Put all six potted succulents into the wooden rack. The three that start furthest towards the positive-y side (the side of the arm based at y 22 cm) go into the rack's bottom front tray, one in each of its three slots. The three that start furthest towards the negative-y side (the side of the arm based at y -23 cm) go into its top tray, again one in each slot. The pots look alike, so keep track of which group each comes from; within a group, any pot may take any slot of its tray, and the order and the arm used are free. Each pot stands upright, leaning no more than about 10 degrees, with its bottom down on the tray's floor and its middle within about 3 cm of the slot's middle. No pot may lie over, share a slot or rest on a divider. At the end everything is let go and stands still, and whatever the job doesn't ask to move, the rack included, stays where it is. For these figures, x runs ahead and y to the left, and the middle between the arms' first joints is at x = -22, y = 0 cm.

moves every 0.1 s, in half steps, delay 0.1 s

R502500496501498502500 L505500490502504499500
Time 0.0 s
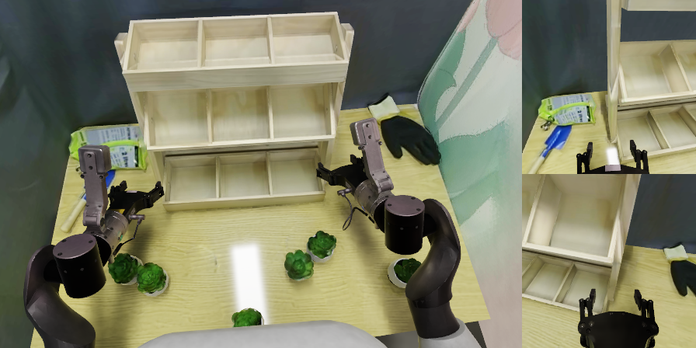C563 R541671346478560577596500527071e581659225 L432671331504559580600497496071e423660203

R502498492503494501500 L509500480503510501500
R506498484506490501500 L516502461506518501500
R508496478507486503500 L520502446507524500500
R514498470508482502500e572458463 L523506435506526501500
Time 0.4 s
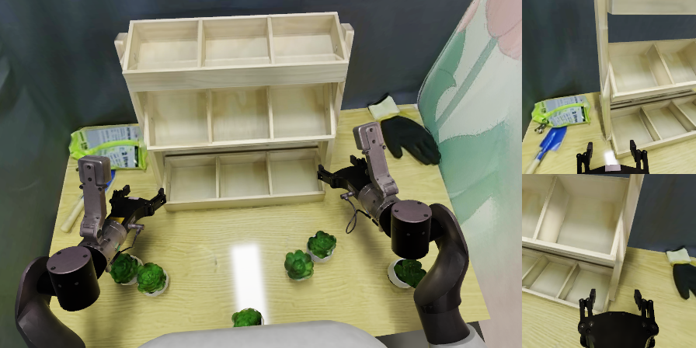C563 R541670344473557578594501533071e586657222 L435671326513556582599497486071e418656196

R516496466510478501500e578448459 L524504434506526501500e442438425
R520502461508476502500 L526504433504528500500e445434430
R518500462508476505500 L523506433504528500500
R520502461507476503500 L524506434506528498500
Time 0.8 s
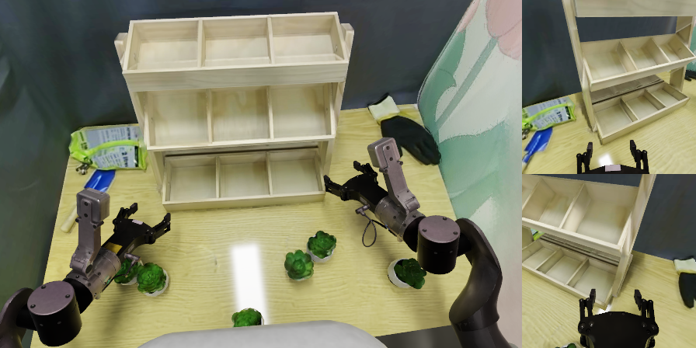C563 R542668337458549576588501548071e599648214 L441670313530551581594497467071e408645182

R521502463507476503500 L523506435504526500500
R516504477504488502500 L512508459501514502500
R514506481503490501500 L510504465503514501500
R509500477505486504500 L517500463503518498500
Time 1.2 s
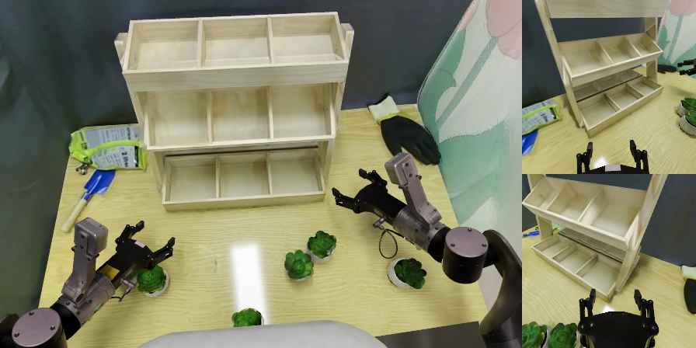C563 R545667331446544572580500560071e606640208 L445671303542548577588498452071e404636173

R513502480504488502500 L512504464502514499500
R510502486501492502500 L505504475502510499500
R507500488501494502500 L506504480500508500500
R506500491504494502500 L504504481500508500500
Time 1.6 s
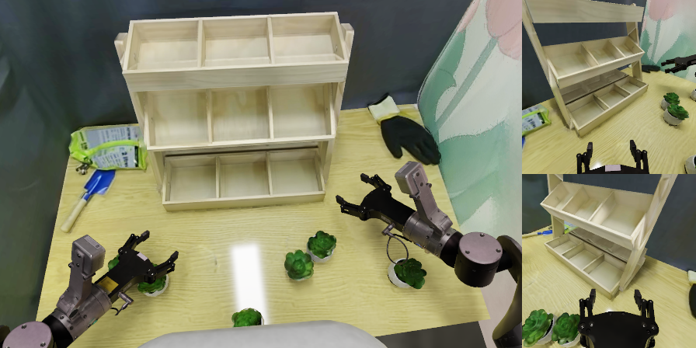C563 R546667328439541568575500566071e607637206 L448671297550546573583498444071e402631170

R506502491501494502500 L507500481502508499500
R506504491500496500500 L505502485
R505500492501496502500 L505504485500506500500
R505500492501496502500 L507500486502506499500
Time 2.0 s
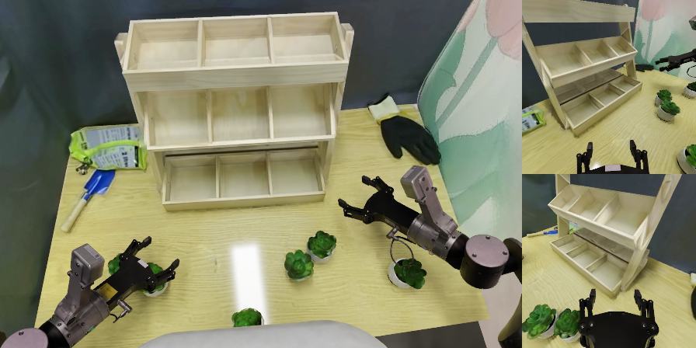C563 R547667326436539566572500569071e608636205 L450671293554545571580498440071e402628168

R506500494501496502500 L503502486503506501500
R502502496 L501502490
R503502501 L498502497
hold
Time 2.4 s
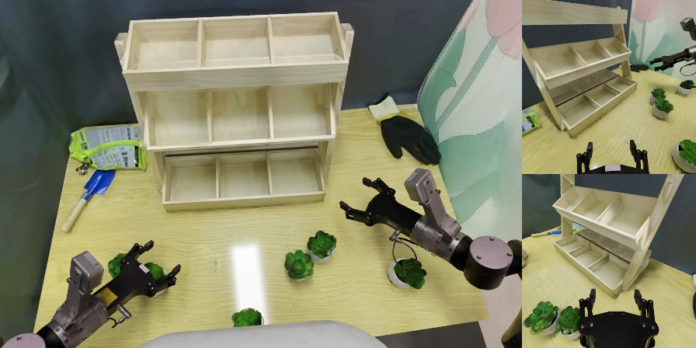C563 R547667325434538565571500571071e608635204 L450671291556544570578499438071e402627167

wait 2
R512502485499502498500 L507504493500504500500
R522506471 L515506486500506500500
R532510453498504497500 L526510474500510500500
R539512446494508494500 L535512463500516500500
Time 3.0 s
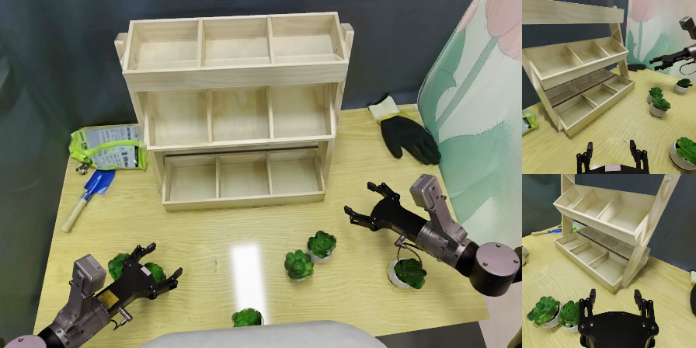C563 R550667321435539566571500570071e608633200 L452672289558544568576500435071e402626167

R541512442494508494500 L542512458499518498500
R541512442495508496500 L542512458499516498500
R543514441495508496500 L542512458502516499500
R543514441495508496500 L542512458502518499500
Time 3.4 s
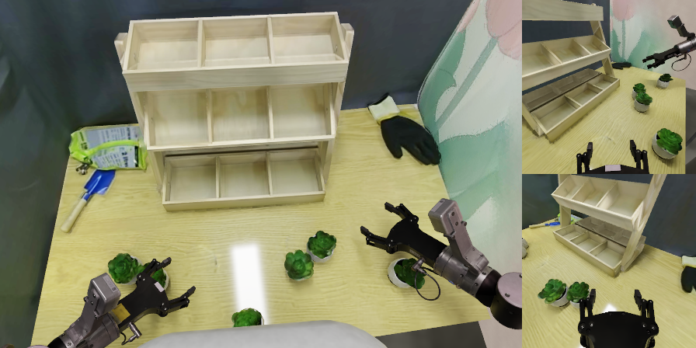C563 R558669310440543568575499566071e604626188 L460674281566543561568500427071e401623166

R542516444495508496500 L542514458499518498500
R542516444496508498500 L539516458499518498500
R542516444496510498500 L539514458500518500500
R547518444496510498500 L539514458500516500500
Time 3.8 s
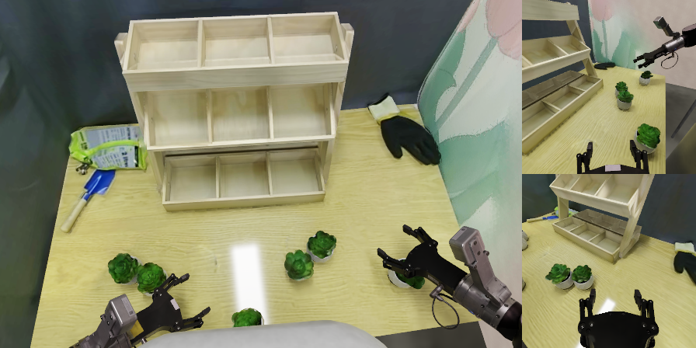C563 R566672299445545570578499562071e599619177 L468677273574543552558500418071e399621166

R545520445497508499500 L542512458501516497500
R546522446497510499500 L542512458501518497500
R528516465497508499500e463498476 L523510476500510500500
R524516470498506501500e462510482 L519506481500508500500
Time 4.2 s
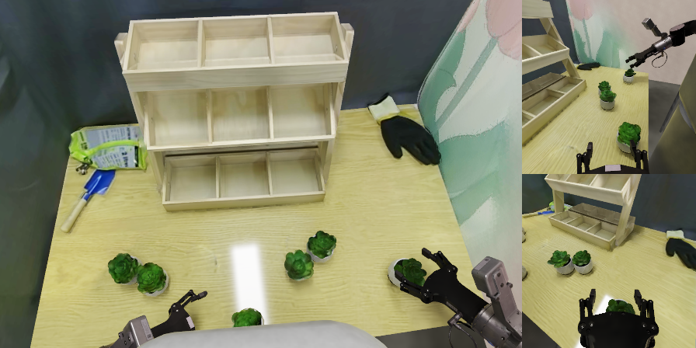C563 R574675289449547572581500558071e592614170 L476679265579542544548500412071e398621166

R526514474504506502500 L524506478500510500500
R529516474503508501500 L525506476500510500500
R519512481 L516504485502506499500
R514512484501502502500 L513502487501506497500
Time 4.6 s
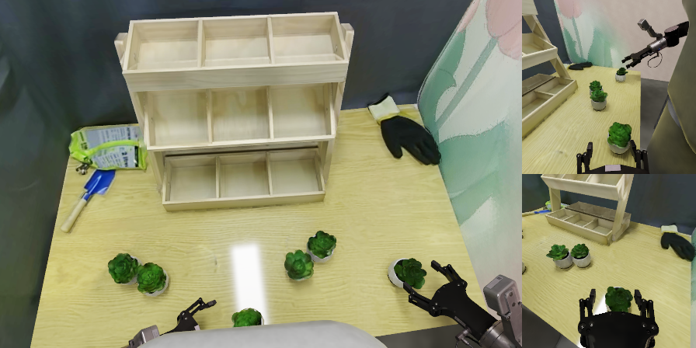C563 R579678284451545575583500555071e586615168 L480681261582542539543501410071e397621167

R513510487501502502500e475518495 L511504488
R513512487501504502500e471520495 L511504491500504500500
R513508491503506501500 L509502492500504500500
R511508491 L509502492
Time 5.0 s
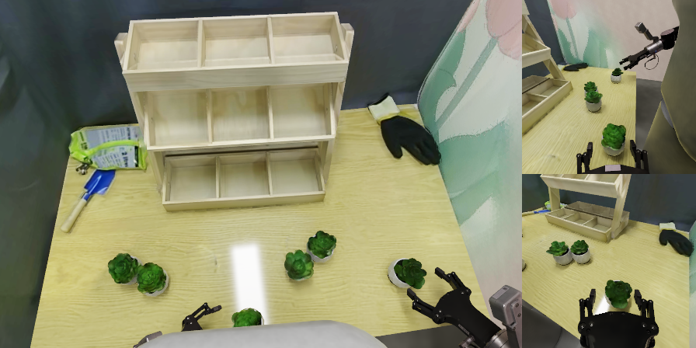C563 R581680281452544576584500554071e583617167 L482681258583542536540500408071e397621168

R509508492501502502500 L509502492500504500500
R510508489502502503500 L509502492502504499500
R507506493 L507502496
R502504496 L503502498
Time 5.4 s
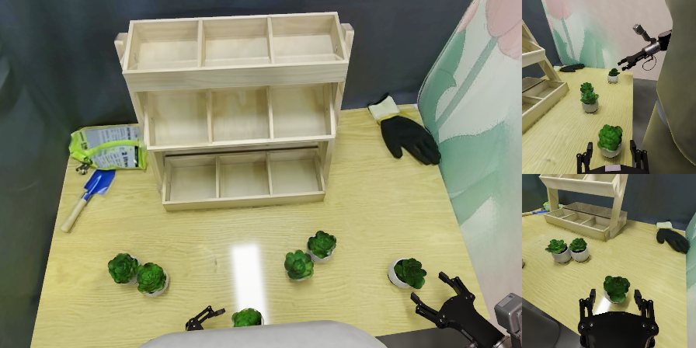C563 R583681280452543577585500553071e582618167 L484682257584541535538501407071e397621168

hold
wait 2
R498510508 L505510504498500504500
R498520516500498500500 L507520507497498507500
R493534526 L517532515497498509500
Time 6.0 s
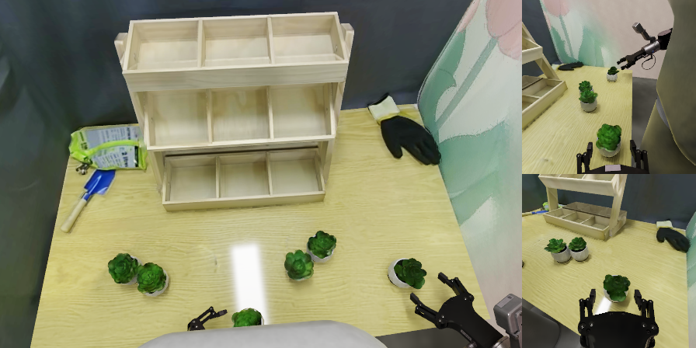C563 R583683280452542577585500553071e582619167 L484683257584543534537501407071e398623169

R489544531 L525544517495498510500
R484544534 L531540518497498507500
R485538531 L530536516
R489522519 L519522511
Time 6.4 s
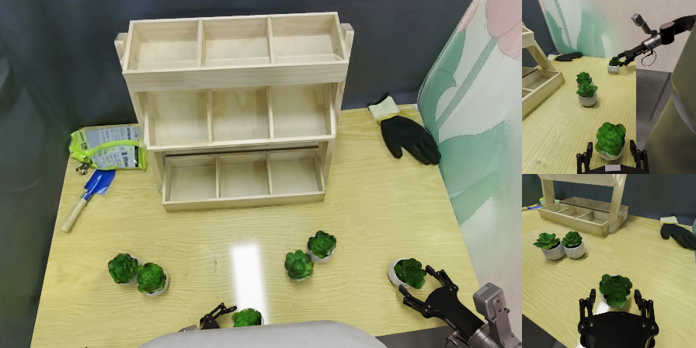C563 R581691286452542577585500553071e584626172 L489692260580549533538500408071e400630171

R489518516 L516518511
R490520518 L518518510
R493514514 L514514507
R496510512 L510510505
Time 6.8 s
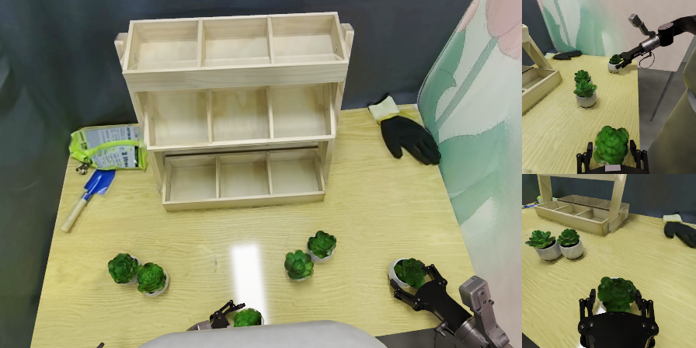C563 R578695289451542577585500553071e584629174 L493696261580549534538500408071e403635173

R497510509 L509510506
R497506507500500500478 L506506506499498503479
R499502503500500500478 L502502503499500503479
R501502502500500500486 L501498502500500500486
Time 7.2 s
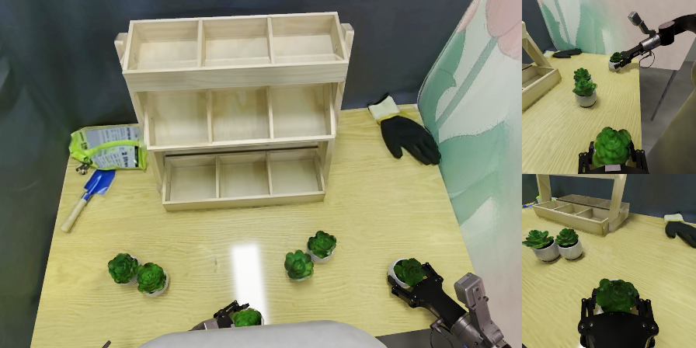C563 R577696291451542577585500553064e584631175 L494697262580550534539500408064e405637174

R501502502499500498486 L500498500502500499486
R503502501499500498486 L502498499500500500486
R502488499 L500486500
R502474499 L501470502
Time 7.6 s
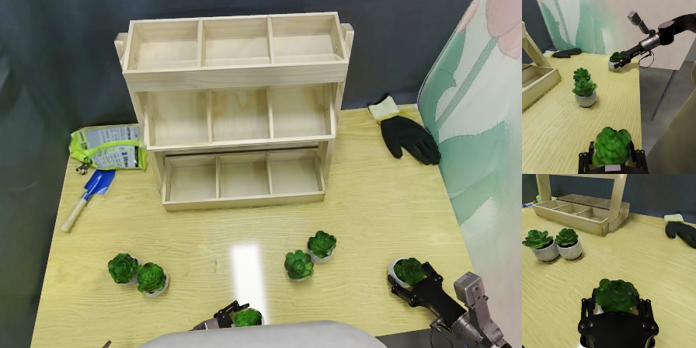C563 R578696291451542576584500553064e584631175 L494697262579550534539500408064e405637174

R501476502 L500476500
R501490502 L502490499
R500496500
R500496500
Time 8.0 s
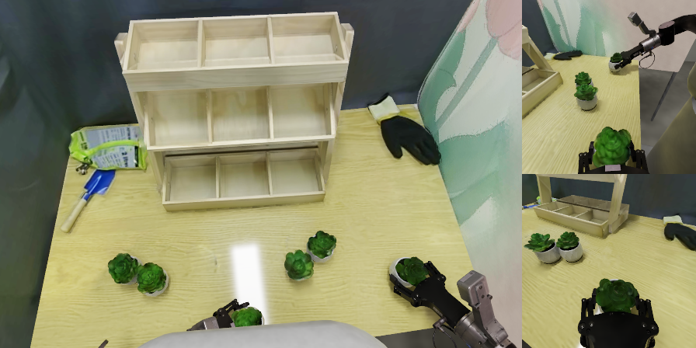C563 R578694291452543576585500553064e584629174 L494694262579551534539501408064e404636174

R501496502
R501496502
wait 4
R493484507 L499494503
R486470516500498500490 L498488508499498498490
R478456529502496499490 L496482524502494499490
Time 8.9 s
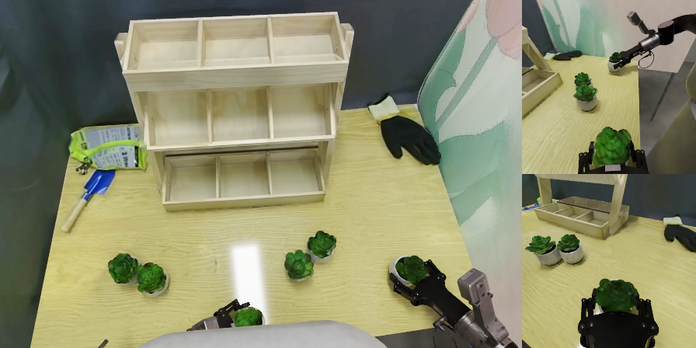C563 R577691292451543576584501554064e585629174 L495693262580550534539500408064e404636174

R472452537502494499490 L497480535503492501490
R465448542502494499490 L497478543502490499490
R466448543502494499490 L497478547502488499490
R464448544502494499490 L497482550501488502490
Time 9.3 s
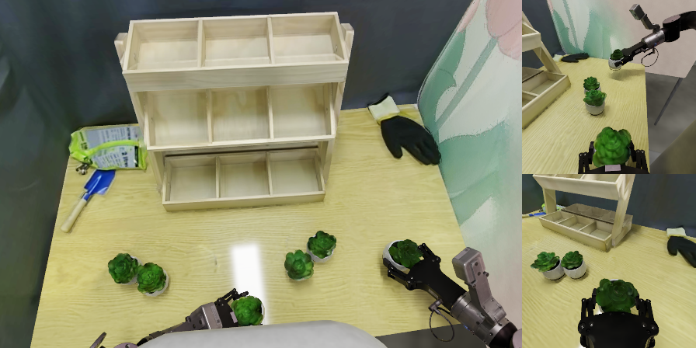C563 R571682298449543574583501556064e587629176 L494689269578550538544500410064e406639175

R466450546502494499490 L497482550503490501490
R466450546503492501490 L498482549502490499490
R466450546503492501490 L497484547502488499490
R466448546502492499490 L497484547502488499490
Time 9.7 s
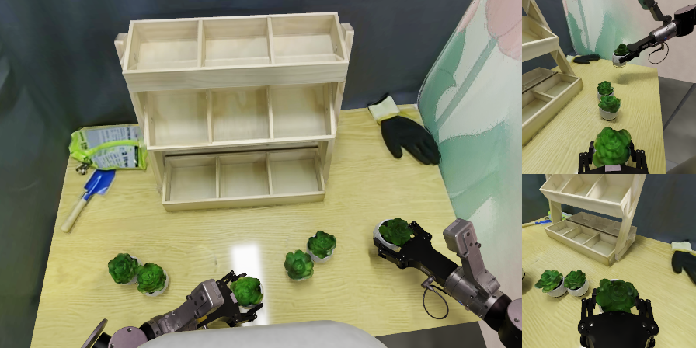C563 R564673307446543572580501560064e592632181 L494686278575550544550500414064e409643178

R463448546502492499490 L497486547500490500490
R466446546503492498490 L497486550501490502490
R467446545503492498490 L497488550503488501490
R467444545502492499490 L495490548502488499490
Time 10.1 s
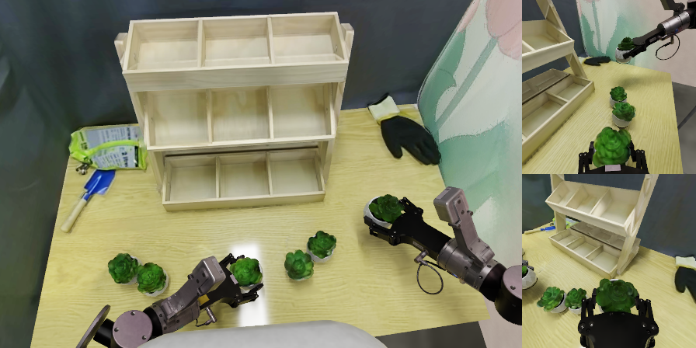C563 R557663316442543569577501564064e598636191 L493683287571550549557500418064e412648182

R466444543503492501490 L495490548500488500490
R471442543504490500490 L495490548500488500490
R472442542503490498490 L498488549503490501490
R475442542502490499490 L495492548501490502490
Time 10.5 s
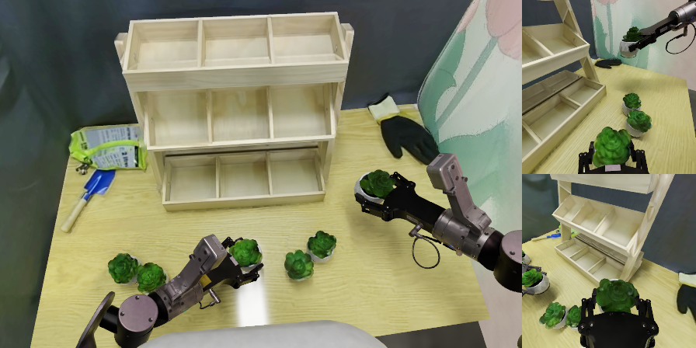C563 R551652324438543566573501568064e604639203 L493681296567550555563500422064e416653187

R475440542503490501490 L495490548500488500490
R478440540504490500490 L497492550500488500490
R479438537504490500490 L497494550501490502490
R479438537503490501490 L497494550501490502490
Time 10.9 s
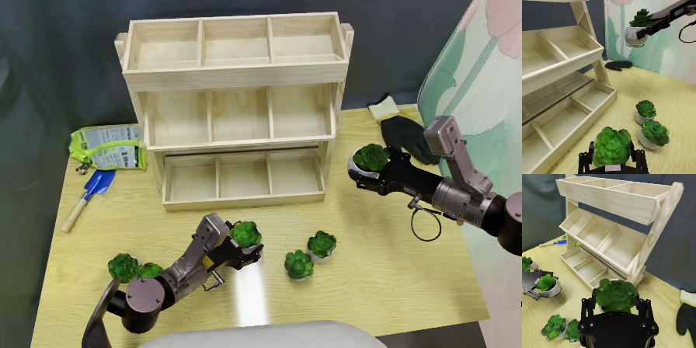C563 R546640331433542561568501573064e609639218 L492680305563550559569500427064e421657193

R479436537503492501490 L497494550500488500490
R481436536504492502490 L497496550500488500490
R482434535507492503490 L495496548501490502490
R483434532507492503490 L495494548501490502490
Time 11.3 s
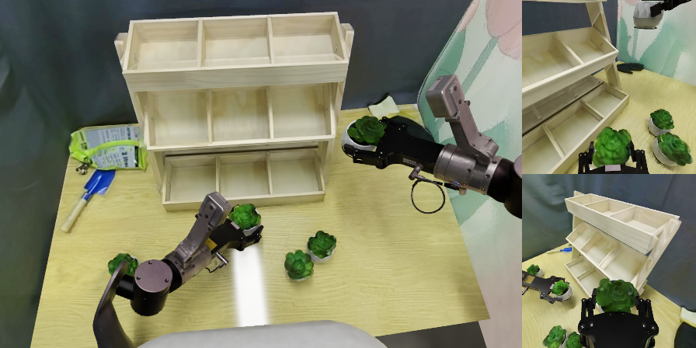C563 R541628337428540557563501578064e613636233 L492679315558551564574500433064e425660200

R480434532505492504490e514468562 L497494550500490500490
R480434532505492504490e512466559 L498496549500490500490
R484436534507494503490 L497496550500490500490
R482436538506498506490 L497496550500490500490
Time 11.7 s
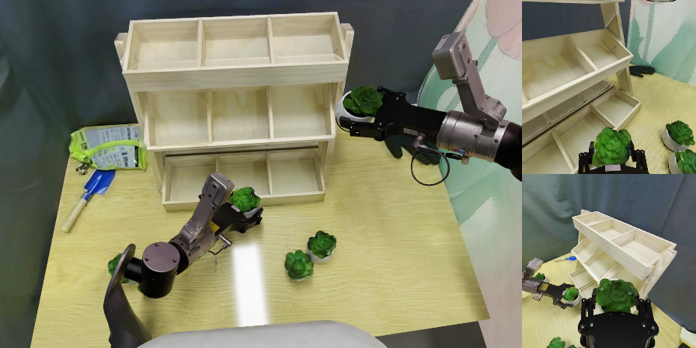C563 R537615343423535554558501582064e615631245 L491678324553551567578500438064e430662207

R481438541506498506490 L497498550501488502490
R479442545506500506490 L495500548501488502490
R477446548504502507490 L497504547500490500490
R474454555503506505490e483478559 L495508548498488501490
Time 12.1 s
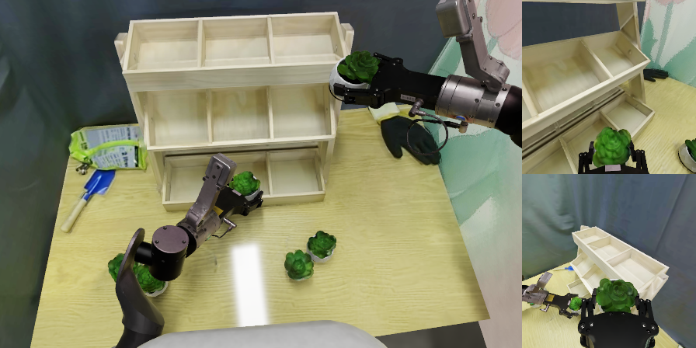C563 R532603351422531554557500582064e612628257 L491677334548551571583500444064e435664213

R471460559503508501490e481474560 L494510547498488501490
R471474562500508496490 L496514545500488500490e511500531
R467482564498510497490 L493520545501488502490e506498532
R465496563497512495490 L498528537499490503490
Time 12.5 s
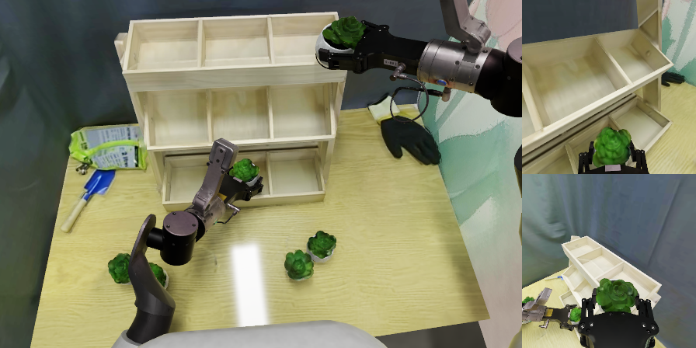C563 R526598363425531558561501579064e607625269 L490680343542552575587500451064e439664219

R461506561495512492490 L500532533498492501490
R461516558493512490490e463478550 L501536528
R462520556493512493490e468476542 L500536522500496500490
R481514534497508495490 L498524511e483498511
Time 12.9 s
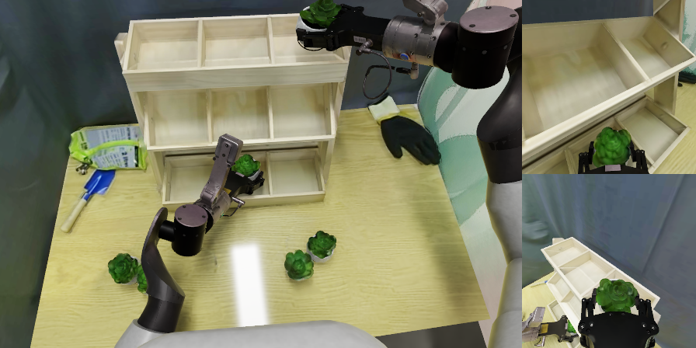C563 R519600375432537563568500573064e599623279 L491686348538552576589500455064e441664223

R485522521497504495490 L497518507e476496511
R489530526497506495490 L494518506
R485534524495506496490 L496522505
R493518514e503488505 L497514502
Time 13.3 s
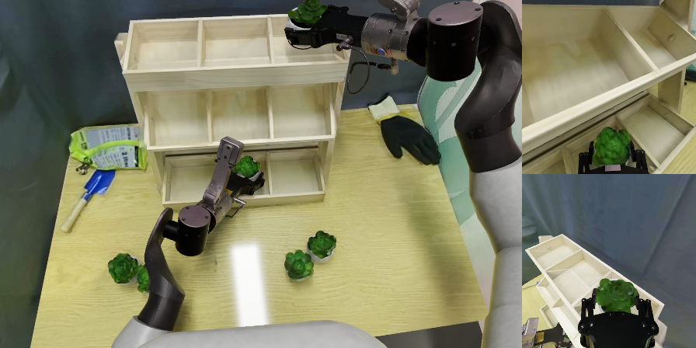C563 R515605380436541565571500570064e595621283 L491690350538552576590500456064e439663224

R497516509e515486497 L497510502
R507520510 L497510502e481498508
R504524507 L497512502e479496509
R503522505 L495510503
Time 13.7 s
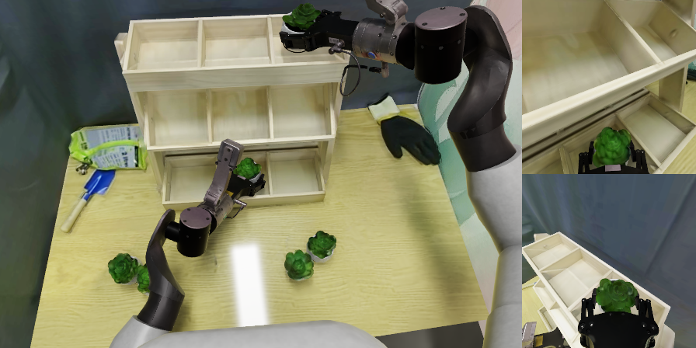C563 R514609382436542565571501570064e596620283 L491692350538552576590499456064e438663225

R503516505 L497506502
R504514507e514490496 L495506503
R504516507e516488495 L495508503
R509516506 L497508502
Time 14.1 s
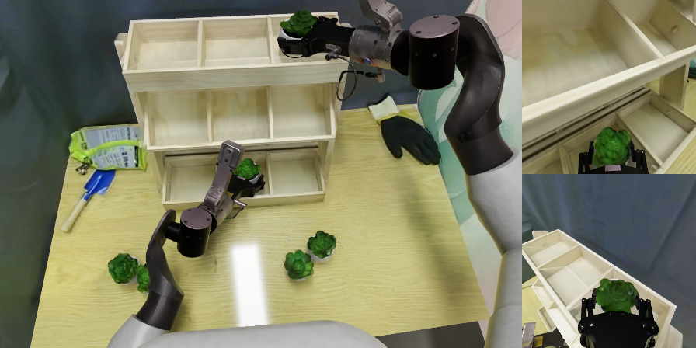C563 R513612382436542564571501570064e597621282 L491694350538552576590500456064e436663225

R507508503502502499514 L496506500501498502514e483496506
R507504500502502499507 L496504500501498502508e480496506
R506502501500502500506 L494502502499500503506
R505502504 L497500502
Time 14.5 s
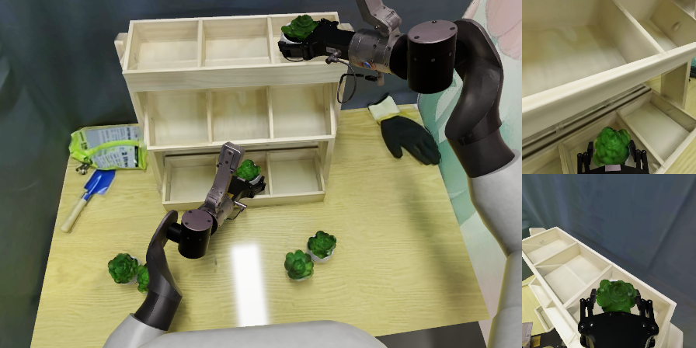C563 R514613382437542565572500570069e598620281 L491694350537552577590500456069e434662226

R505502504e507490500 L496500500
R505502504e507490500
R507502503
hold
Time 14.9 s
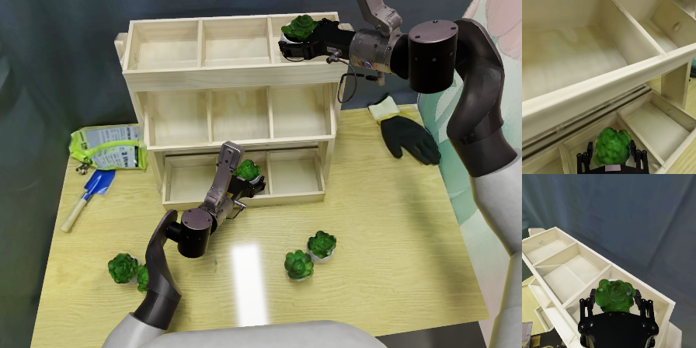C563 R514613382437542565572500569070e599619281 L490694350537553577590500456070e434662226

hold
hold
hold
R508486490 L498496497
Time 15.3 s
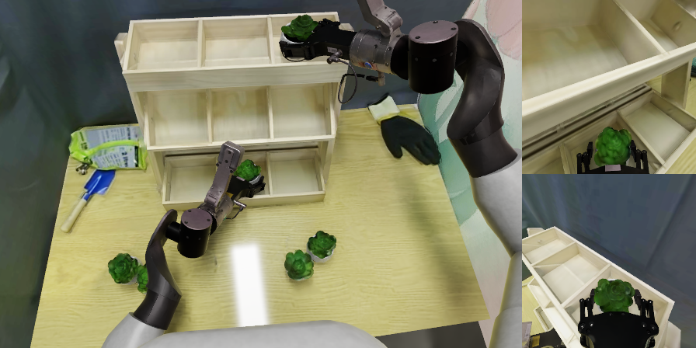C563 R514614382437542565572500569070e599619281 L490694350537553577590500456070e434662226

R515472483 L496492493
R520456475507504503500 L492482484
R516446470513510508500 L489476479
R504450466517516515500 L485472476502496499500
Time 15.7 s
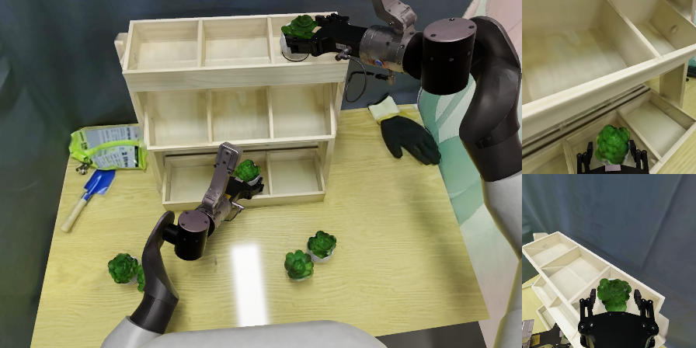C563 R517607379438539568574500567070e601619279 L489692347537553576590500456070e433662224

R496454464522518519500e512534466 L484472475502494499500
R492454458521516517500e510530467 L483474470502494499500
R502452456519518514500 L479476471503492498500
R508446454515514512500 L479478471503490498500
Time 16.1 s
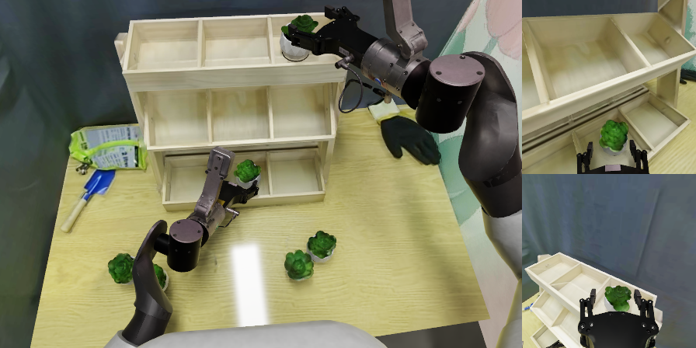C563 R518596372445520581583500556070e603625273 L485686342534552579592501460070e432663218

R512450452510510508500 L479480471502490499500
R524450453508506505500 L478482469502490499500e496498460
R526454452504504502500 L475484469504488500500
R538464452503502501500 L475486469504488500500
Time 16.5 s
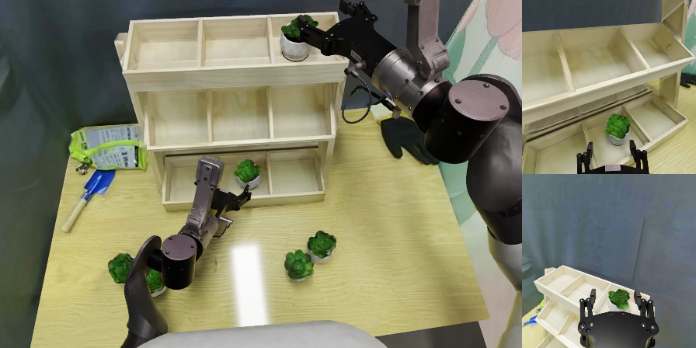C563 R522585362450512586586501550070e604628269 L480682336528550582595501468070e432663210

R537468447 L477486468503488498500
R543494446502494499500 L475486469503488498500
R543510446502490499500e561484410 L475488469504488500500
R542538454499488498500e552492400 L476492466504488500500
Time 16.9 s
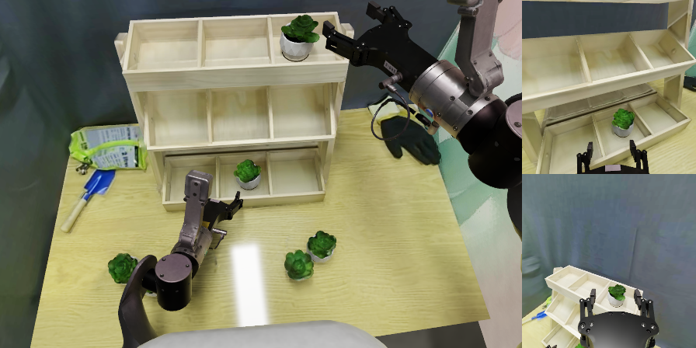C563 R529580351447509584585501553070e611627260 L475679330521547586597501476070e432662201

R536556460498486497500 L477496465503488498500
R529570464496484498500 L477498465503488498500
R527570468496484500500 L476498463504488500500
R524574470496486500500 L478500462504490500500
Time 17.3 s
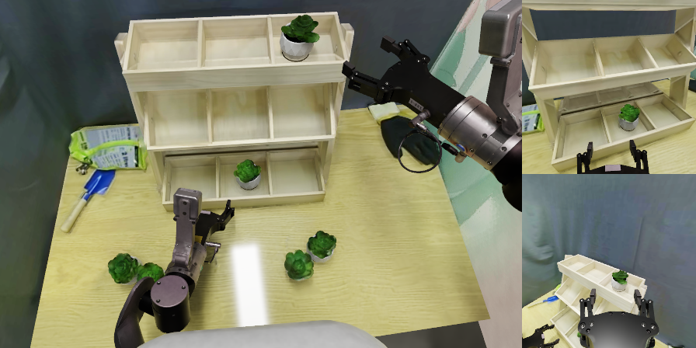C563 R535589343437510577578499563070e617629241 L470678323513544589599501485070e433659191

R523572473496486500500 L478502462504490500500
R520574473496486500500 L476502463504490500500
R521572474497486502500 L479500464504490500500
R518574472497486502500 L478500462504490500500
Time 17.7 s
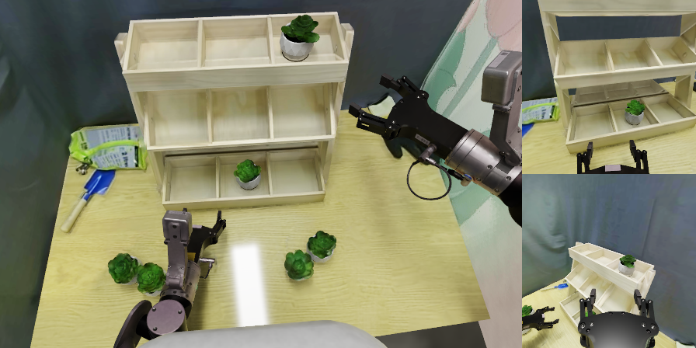C563 R539603337429510569570499572070e616633227 L465678316507541591600501493070e433655181

R516574473497488499500 L479500461504490500500
R512572471497488499500 L478498462503490501500
R513570468496486500500 L479496464503490501500
R512568466496488500500 L477494465504490500500
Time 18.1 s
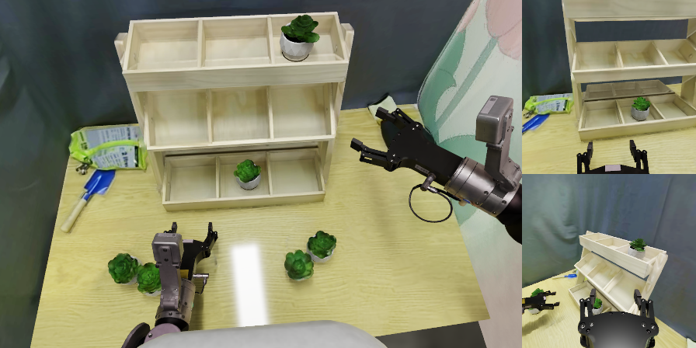C563 R541616330422511561562499579070e614634217 L460677309500538592600501500070e432650173

R509568466497490499500 L479496464504490500500
R504566462497490499500 L476496463503490501500
R503568460496490500500 L479496464503490501500
R503566460494490499500 L479494464503490501500
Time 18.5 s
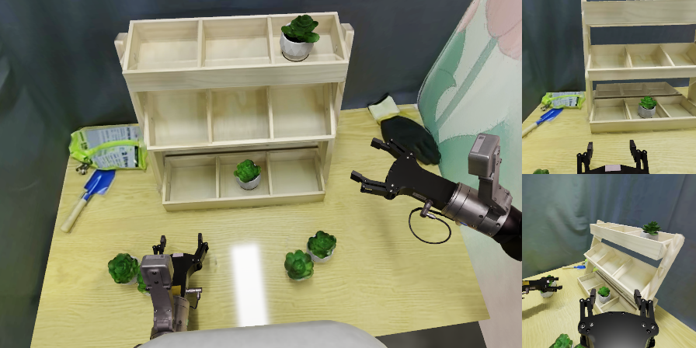C563 R542629323417511555555499584070e612633210 L456676301492535593600501508070e432644165

R501568461493490497500 L479496464502490499500
R499566462495488496500 L478496462503490501500
R499568462494488494500 L478498462503490501500
R502570466495486492500 L481502463502490499500
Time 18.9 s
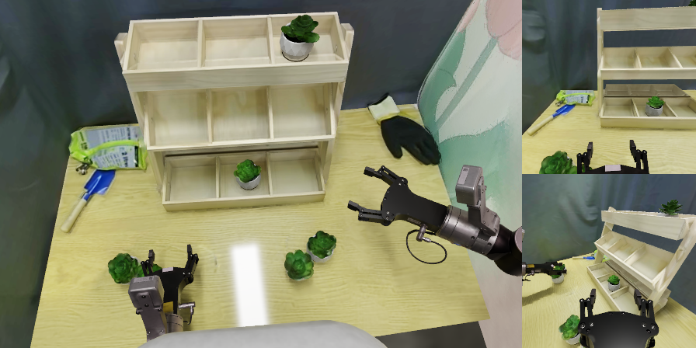C563 R542642315413515547548499588070e612632206 L451675294485533593599501515070e432638159

R500570467493486490500e501500502 L479500464500488500500
R500570471492486488500e504498507 L481504463500488500500
R499566472493484490500 L482504461500488500500
R501568473494482487500 L484512460497488499500
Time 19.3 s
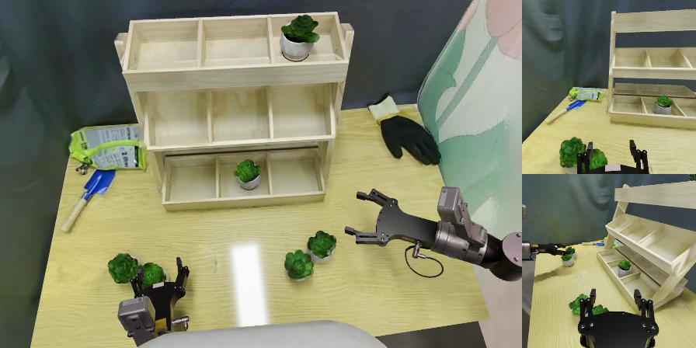C563 R542656309410524537538500592070e612631206 L446675287477532592597501524070e432632155

R502570477494484487500 L485516462496488498500
R501542487497490492500 L492512477497492499500
R501536490497490492500e519484521 L494512480497494499500
R501542487496488491500e520480527 L493514478497492499500
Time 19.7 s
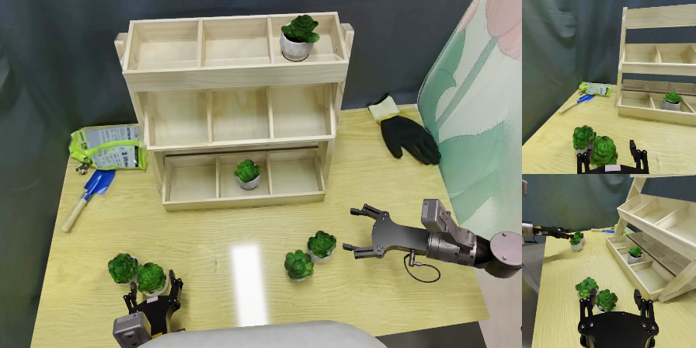C563 R542668305409531528529500596070e615630210 L443677281471534590595501531070e434628152

R503544486496490491500 L495516477496492498500
R502526492498494494500 L499510487
R500520493498494497500 L499508491497496499500
R501522494500494496500e513486520 L498510489
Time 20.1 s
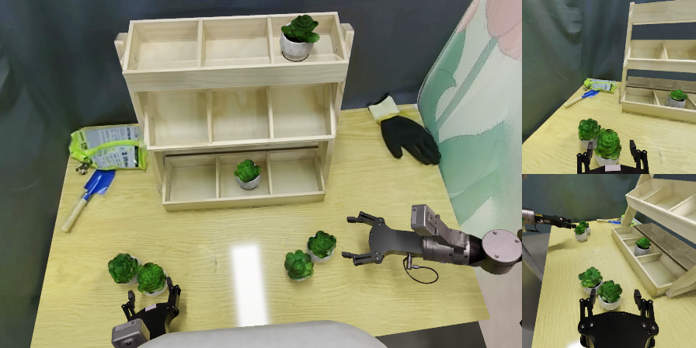C563 R543674303410537522523500597070e617628214 L442679277467536588594500535070e435626150

R501522494498494494500e514482522 L501510490499496498500
R501520494497494495500 L499508491
R501516497498496497500 L500506493499498498500
R501516494500496496500 L500508493497498499500
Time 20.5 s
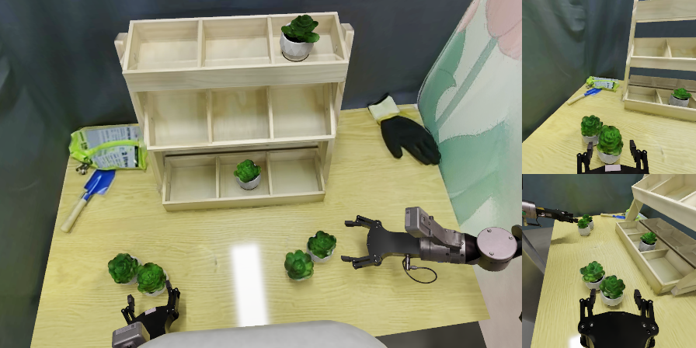C563 R543678302410540518519500598070e619626217 L442680276465536587593500537070e436626150

R501514494 L498508494
R501514494499496498500e508488516 L500508493497498499500
R501510497e511486517 L500506496
R502506499
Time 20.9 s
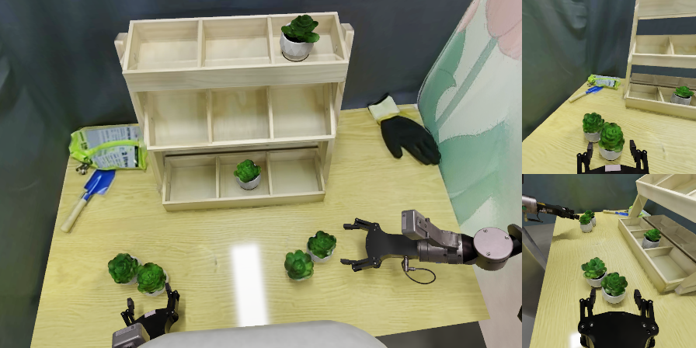C563 R543681301410542516517500599070e620625219 L441681275464538586592501538070e437625150

hold
hold
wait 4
R492510503 L499508506496500498500
R486520504 L497518509493500497500
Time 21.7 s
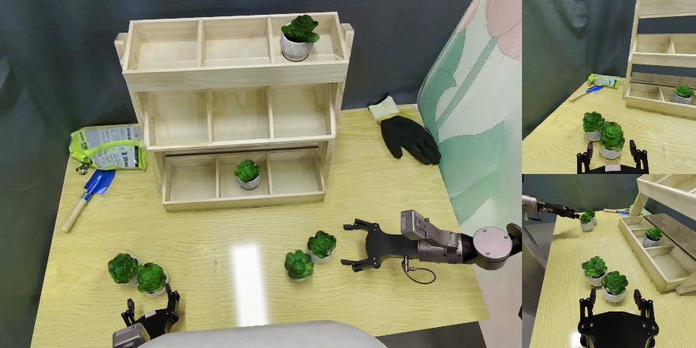C563 R543682301410542515517500599070e620625220 L441682274464539585592501538070e437626150

R476534506 L492528522490500495500
R468542509 L488542529486500493500
R463542509 L484540534491498497500
R465534508 L484532534494498499500
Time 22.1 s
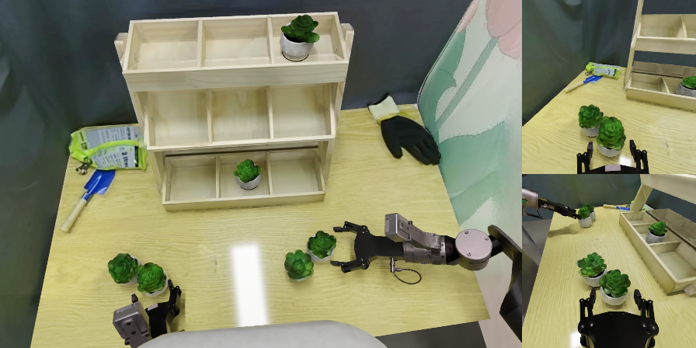C563 R538689302411542515517500599070e617630222 L440690278466548581592500539070e439631153

R477520505 L489520524
R481516503 L490514521
R482518505 L490518518
R483512504 L493514514
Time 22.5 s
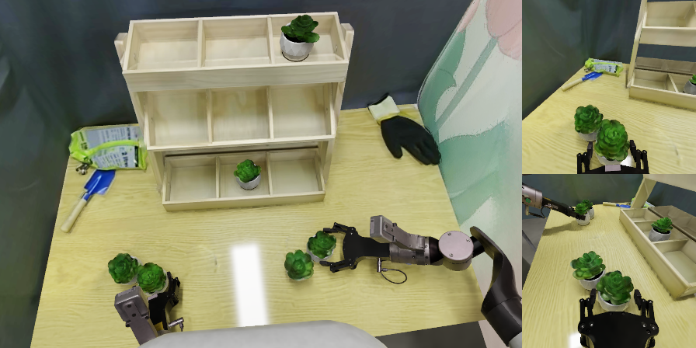C563 R533694303411542515517500599070e614635224 L438695283466550580592500539070e440636157

R488508503 L493510512
R488508503 L496508512
R491506501500500500479 L495504508500500500479e488508508
R496502500500500500479 L498500504500502500479e489504505
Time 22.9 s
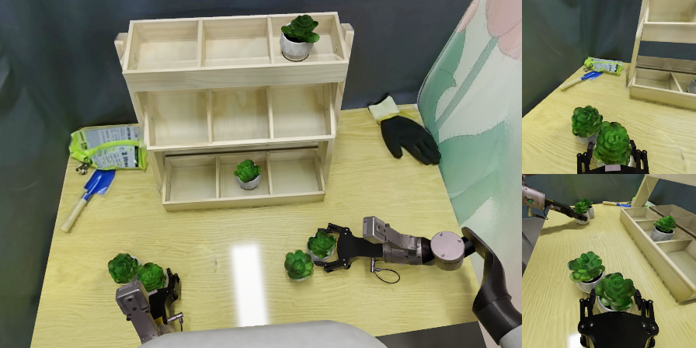C563 R531696303410542515517500599067e613637225 L437697285466550580592500539067e440639159

R498500501499500498486 L498498501501502502486
R500500500499500498486 L500498500500500500486
R500500500500500500486 L500498500500500500486
R500486500 L498484501
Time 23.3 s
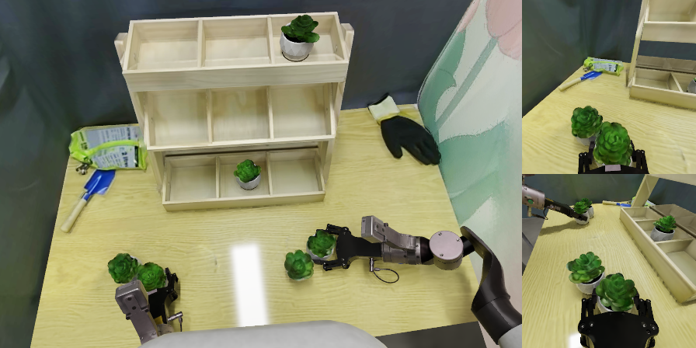C563 R531696303411542515517500599064e613637225 L437697285466550580592500539064e439639159

R499472498 L498470501
R500478500 L498476501
R500492500 L498490501
hold
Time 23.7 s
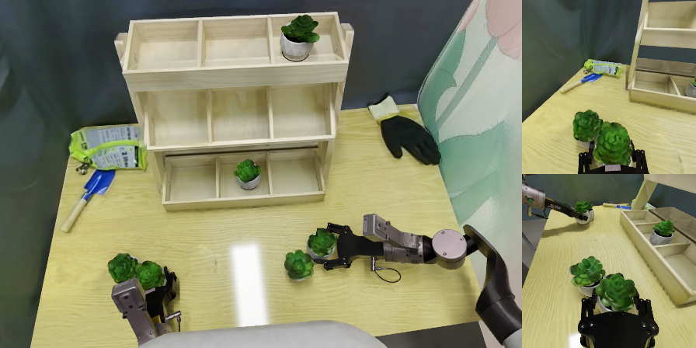C563 R531693303411542515517500599064e614635224 L437694285467550580592500539064e439638158

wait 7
R500484504 L502494499
R502468511500498500490 L503488501
R501452523501494502490 L511480502500504500490
R500444533502492503490 L517476504500508500490
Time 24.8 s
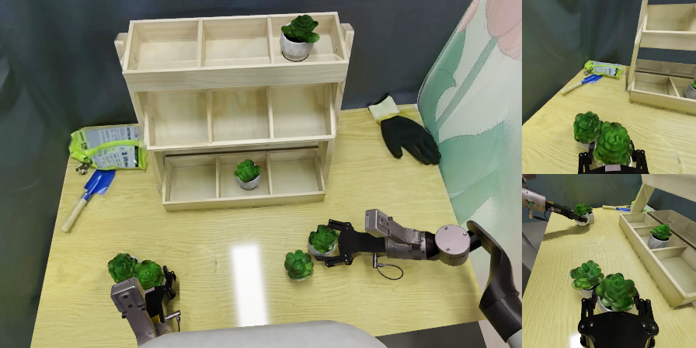C563 R531689304410542514516501599064e615634225 L437692285467550580592500538064e439638158

R496438541504494502490 L524476508500510500490
R491442541503496501490 L530476514499512498490
R484440539 L530478524499512498490
R481440536e506488539 L526478529502510499490
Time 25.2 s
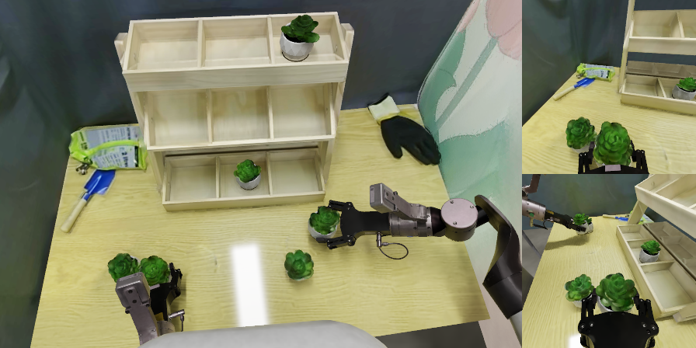C563 R530677312409541511512500599064e615633232 L442687287472551581595501532064e437638159

R476440532e506486539 L522482534502506499490
R476442532 L517484537502506499490
R473440532502500499490 L514484541
R471438533502502499490 L513486542
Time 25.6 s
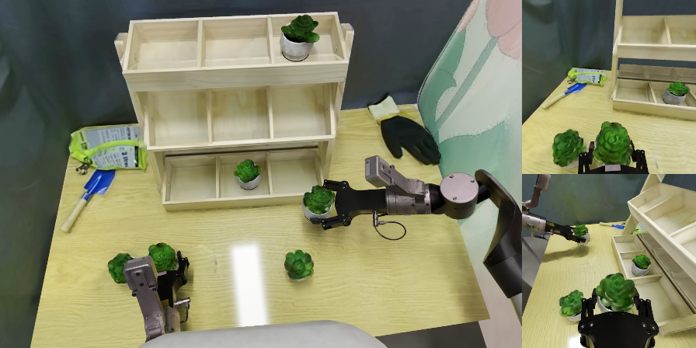C563 R525666319409541511512501599064e616632239 L446684294476551583596501527064e438643163

R470438531502504499490 L512490540
R471438528 L509490540
R470438527501504502490 L508492542
R471438528501506502490 L508490542e498532544
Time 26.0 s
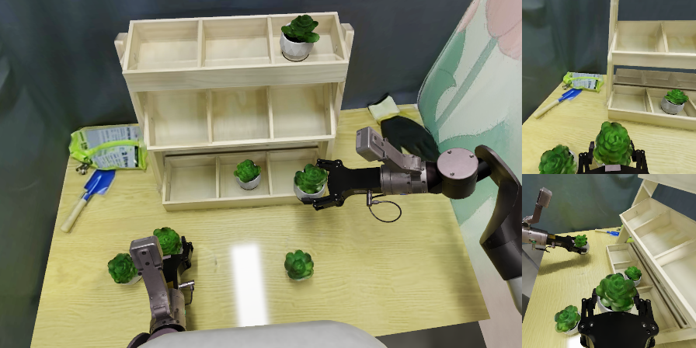C563 R520654325410542514515501599064e614632245 L447682301477551583596501527064e441649170

R470436527503506501490 L507490541e494530547
R472434527503506501490 L508490542
R471434526503506501490 L508492542
R474434526503506501490 L508492542
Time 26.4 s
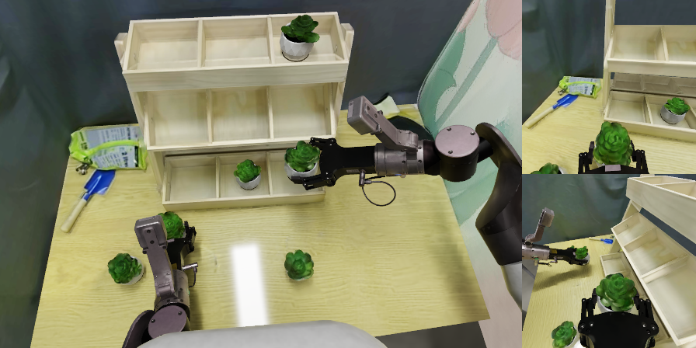C563 R515642330411542518521501598064e612632251 L449680309477551583596501527064e441655178

R473434525502506503490 L508492542e497522547
R474434526502508503490 L507492541503498501490e491520549
R476434525502508503490 L508490542
R476432525503508505490 L510494541
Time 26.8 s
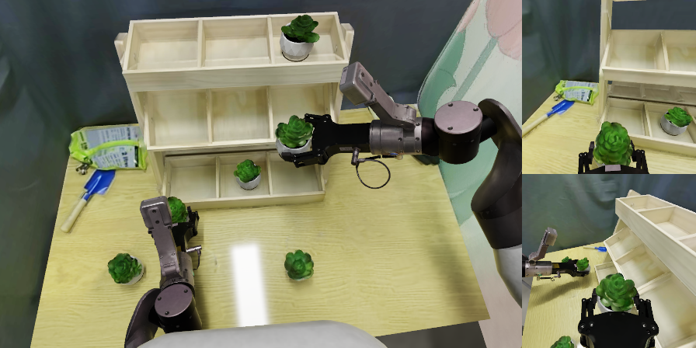C563 R510629336412541524526501596064e608633259 L450679317476550583596501528064e442659187

R476432525503508505490 L510494541502498499490
R474432526503506505490 L508494542
R474434529503506505490 L508496542e488512551
R475436531503508505490 L508496542503498501490e482512552
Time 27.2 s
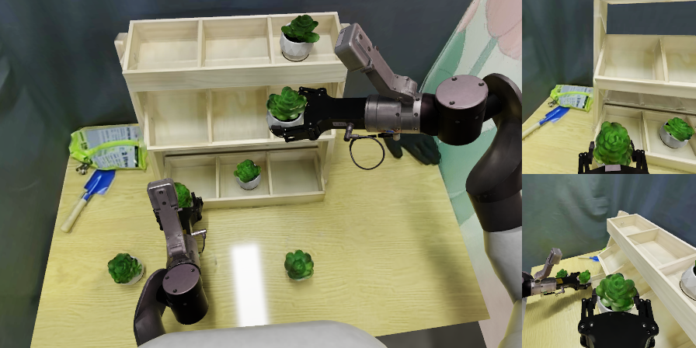C563 R506617341413539529532501595064e603632266 L451678325475550583596500529064e444662196

R473436532503508505490 L507494543
R472438535503508505490e475480542 L508500542
R470444538503510505490e475478542 L507504541499498498490
R471450543503510505490 L506508542e493504552
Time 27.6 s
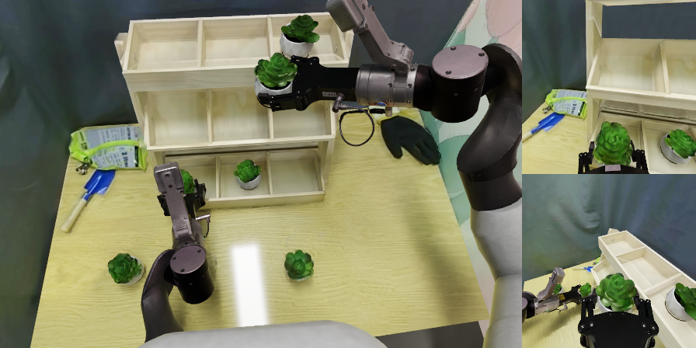C563 R501605348414535536539500592064e597630275 L452678333474548583596501530064e443664205

R466458546502510503490 L504512540496498498490e486502552
R464466552501514502490 L500512540
R462478556499516498490 L501518538497498499490
R460490557498516497490e457476537 L501524535
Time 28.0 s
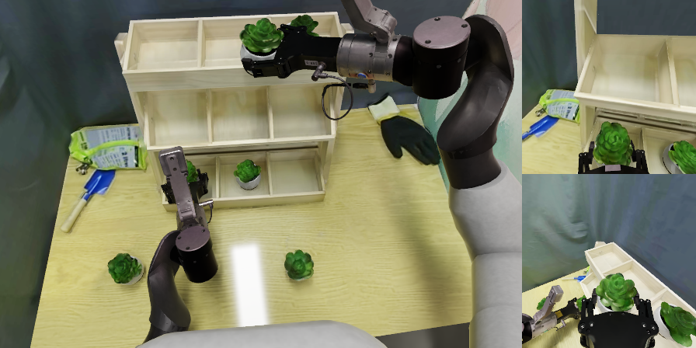C563 R495598358417534545548500588064e588627283 L453680341473551582595501531064e442664214

R460502557498516497490e461476532 L501528528498498497490e484498534
R464510559498516494490 L500532522e475496531
R462520556496516493490 L496530517
R464526552496516493490 L498532511498500501490
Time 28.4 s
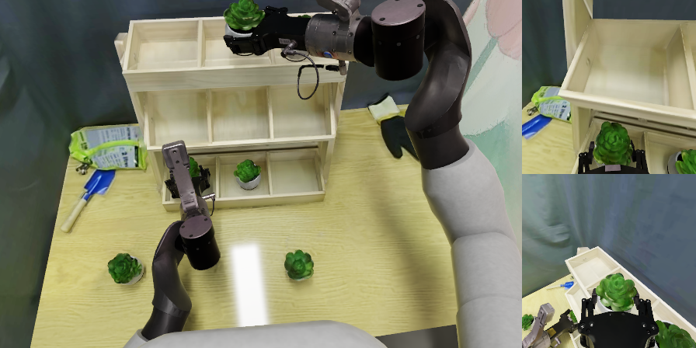C563 R489599371425538555559500581064e580624289 L452686346472552581595500532064e440664219

R475516528498508497490 L502520506
R480522517497504499490e497490507 L502514503e482498512
R484528523499506498490e502490506 L503514505e479496511
R489534524498506494490 L498514504
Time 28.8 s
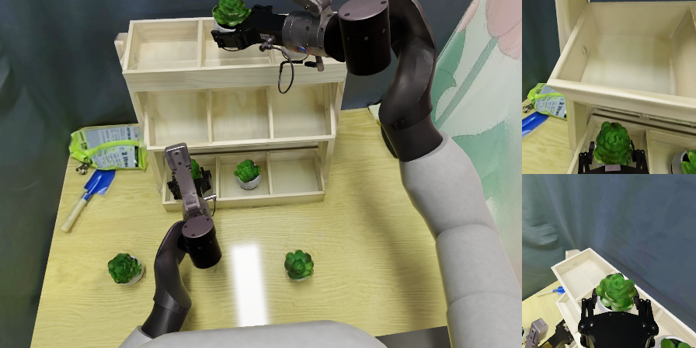C563 R484604377430541558564501577064e574623292 L452691346472553580595500533064e438664221

R492516513 L501508502
R492514505 L502508503
R496516505 L502508503
R495522503e513498499 L501508502e485496510
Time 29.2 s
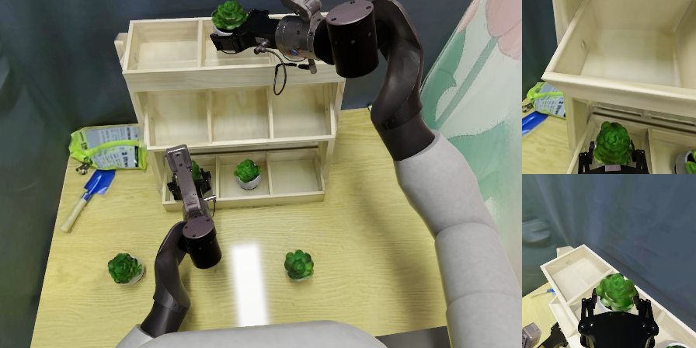C563 R483608380432542560566500576064e574623292 L452692347472553580595500533064e437663222

R497520502e516494499 L503506501e482496509
R502514506 L499504503
R500512504 L501504502
R499514503 L501506502
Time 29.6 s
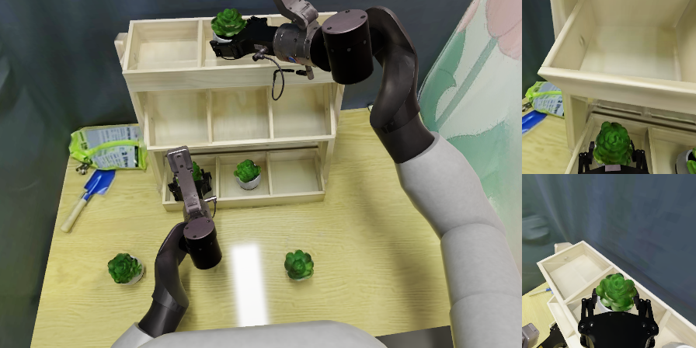C563 R482611380431542559565500576064e576623292 L452693347472553580595500532064e435663222

R498516501 L501508502
R500508500500502500514e516490499 L503506501500500500514
R502502499500502500507e518486502 L502502499500500500507
R504498502502500499506 L502500499500500500506e488498508
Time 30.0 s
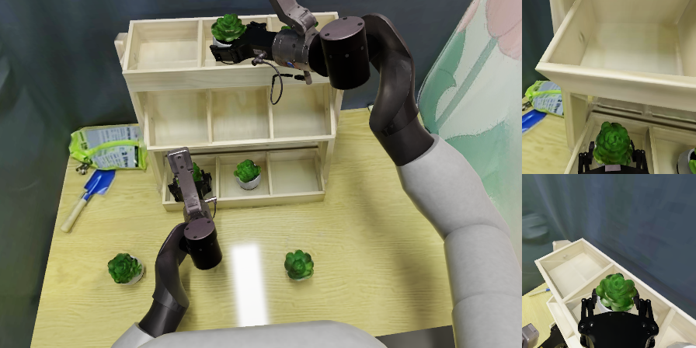C563 R482614380432542559566501575066e577623291 L452694347472552580595501533067e434663223

Le488498508
hold
hold
hold
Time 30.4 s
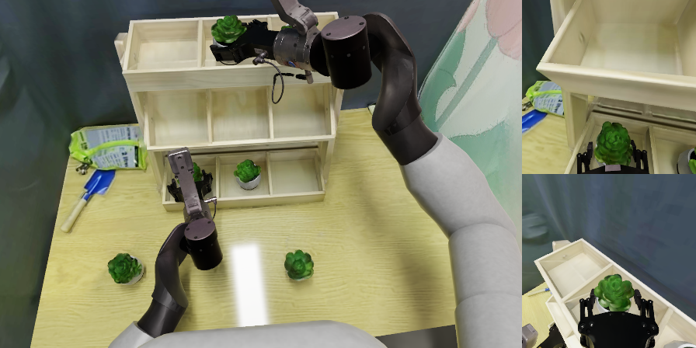C563 R482613380432542560566500575070e578622291 L452694347472552580595501533070e433663223

hold
hold
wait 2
R509488492 L501498497
R516476485 L501494494
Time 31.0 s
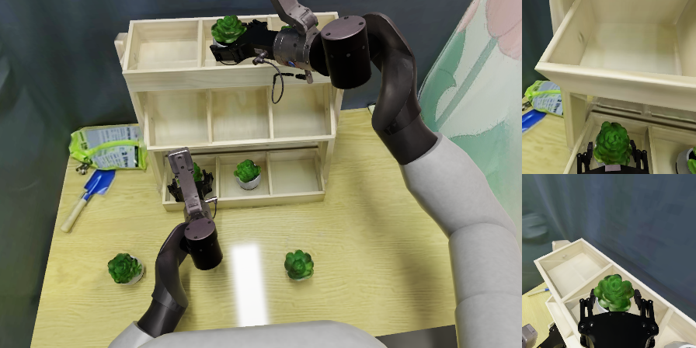C563 R482613380432542559566500575070e578622291 L452694347472552580595501533070e433663223

R526456481506504506500 L505488490
R531448478509506511500 L506486484
R530448476515510516500e536520474 L506482480
R528452477520514520500e536528467 L506480477
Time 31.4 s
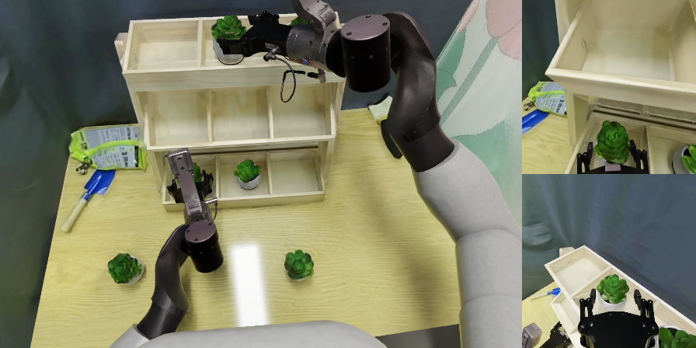C563 R487604376431535564568500573070e582624289 L453692344472552580594501533070e433663222

R530458466518512517500 L505480475
R534462457515510516500 L503480475502500499500
R536462453512508511500 L500482474
R537470450506506506500 L499484472503500501500
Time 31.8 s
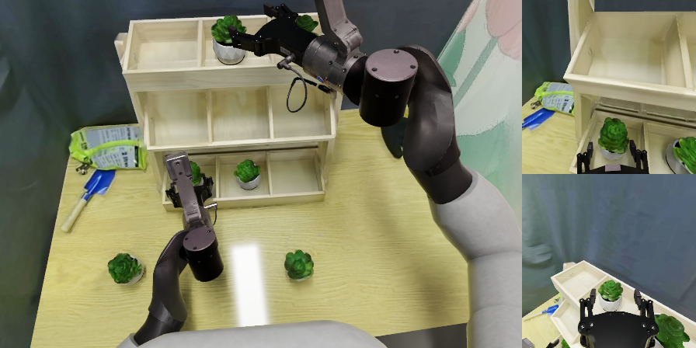C563 R494594369434518573574500567070e588629282 L454687340472552581594500533070e432663218

R538470449505504504500 L495484470
R540472451505504504500 L492486469502500503500
R541474450505504504500 L490488470504498502500
R543476448505502504500e548494464 L493490471e502500463
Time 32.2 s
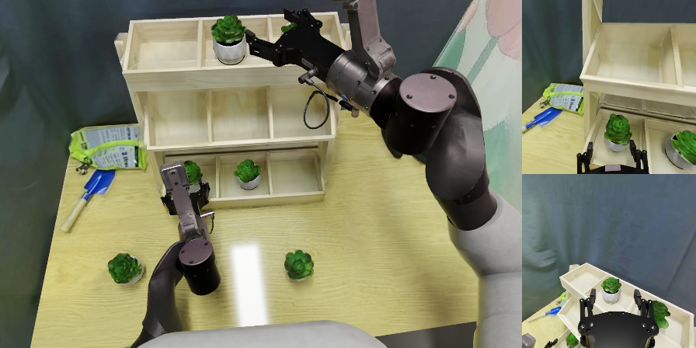C563 R501588359436513575576500565070e594632276 L452684334471550582594500533070e430663213

R546480449506500506500e559490452 L492490469503500501500e504498462
R549484451508502505500 L492492469
R550500456513498508500 L488492470503500501500
R550510460517494515500 L486490471504498502500
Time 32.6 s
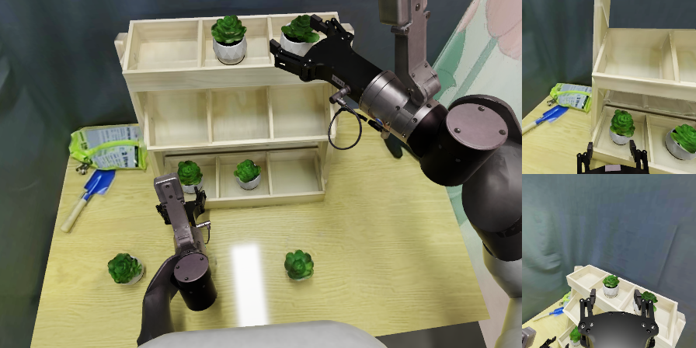C563 R510583349435505576576500565070e604632265 L451682329470548583594500534070e430662206

R550544470515494516500 L488494470
R544562476516492518500 L489494469503500501500
R534578476510492512500 L487494468504500502500e497492459
R531582478504494509500 L489494469504500502500e502492458
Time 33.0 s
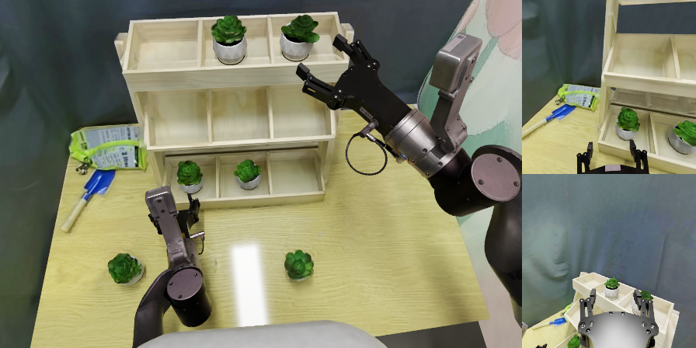C563 R519588342431485571572499570070e612635243 L448680323469545584594501534070e427661200

R523574473502492506500 L488498467
R522570471498494504500 L488496470503498501500
R520564465496496500500 L488494470
R518564462496496498500 L489496469503498501500
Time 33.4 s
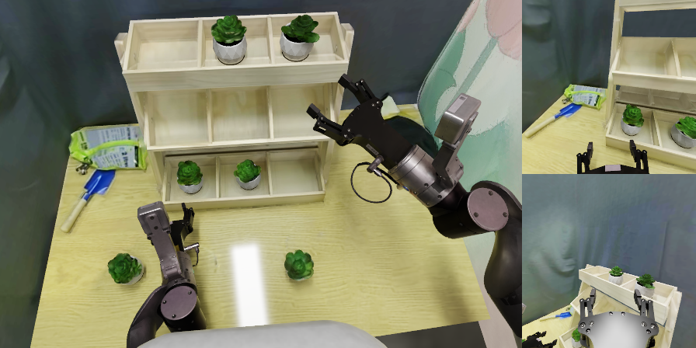C563 R523602336428480566567500574070e613636228 L445679317468543584594501535070e425658193

R515560457495494496500 L487496468
R515558457492496495500 L487498468501498502500
R514556455492496495500 L485494469
R513556454492496495500 L487496468503498501500e495482463
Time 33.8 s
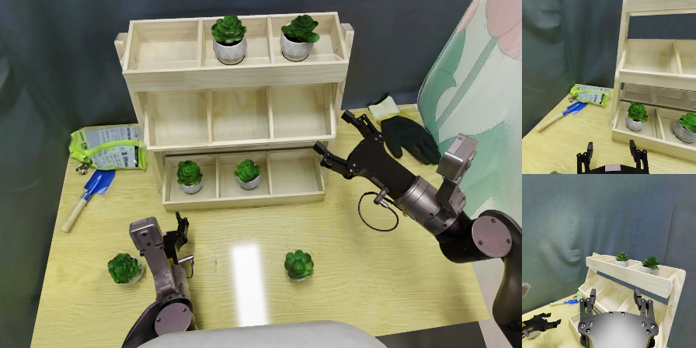C563 R526613327424485564564500577070e613634215 L443678311467541585593500536070e422655187

R514556455493496493500 L485494469e497480462
R511556455492496491500 L488498467501498502500
R509556456492498491500 L488494470
R509554456492498491500 L488498470503498501500
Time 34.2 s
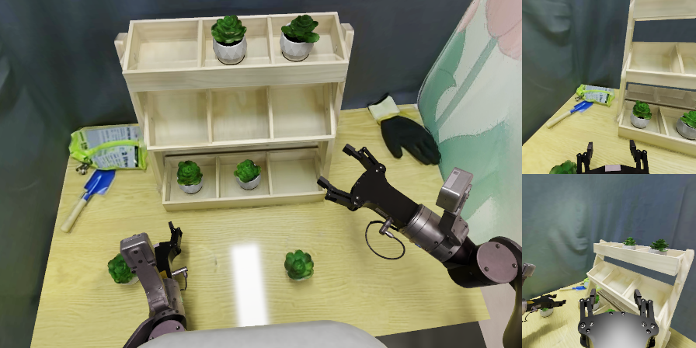C563 R528625318421492561562500579070e613630205 L440677305465539585593501538070e421652181

R509556456489498490500 L485496469
R508556457489498490500 L485498469
R505556456491498489500 L485498469501498502500
R504558459490500488500 L485498469504496502500e498476468
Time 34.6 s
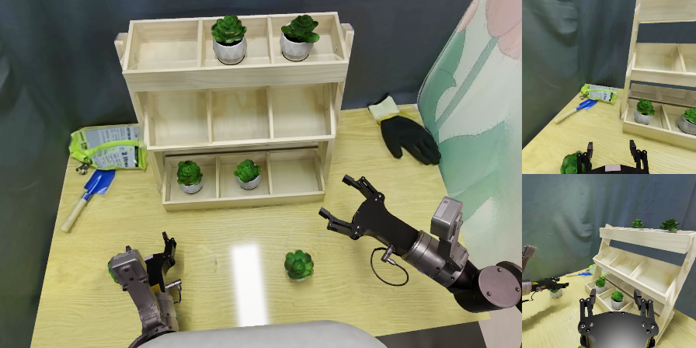C563 R530636309420502560560500580070e612625196 L438676299464538586592500539070e417647176

R504558459490500488500 L487500468e498476468
R503558460491500489500 L487502468
R501558461491500489500 L485502469501498502500
R502562463488500489500 L486502471
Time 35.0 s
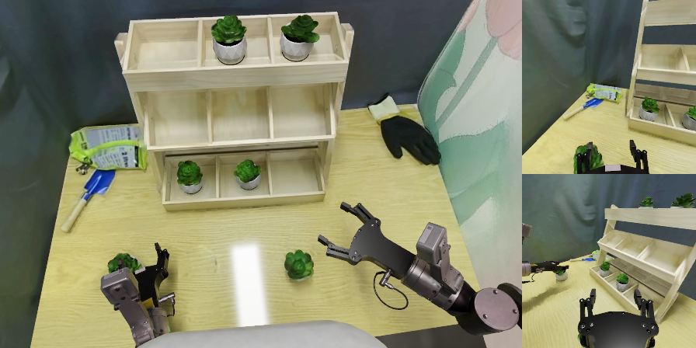C563 R530648301420513559559499581070e610620190 L435676293462536585591500540070e416642170

R502564466487502487500 L485508469
R501564468489502486500 L483508470501498502500
R497564469490502488500 L484510472e500476478
R498566471488502489500 L484514472498496501500e500478478
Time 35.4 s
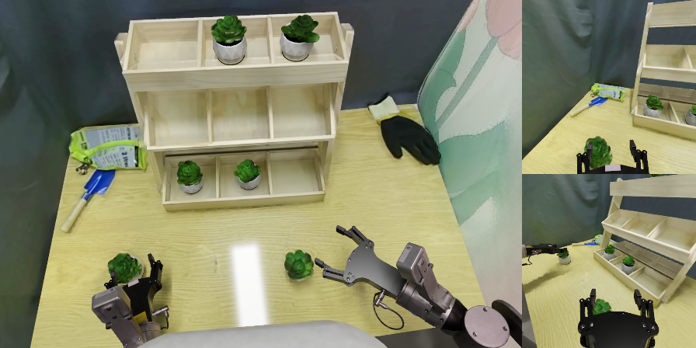C563 R530661294422525557559499581070e610617187 L432676287461534586591500541070e413637167

R500540481491502494500 L488510482
R499534487493502493500 L491510487
R499540487492502491500 L490510485
R497540485493502493500 L489512483
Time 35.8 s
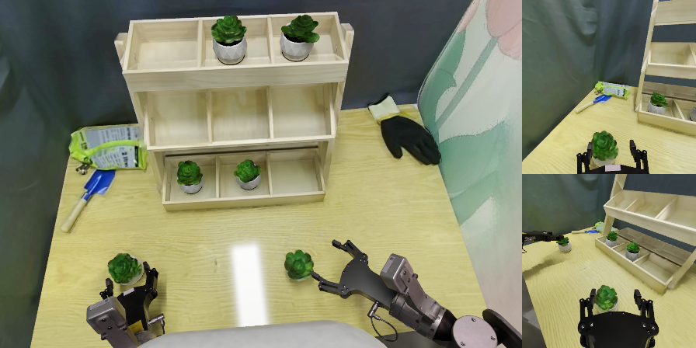C563 R529670290424533556560500580070e609617187 L430678284459534585590500543070e413634164

R500524493 L493508490
R500520496496502498500 L496508493
R500522496497502495500 L496508493
R498522494497502495500 L496508493
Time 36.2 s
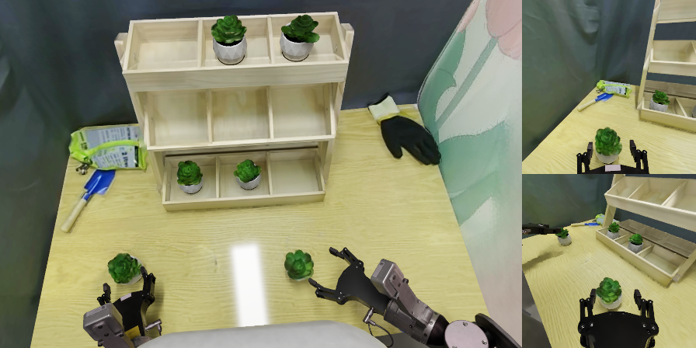C563 R529676288426537556560500580070e609617187 L428680282459534585590500543070e412632164

R498516497 L497508495
R499514498496502498500 L497506495
R501514497 L497506495
R501514497498502497500 L497506495e507498493
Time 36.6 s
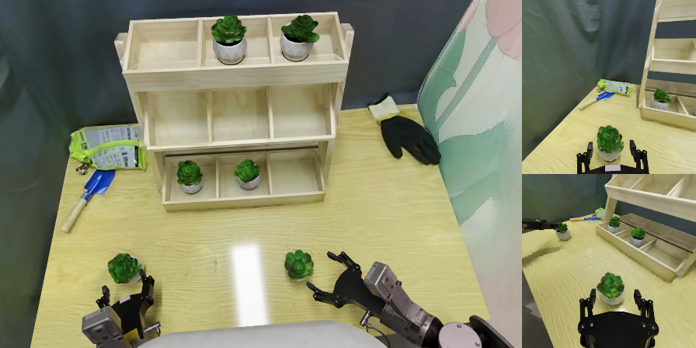C563 R528679287427540555560500580070e609618187 L428681281459535585590500543070e411631163

R501514497 L497506495e508498495
R500508500 L498504497
hold
hold
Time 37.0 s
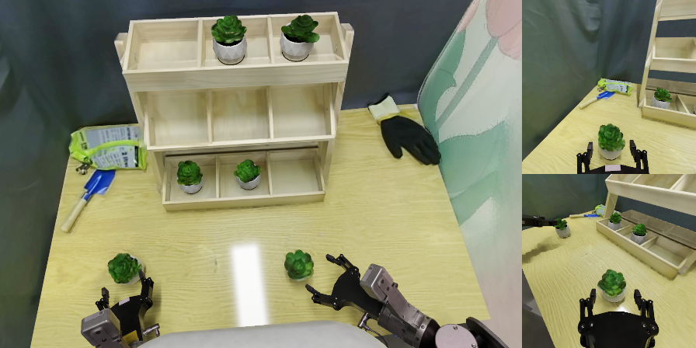C563 R528681286428542555560500580070e609618187 L427681280459535585590501543070e412631162

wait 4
R495510503 L498508504496498498500
R488522508 L495518510492498495500
R479534516 L490530521488500493500
R474542522 L485538529483500492500
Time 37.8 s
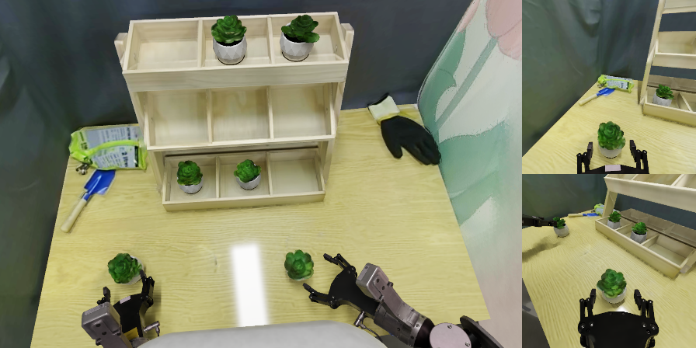C563 R526685287428542555561500579070e608621188 L427685281460540583590500544070e412633163

R472542523 L482538535487500494500
R474538522 L482532535492500495500
R484522515 L488522522
R485516514 L490516521
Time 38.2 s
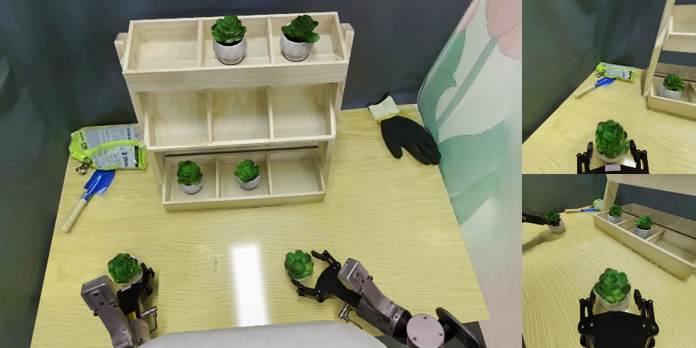C563 R521693291428542555561500579070e606630193 L424693287462549579590500543070e412637168

R484518513 L491520520497500499500
R488514510 L491514515
R491508508 L494508513
R493508507 L495510510
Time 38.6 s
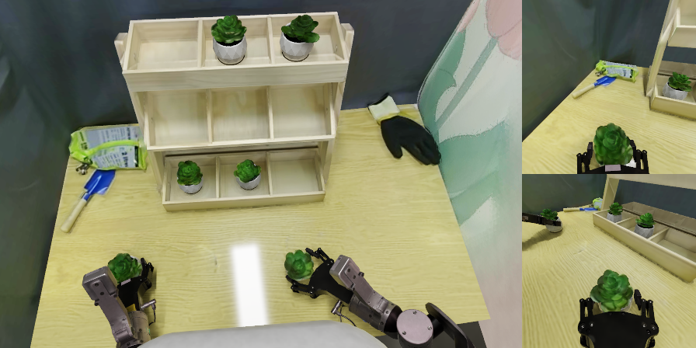C563 R519695293428541555561500579070e604634195 L422696290462550578590501543070e413640170

R496506505499500498479 L497506507500500500479
R498502501499500498479 L499500503500500500479
R500500500500500500485 L501500502500500500486
R500500500500500500486 L501500502500500500486
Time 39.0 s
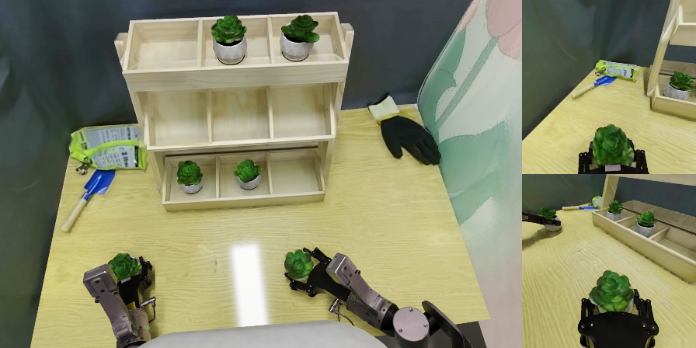C563 R518696294428542555561500579064e603635196 L422697291462550578590501543064e413641171

R500500500500500500486 L500500500500500500486
R500486500 L500486500
R500472500 L500472500
R501476502 L498476501
R500490500 L498490501
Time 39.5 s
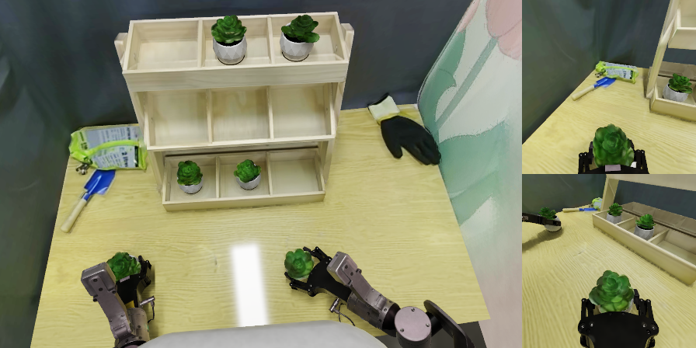C563 R518694294428542555561500579064e604634195 L422694291462550578590501543064e413640171

hold
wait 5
R497482507 L507490503
R493466512500496500490 L514482507500504500490
R483450521501494502490 L532476517502508499490
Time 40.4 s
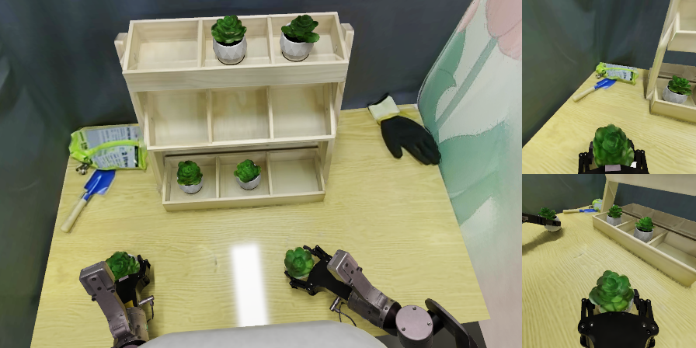C563 R518691294428543555561500579064e605634196 L422693291462550578590501543064e412640171

R476442530503492501490 L543474522502512499490
R472436535503490501490 L548474526502514499490
R472436535503490501490 L551476527502514499490
R471438536504492502490 L553480527502514499490
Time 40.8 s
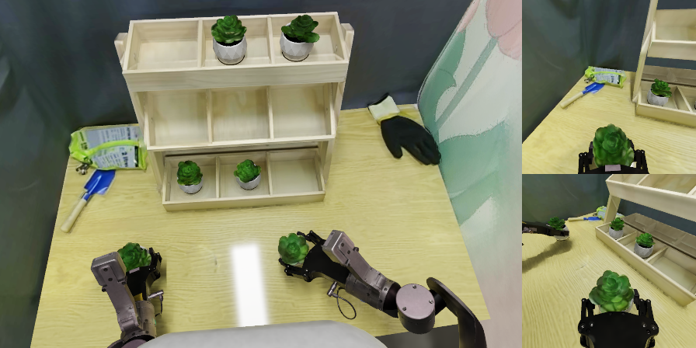C563 R513681300425543551556501583064e607636202 L430688295469550581593501536064e412642173

R469438537504492502490 L555482529502514499490
R468438535503494501490 L555482529502514499490
R468436535503494501490 L555482529502516499490
R468436535503494501490 L556484528503516498490
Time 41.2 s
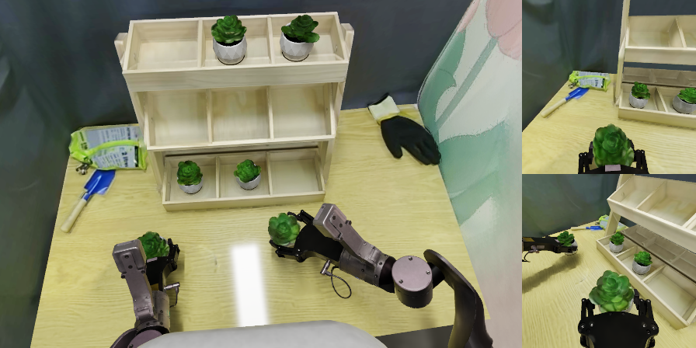C563 R508669307423542548553501585064e606640211 L441685301477550583597501526064e414646178

R470438534 L555484526504514500490
R468436532501496502490 L557488525503514501490
R466434532 L557490525503516501490
R465432534503496501490 L557492525504516500490
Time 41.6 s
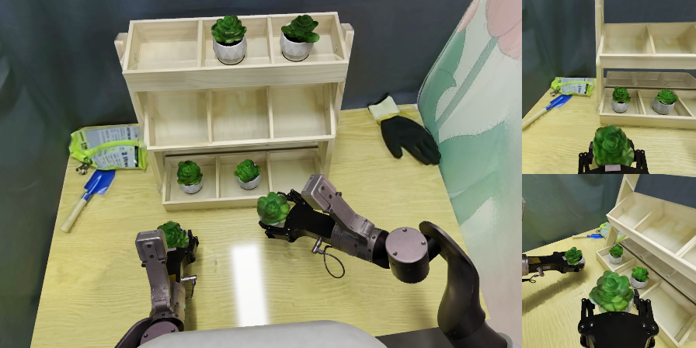C563 R502658313422543546551501586064e604646223 L452682305486549586599501516064e415650183

R467432533 L556496524504516500490
R467434533e462524570 L556498521504516500490
R467436533e460520571 L558500520507516500490
R464436533502496503490 L559500521507516500490
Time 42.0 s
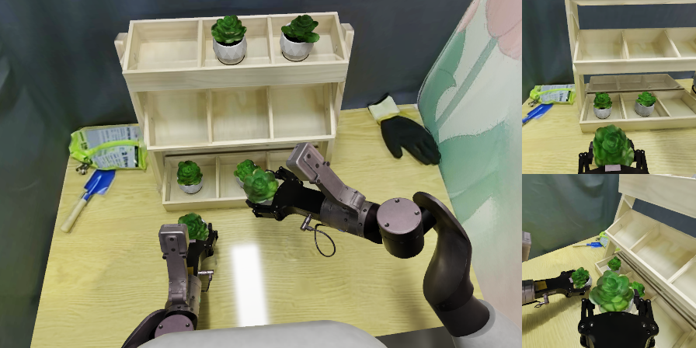C563 R496646319422544545550500587064e598650237 L463681310495546589600501505064e416653188

R465436534505496504490 L559500521507514500490
R465438534503496505490 L557496525507514500490
R465438534503496505490 L555496526506514498490
R465438534503496505490e476482573 L553492530503512498490
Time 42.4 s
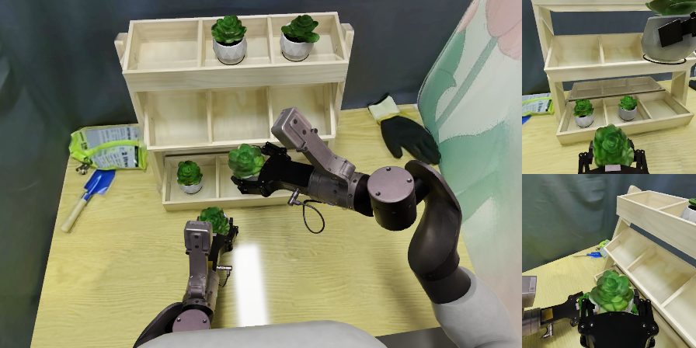C563 R490634326420541544548500588064e590651252 L474681314505541591600501495064e419656194

R464440533503494505490e479476571 L553492530502510499490e532520532
R469442537505496504490 L554488532502510499490
R465442534504496507490 L552488533500510500490
R464442533503496508490 L551488534500510500490
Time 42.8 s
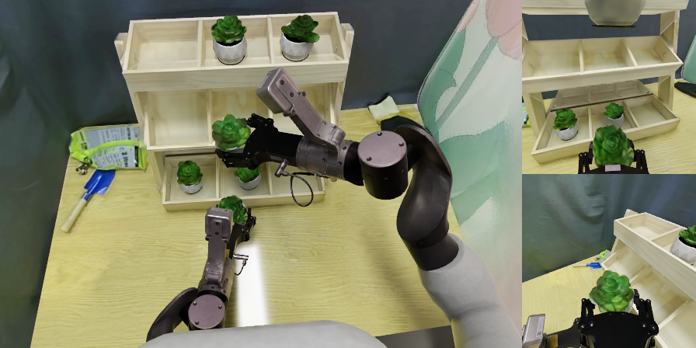C563 R484623333418538543546500589064e585647265 L484679320511541591599501488064e424660201

R465442534502496506490e478468557 L551488534500510500490
R465442534503498505490e480462558 L551490534499510498490
R468442540505502504490 L552490536499510498490
R465444537 L550492537498510501490
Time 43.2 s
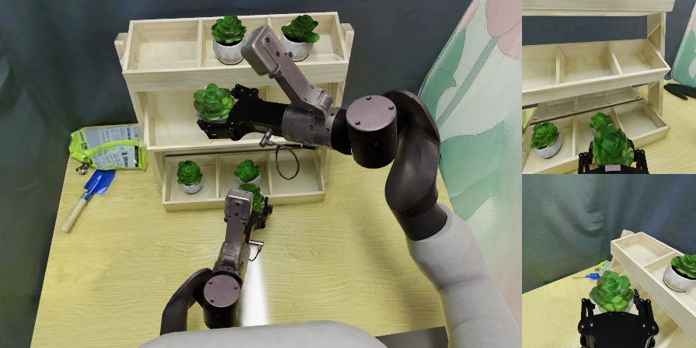C563 R477612340416534542545500589064e579642275 L493678327517541589598500481064e429662209

R462446537503502505490 L550492537498510501490
R462448541503504505490 L551494538497512499490
R461452542501506502490e471456543 L551498538496512500490
R459460548500508500490e472452545 L547502539497512502490
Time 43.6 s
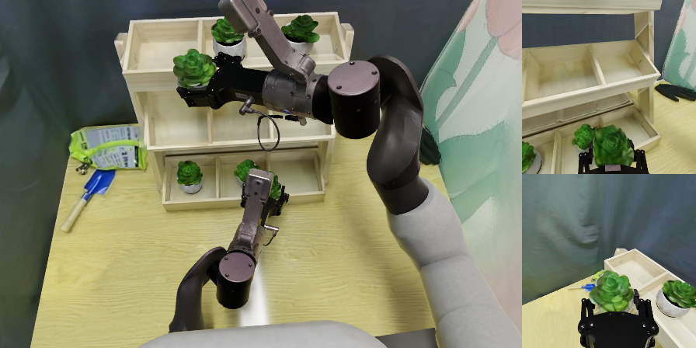C563 R470602348416531545547500588064e570637284 L503677334523544587596500474064e435663219

R460466552502510499490 L547504539496512500490
R458480553498510497490 L545510540494512502490
R457490554497512495490 L545510540494512502490
R458502556496512493490 L542514539495512503490
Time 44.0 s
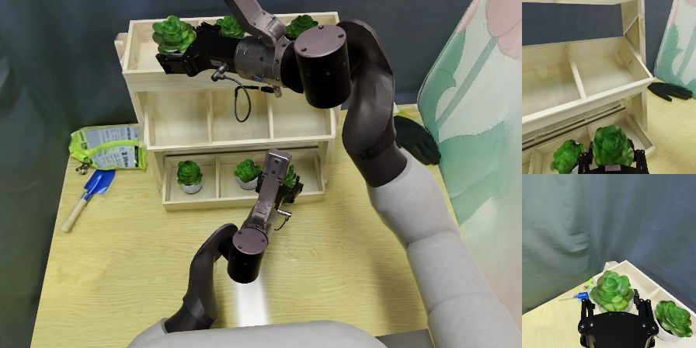C563 R463597360421533552555500584064e563628291 L512679342530548583594500466064e439662229

R455510553496512493490e467454526 L542518539495512503490e505482563
R458518553496512493490e475454524 L536528537497510502490e501480561
R464526554495512492490 L529528538498508504490
R476516530497506495490 L520520520497506502490
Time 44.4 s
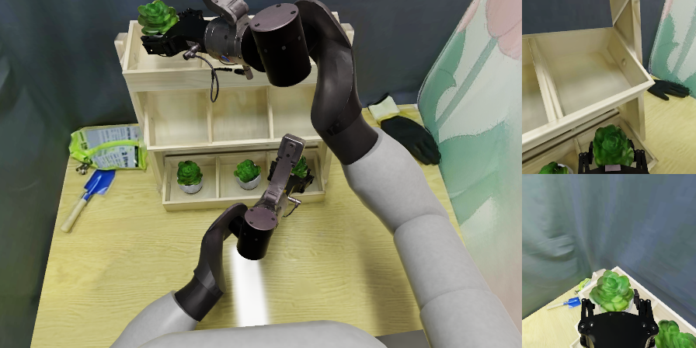C563 R455600371428539557562500578064e555621295 L519684349535551578591500459064e441659240

R480520517498504497490 L515518512
R481526522e500480507 L513526508
R480532520498504497490e504478509 L512528507498504501490e492490522
R496516517500504496490 L508512505e486488523
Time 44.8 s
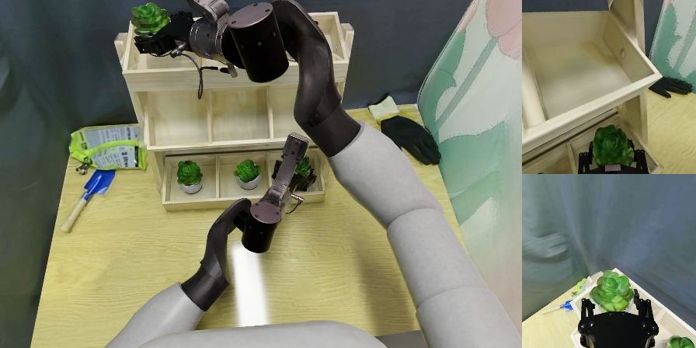C563 R451606376430541559565501576064e552618296 L522689351537553577590500457064e442658243

R497514507 L498508508
R495518503 L500512504
R498524504 L503516501
R498520504e515492505 L506512501
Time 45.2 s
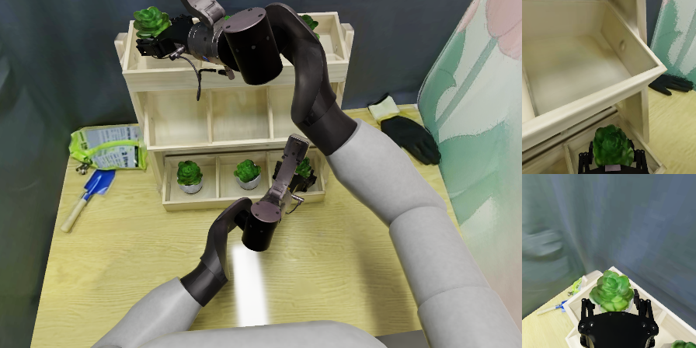C563 R450609377431542559565500576064e553617297 L522691352537553577590500456064e441657246

R498514504e516486506 L506508501e492494513
R503512505 L504508500e490492514
R501512502 L498508504
R498514501 L498510501
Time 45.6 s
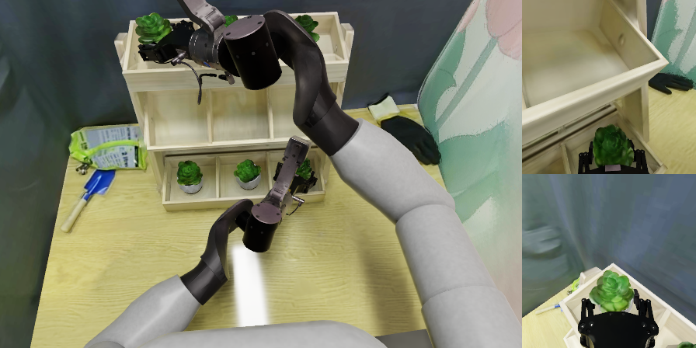C563 R450612378431542559565500576064e555616297 L522693352537553576590500456064e440656247

R500508500500502500514 L502504499500500500514
R502502499500502500507 L502502499502500499508
R498498497500500500505e510488505 L502502499502500499506e493496507
Re510488505 L501504497e491494508
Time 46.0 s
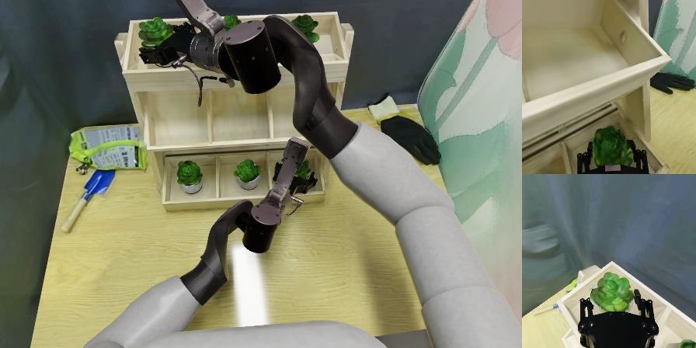C563 R450613378432542560566500575069e555617297 L522694352537552577590500457069e439656247

hold
hold
hold
hold
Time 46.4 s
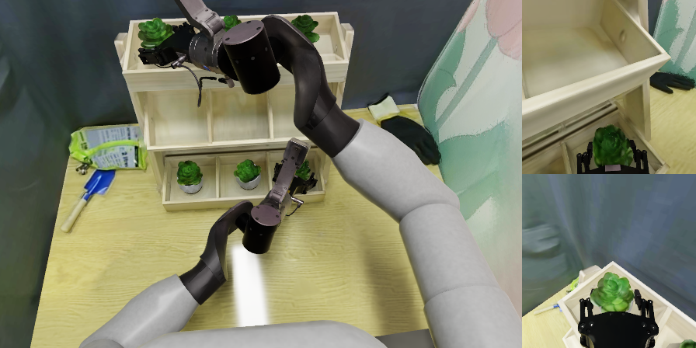C563 R450613378432542560566500575070e556616297 L522694352537552577590501457070e438655248

hold
hold
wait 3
R507492496 L496490493
R514482489 L493482485
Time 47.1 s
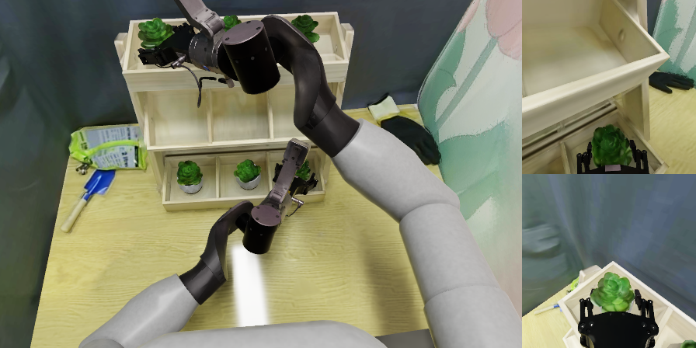C563 R450613377432543560566500575070e557616297 L522694352537552577590500456070e438655248

R529460479 L488462467
R537446469 L481446455
R544434465 L476434449
R545432463e540480503 L475432447
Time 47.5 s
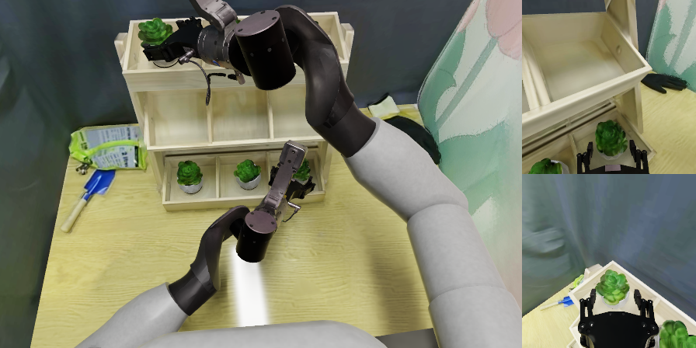C563 R456605372432543560566500575070e560615297 L519686345537553577590501457070e433657244

R535446473e539474506 L483448459
R528460484 L489462472
R512484490 L495482484
R506492498e510492501 L498494494
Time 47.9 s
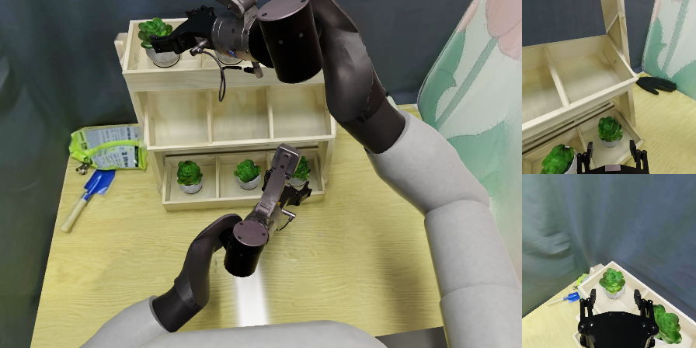C563 R462596367432543560566500575070e565612298 L516677338537552577590500456070e429658240

Re508494502
hold
hold
hold
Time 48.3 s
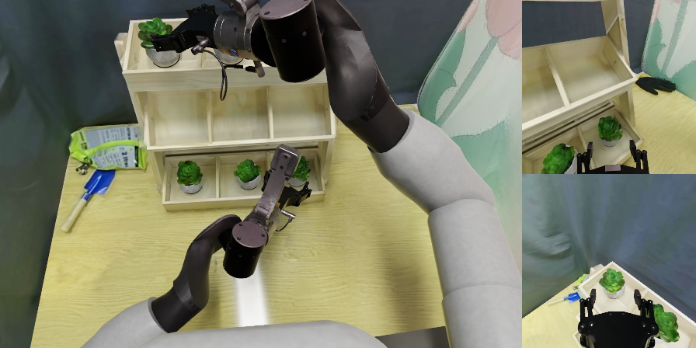C563 R462595367432542560566500575070e566611298 L515677337537552577590500456070e429658239

hold
hold
hold
hold
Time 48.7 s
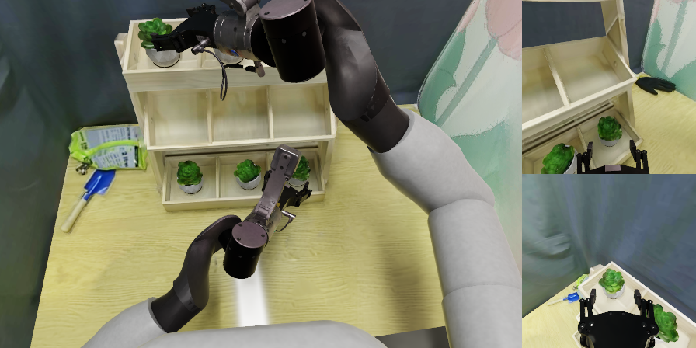C563 R462595367432542560566500575070e566611298 L515676337537552577590500456070e429658239

hold
hold
hold
hold
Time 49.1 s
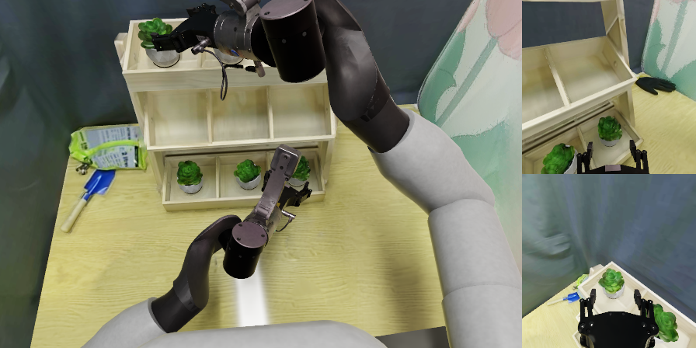C563 R462595367432542560566500575070e566611298 L515676337537552577590500456070e429658239

hold
hold
hold
hold
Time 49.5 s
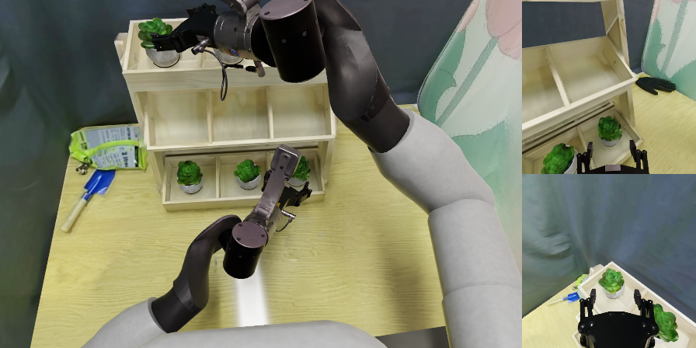C563 R462595367432542560566500575070e566611298 L515676337537552577590500456070e429658239

done
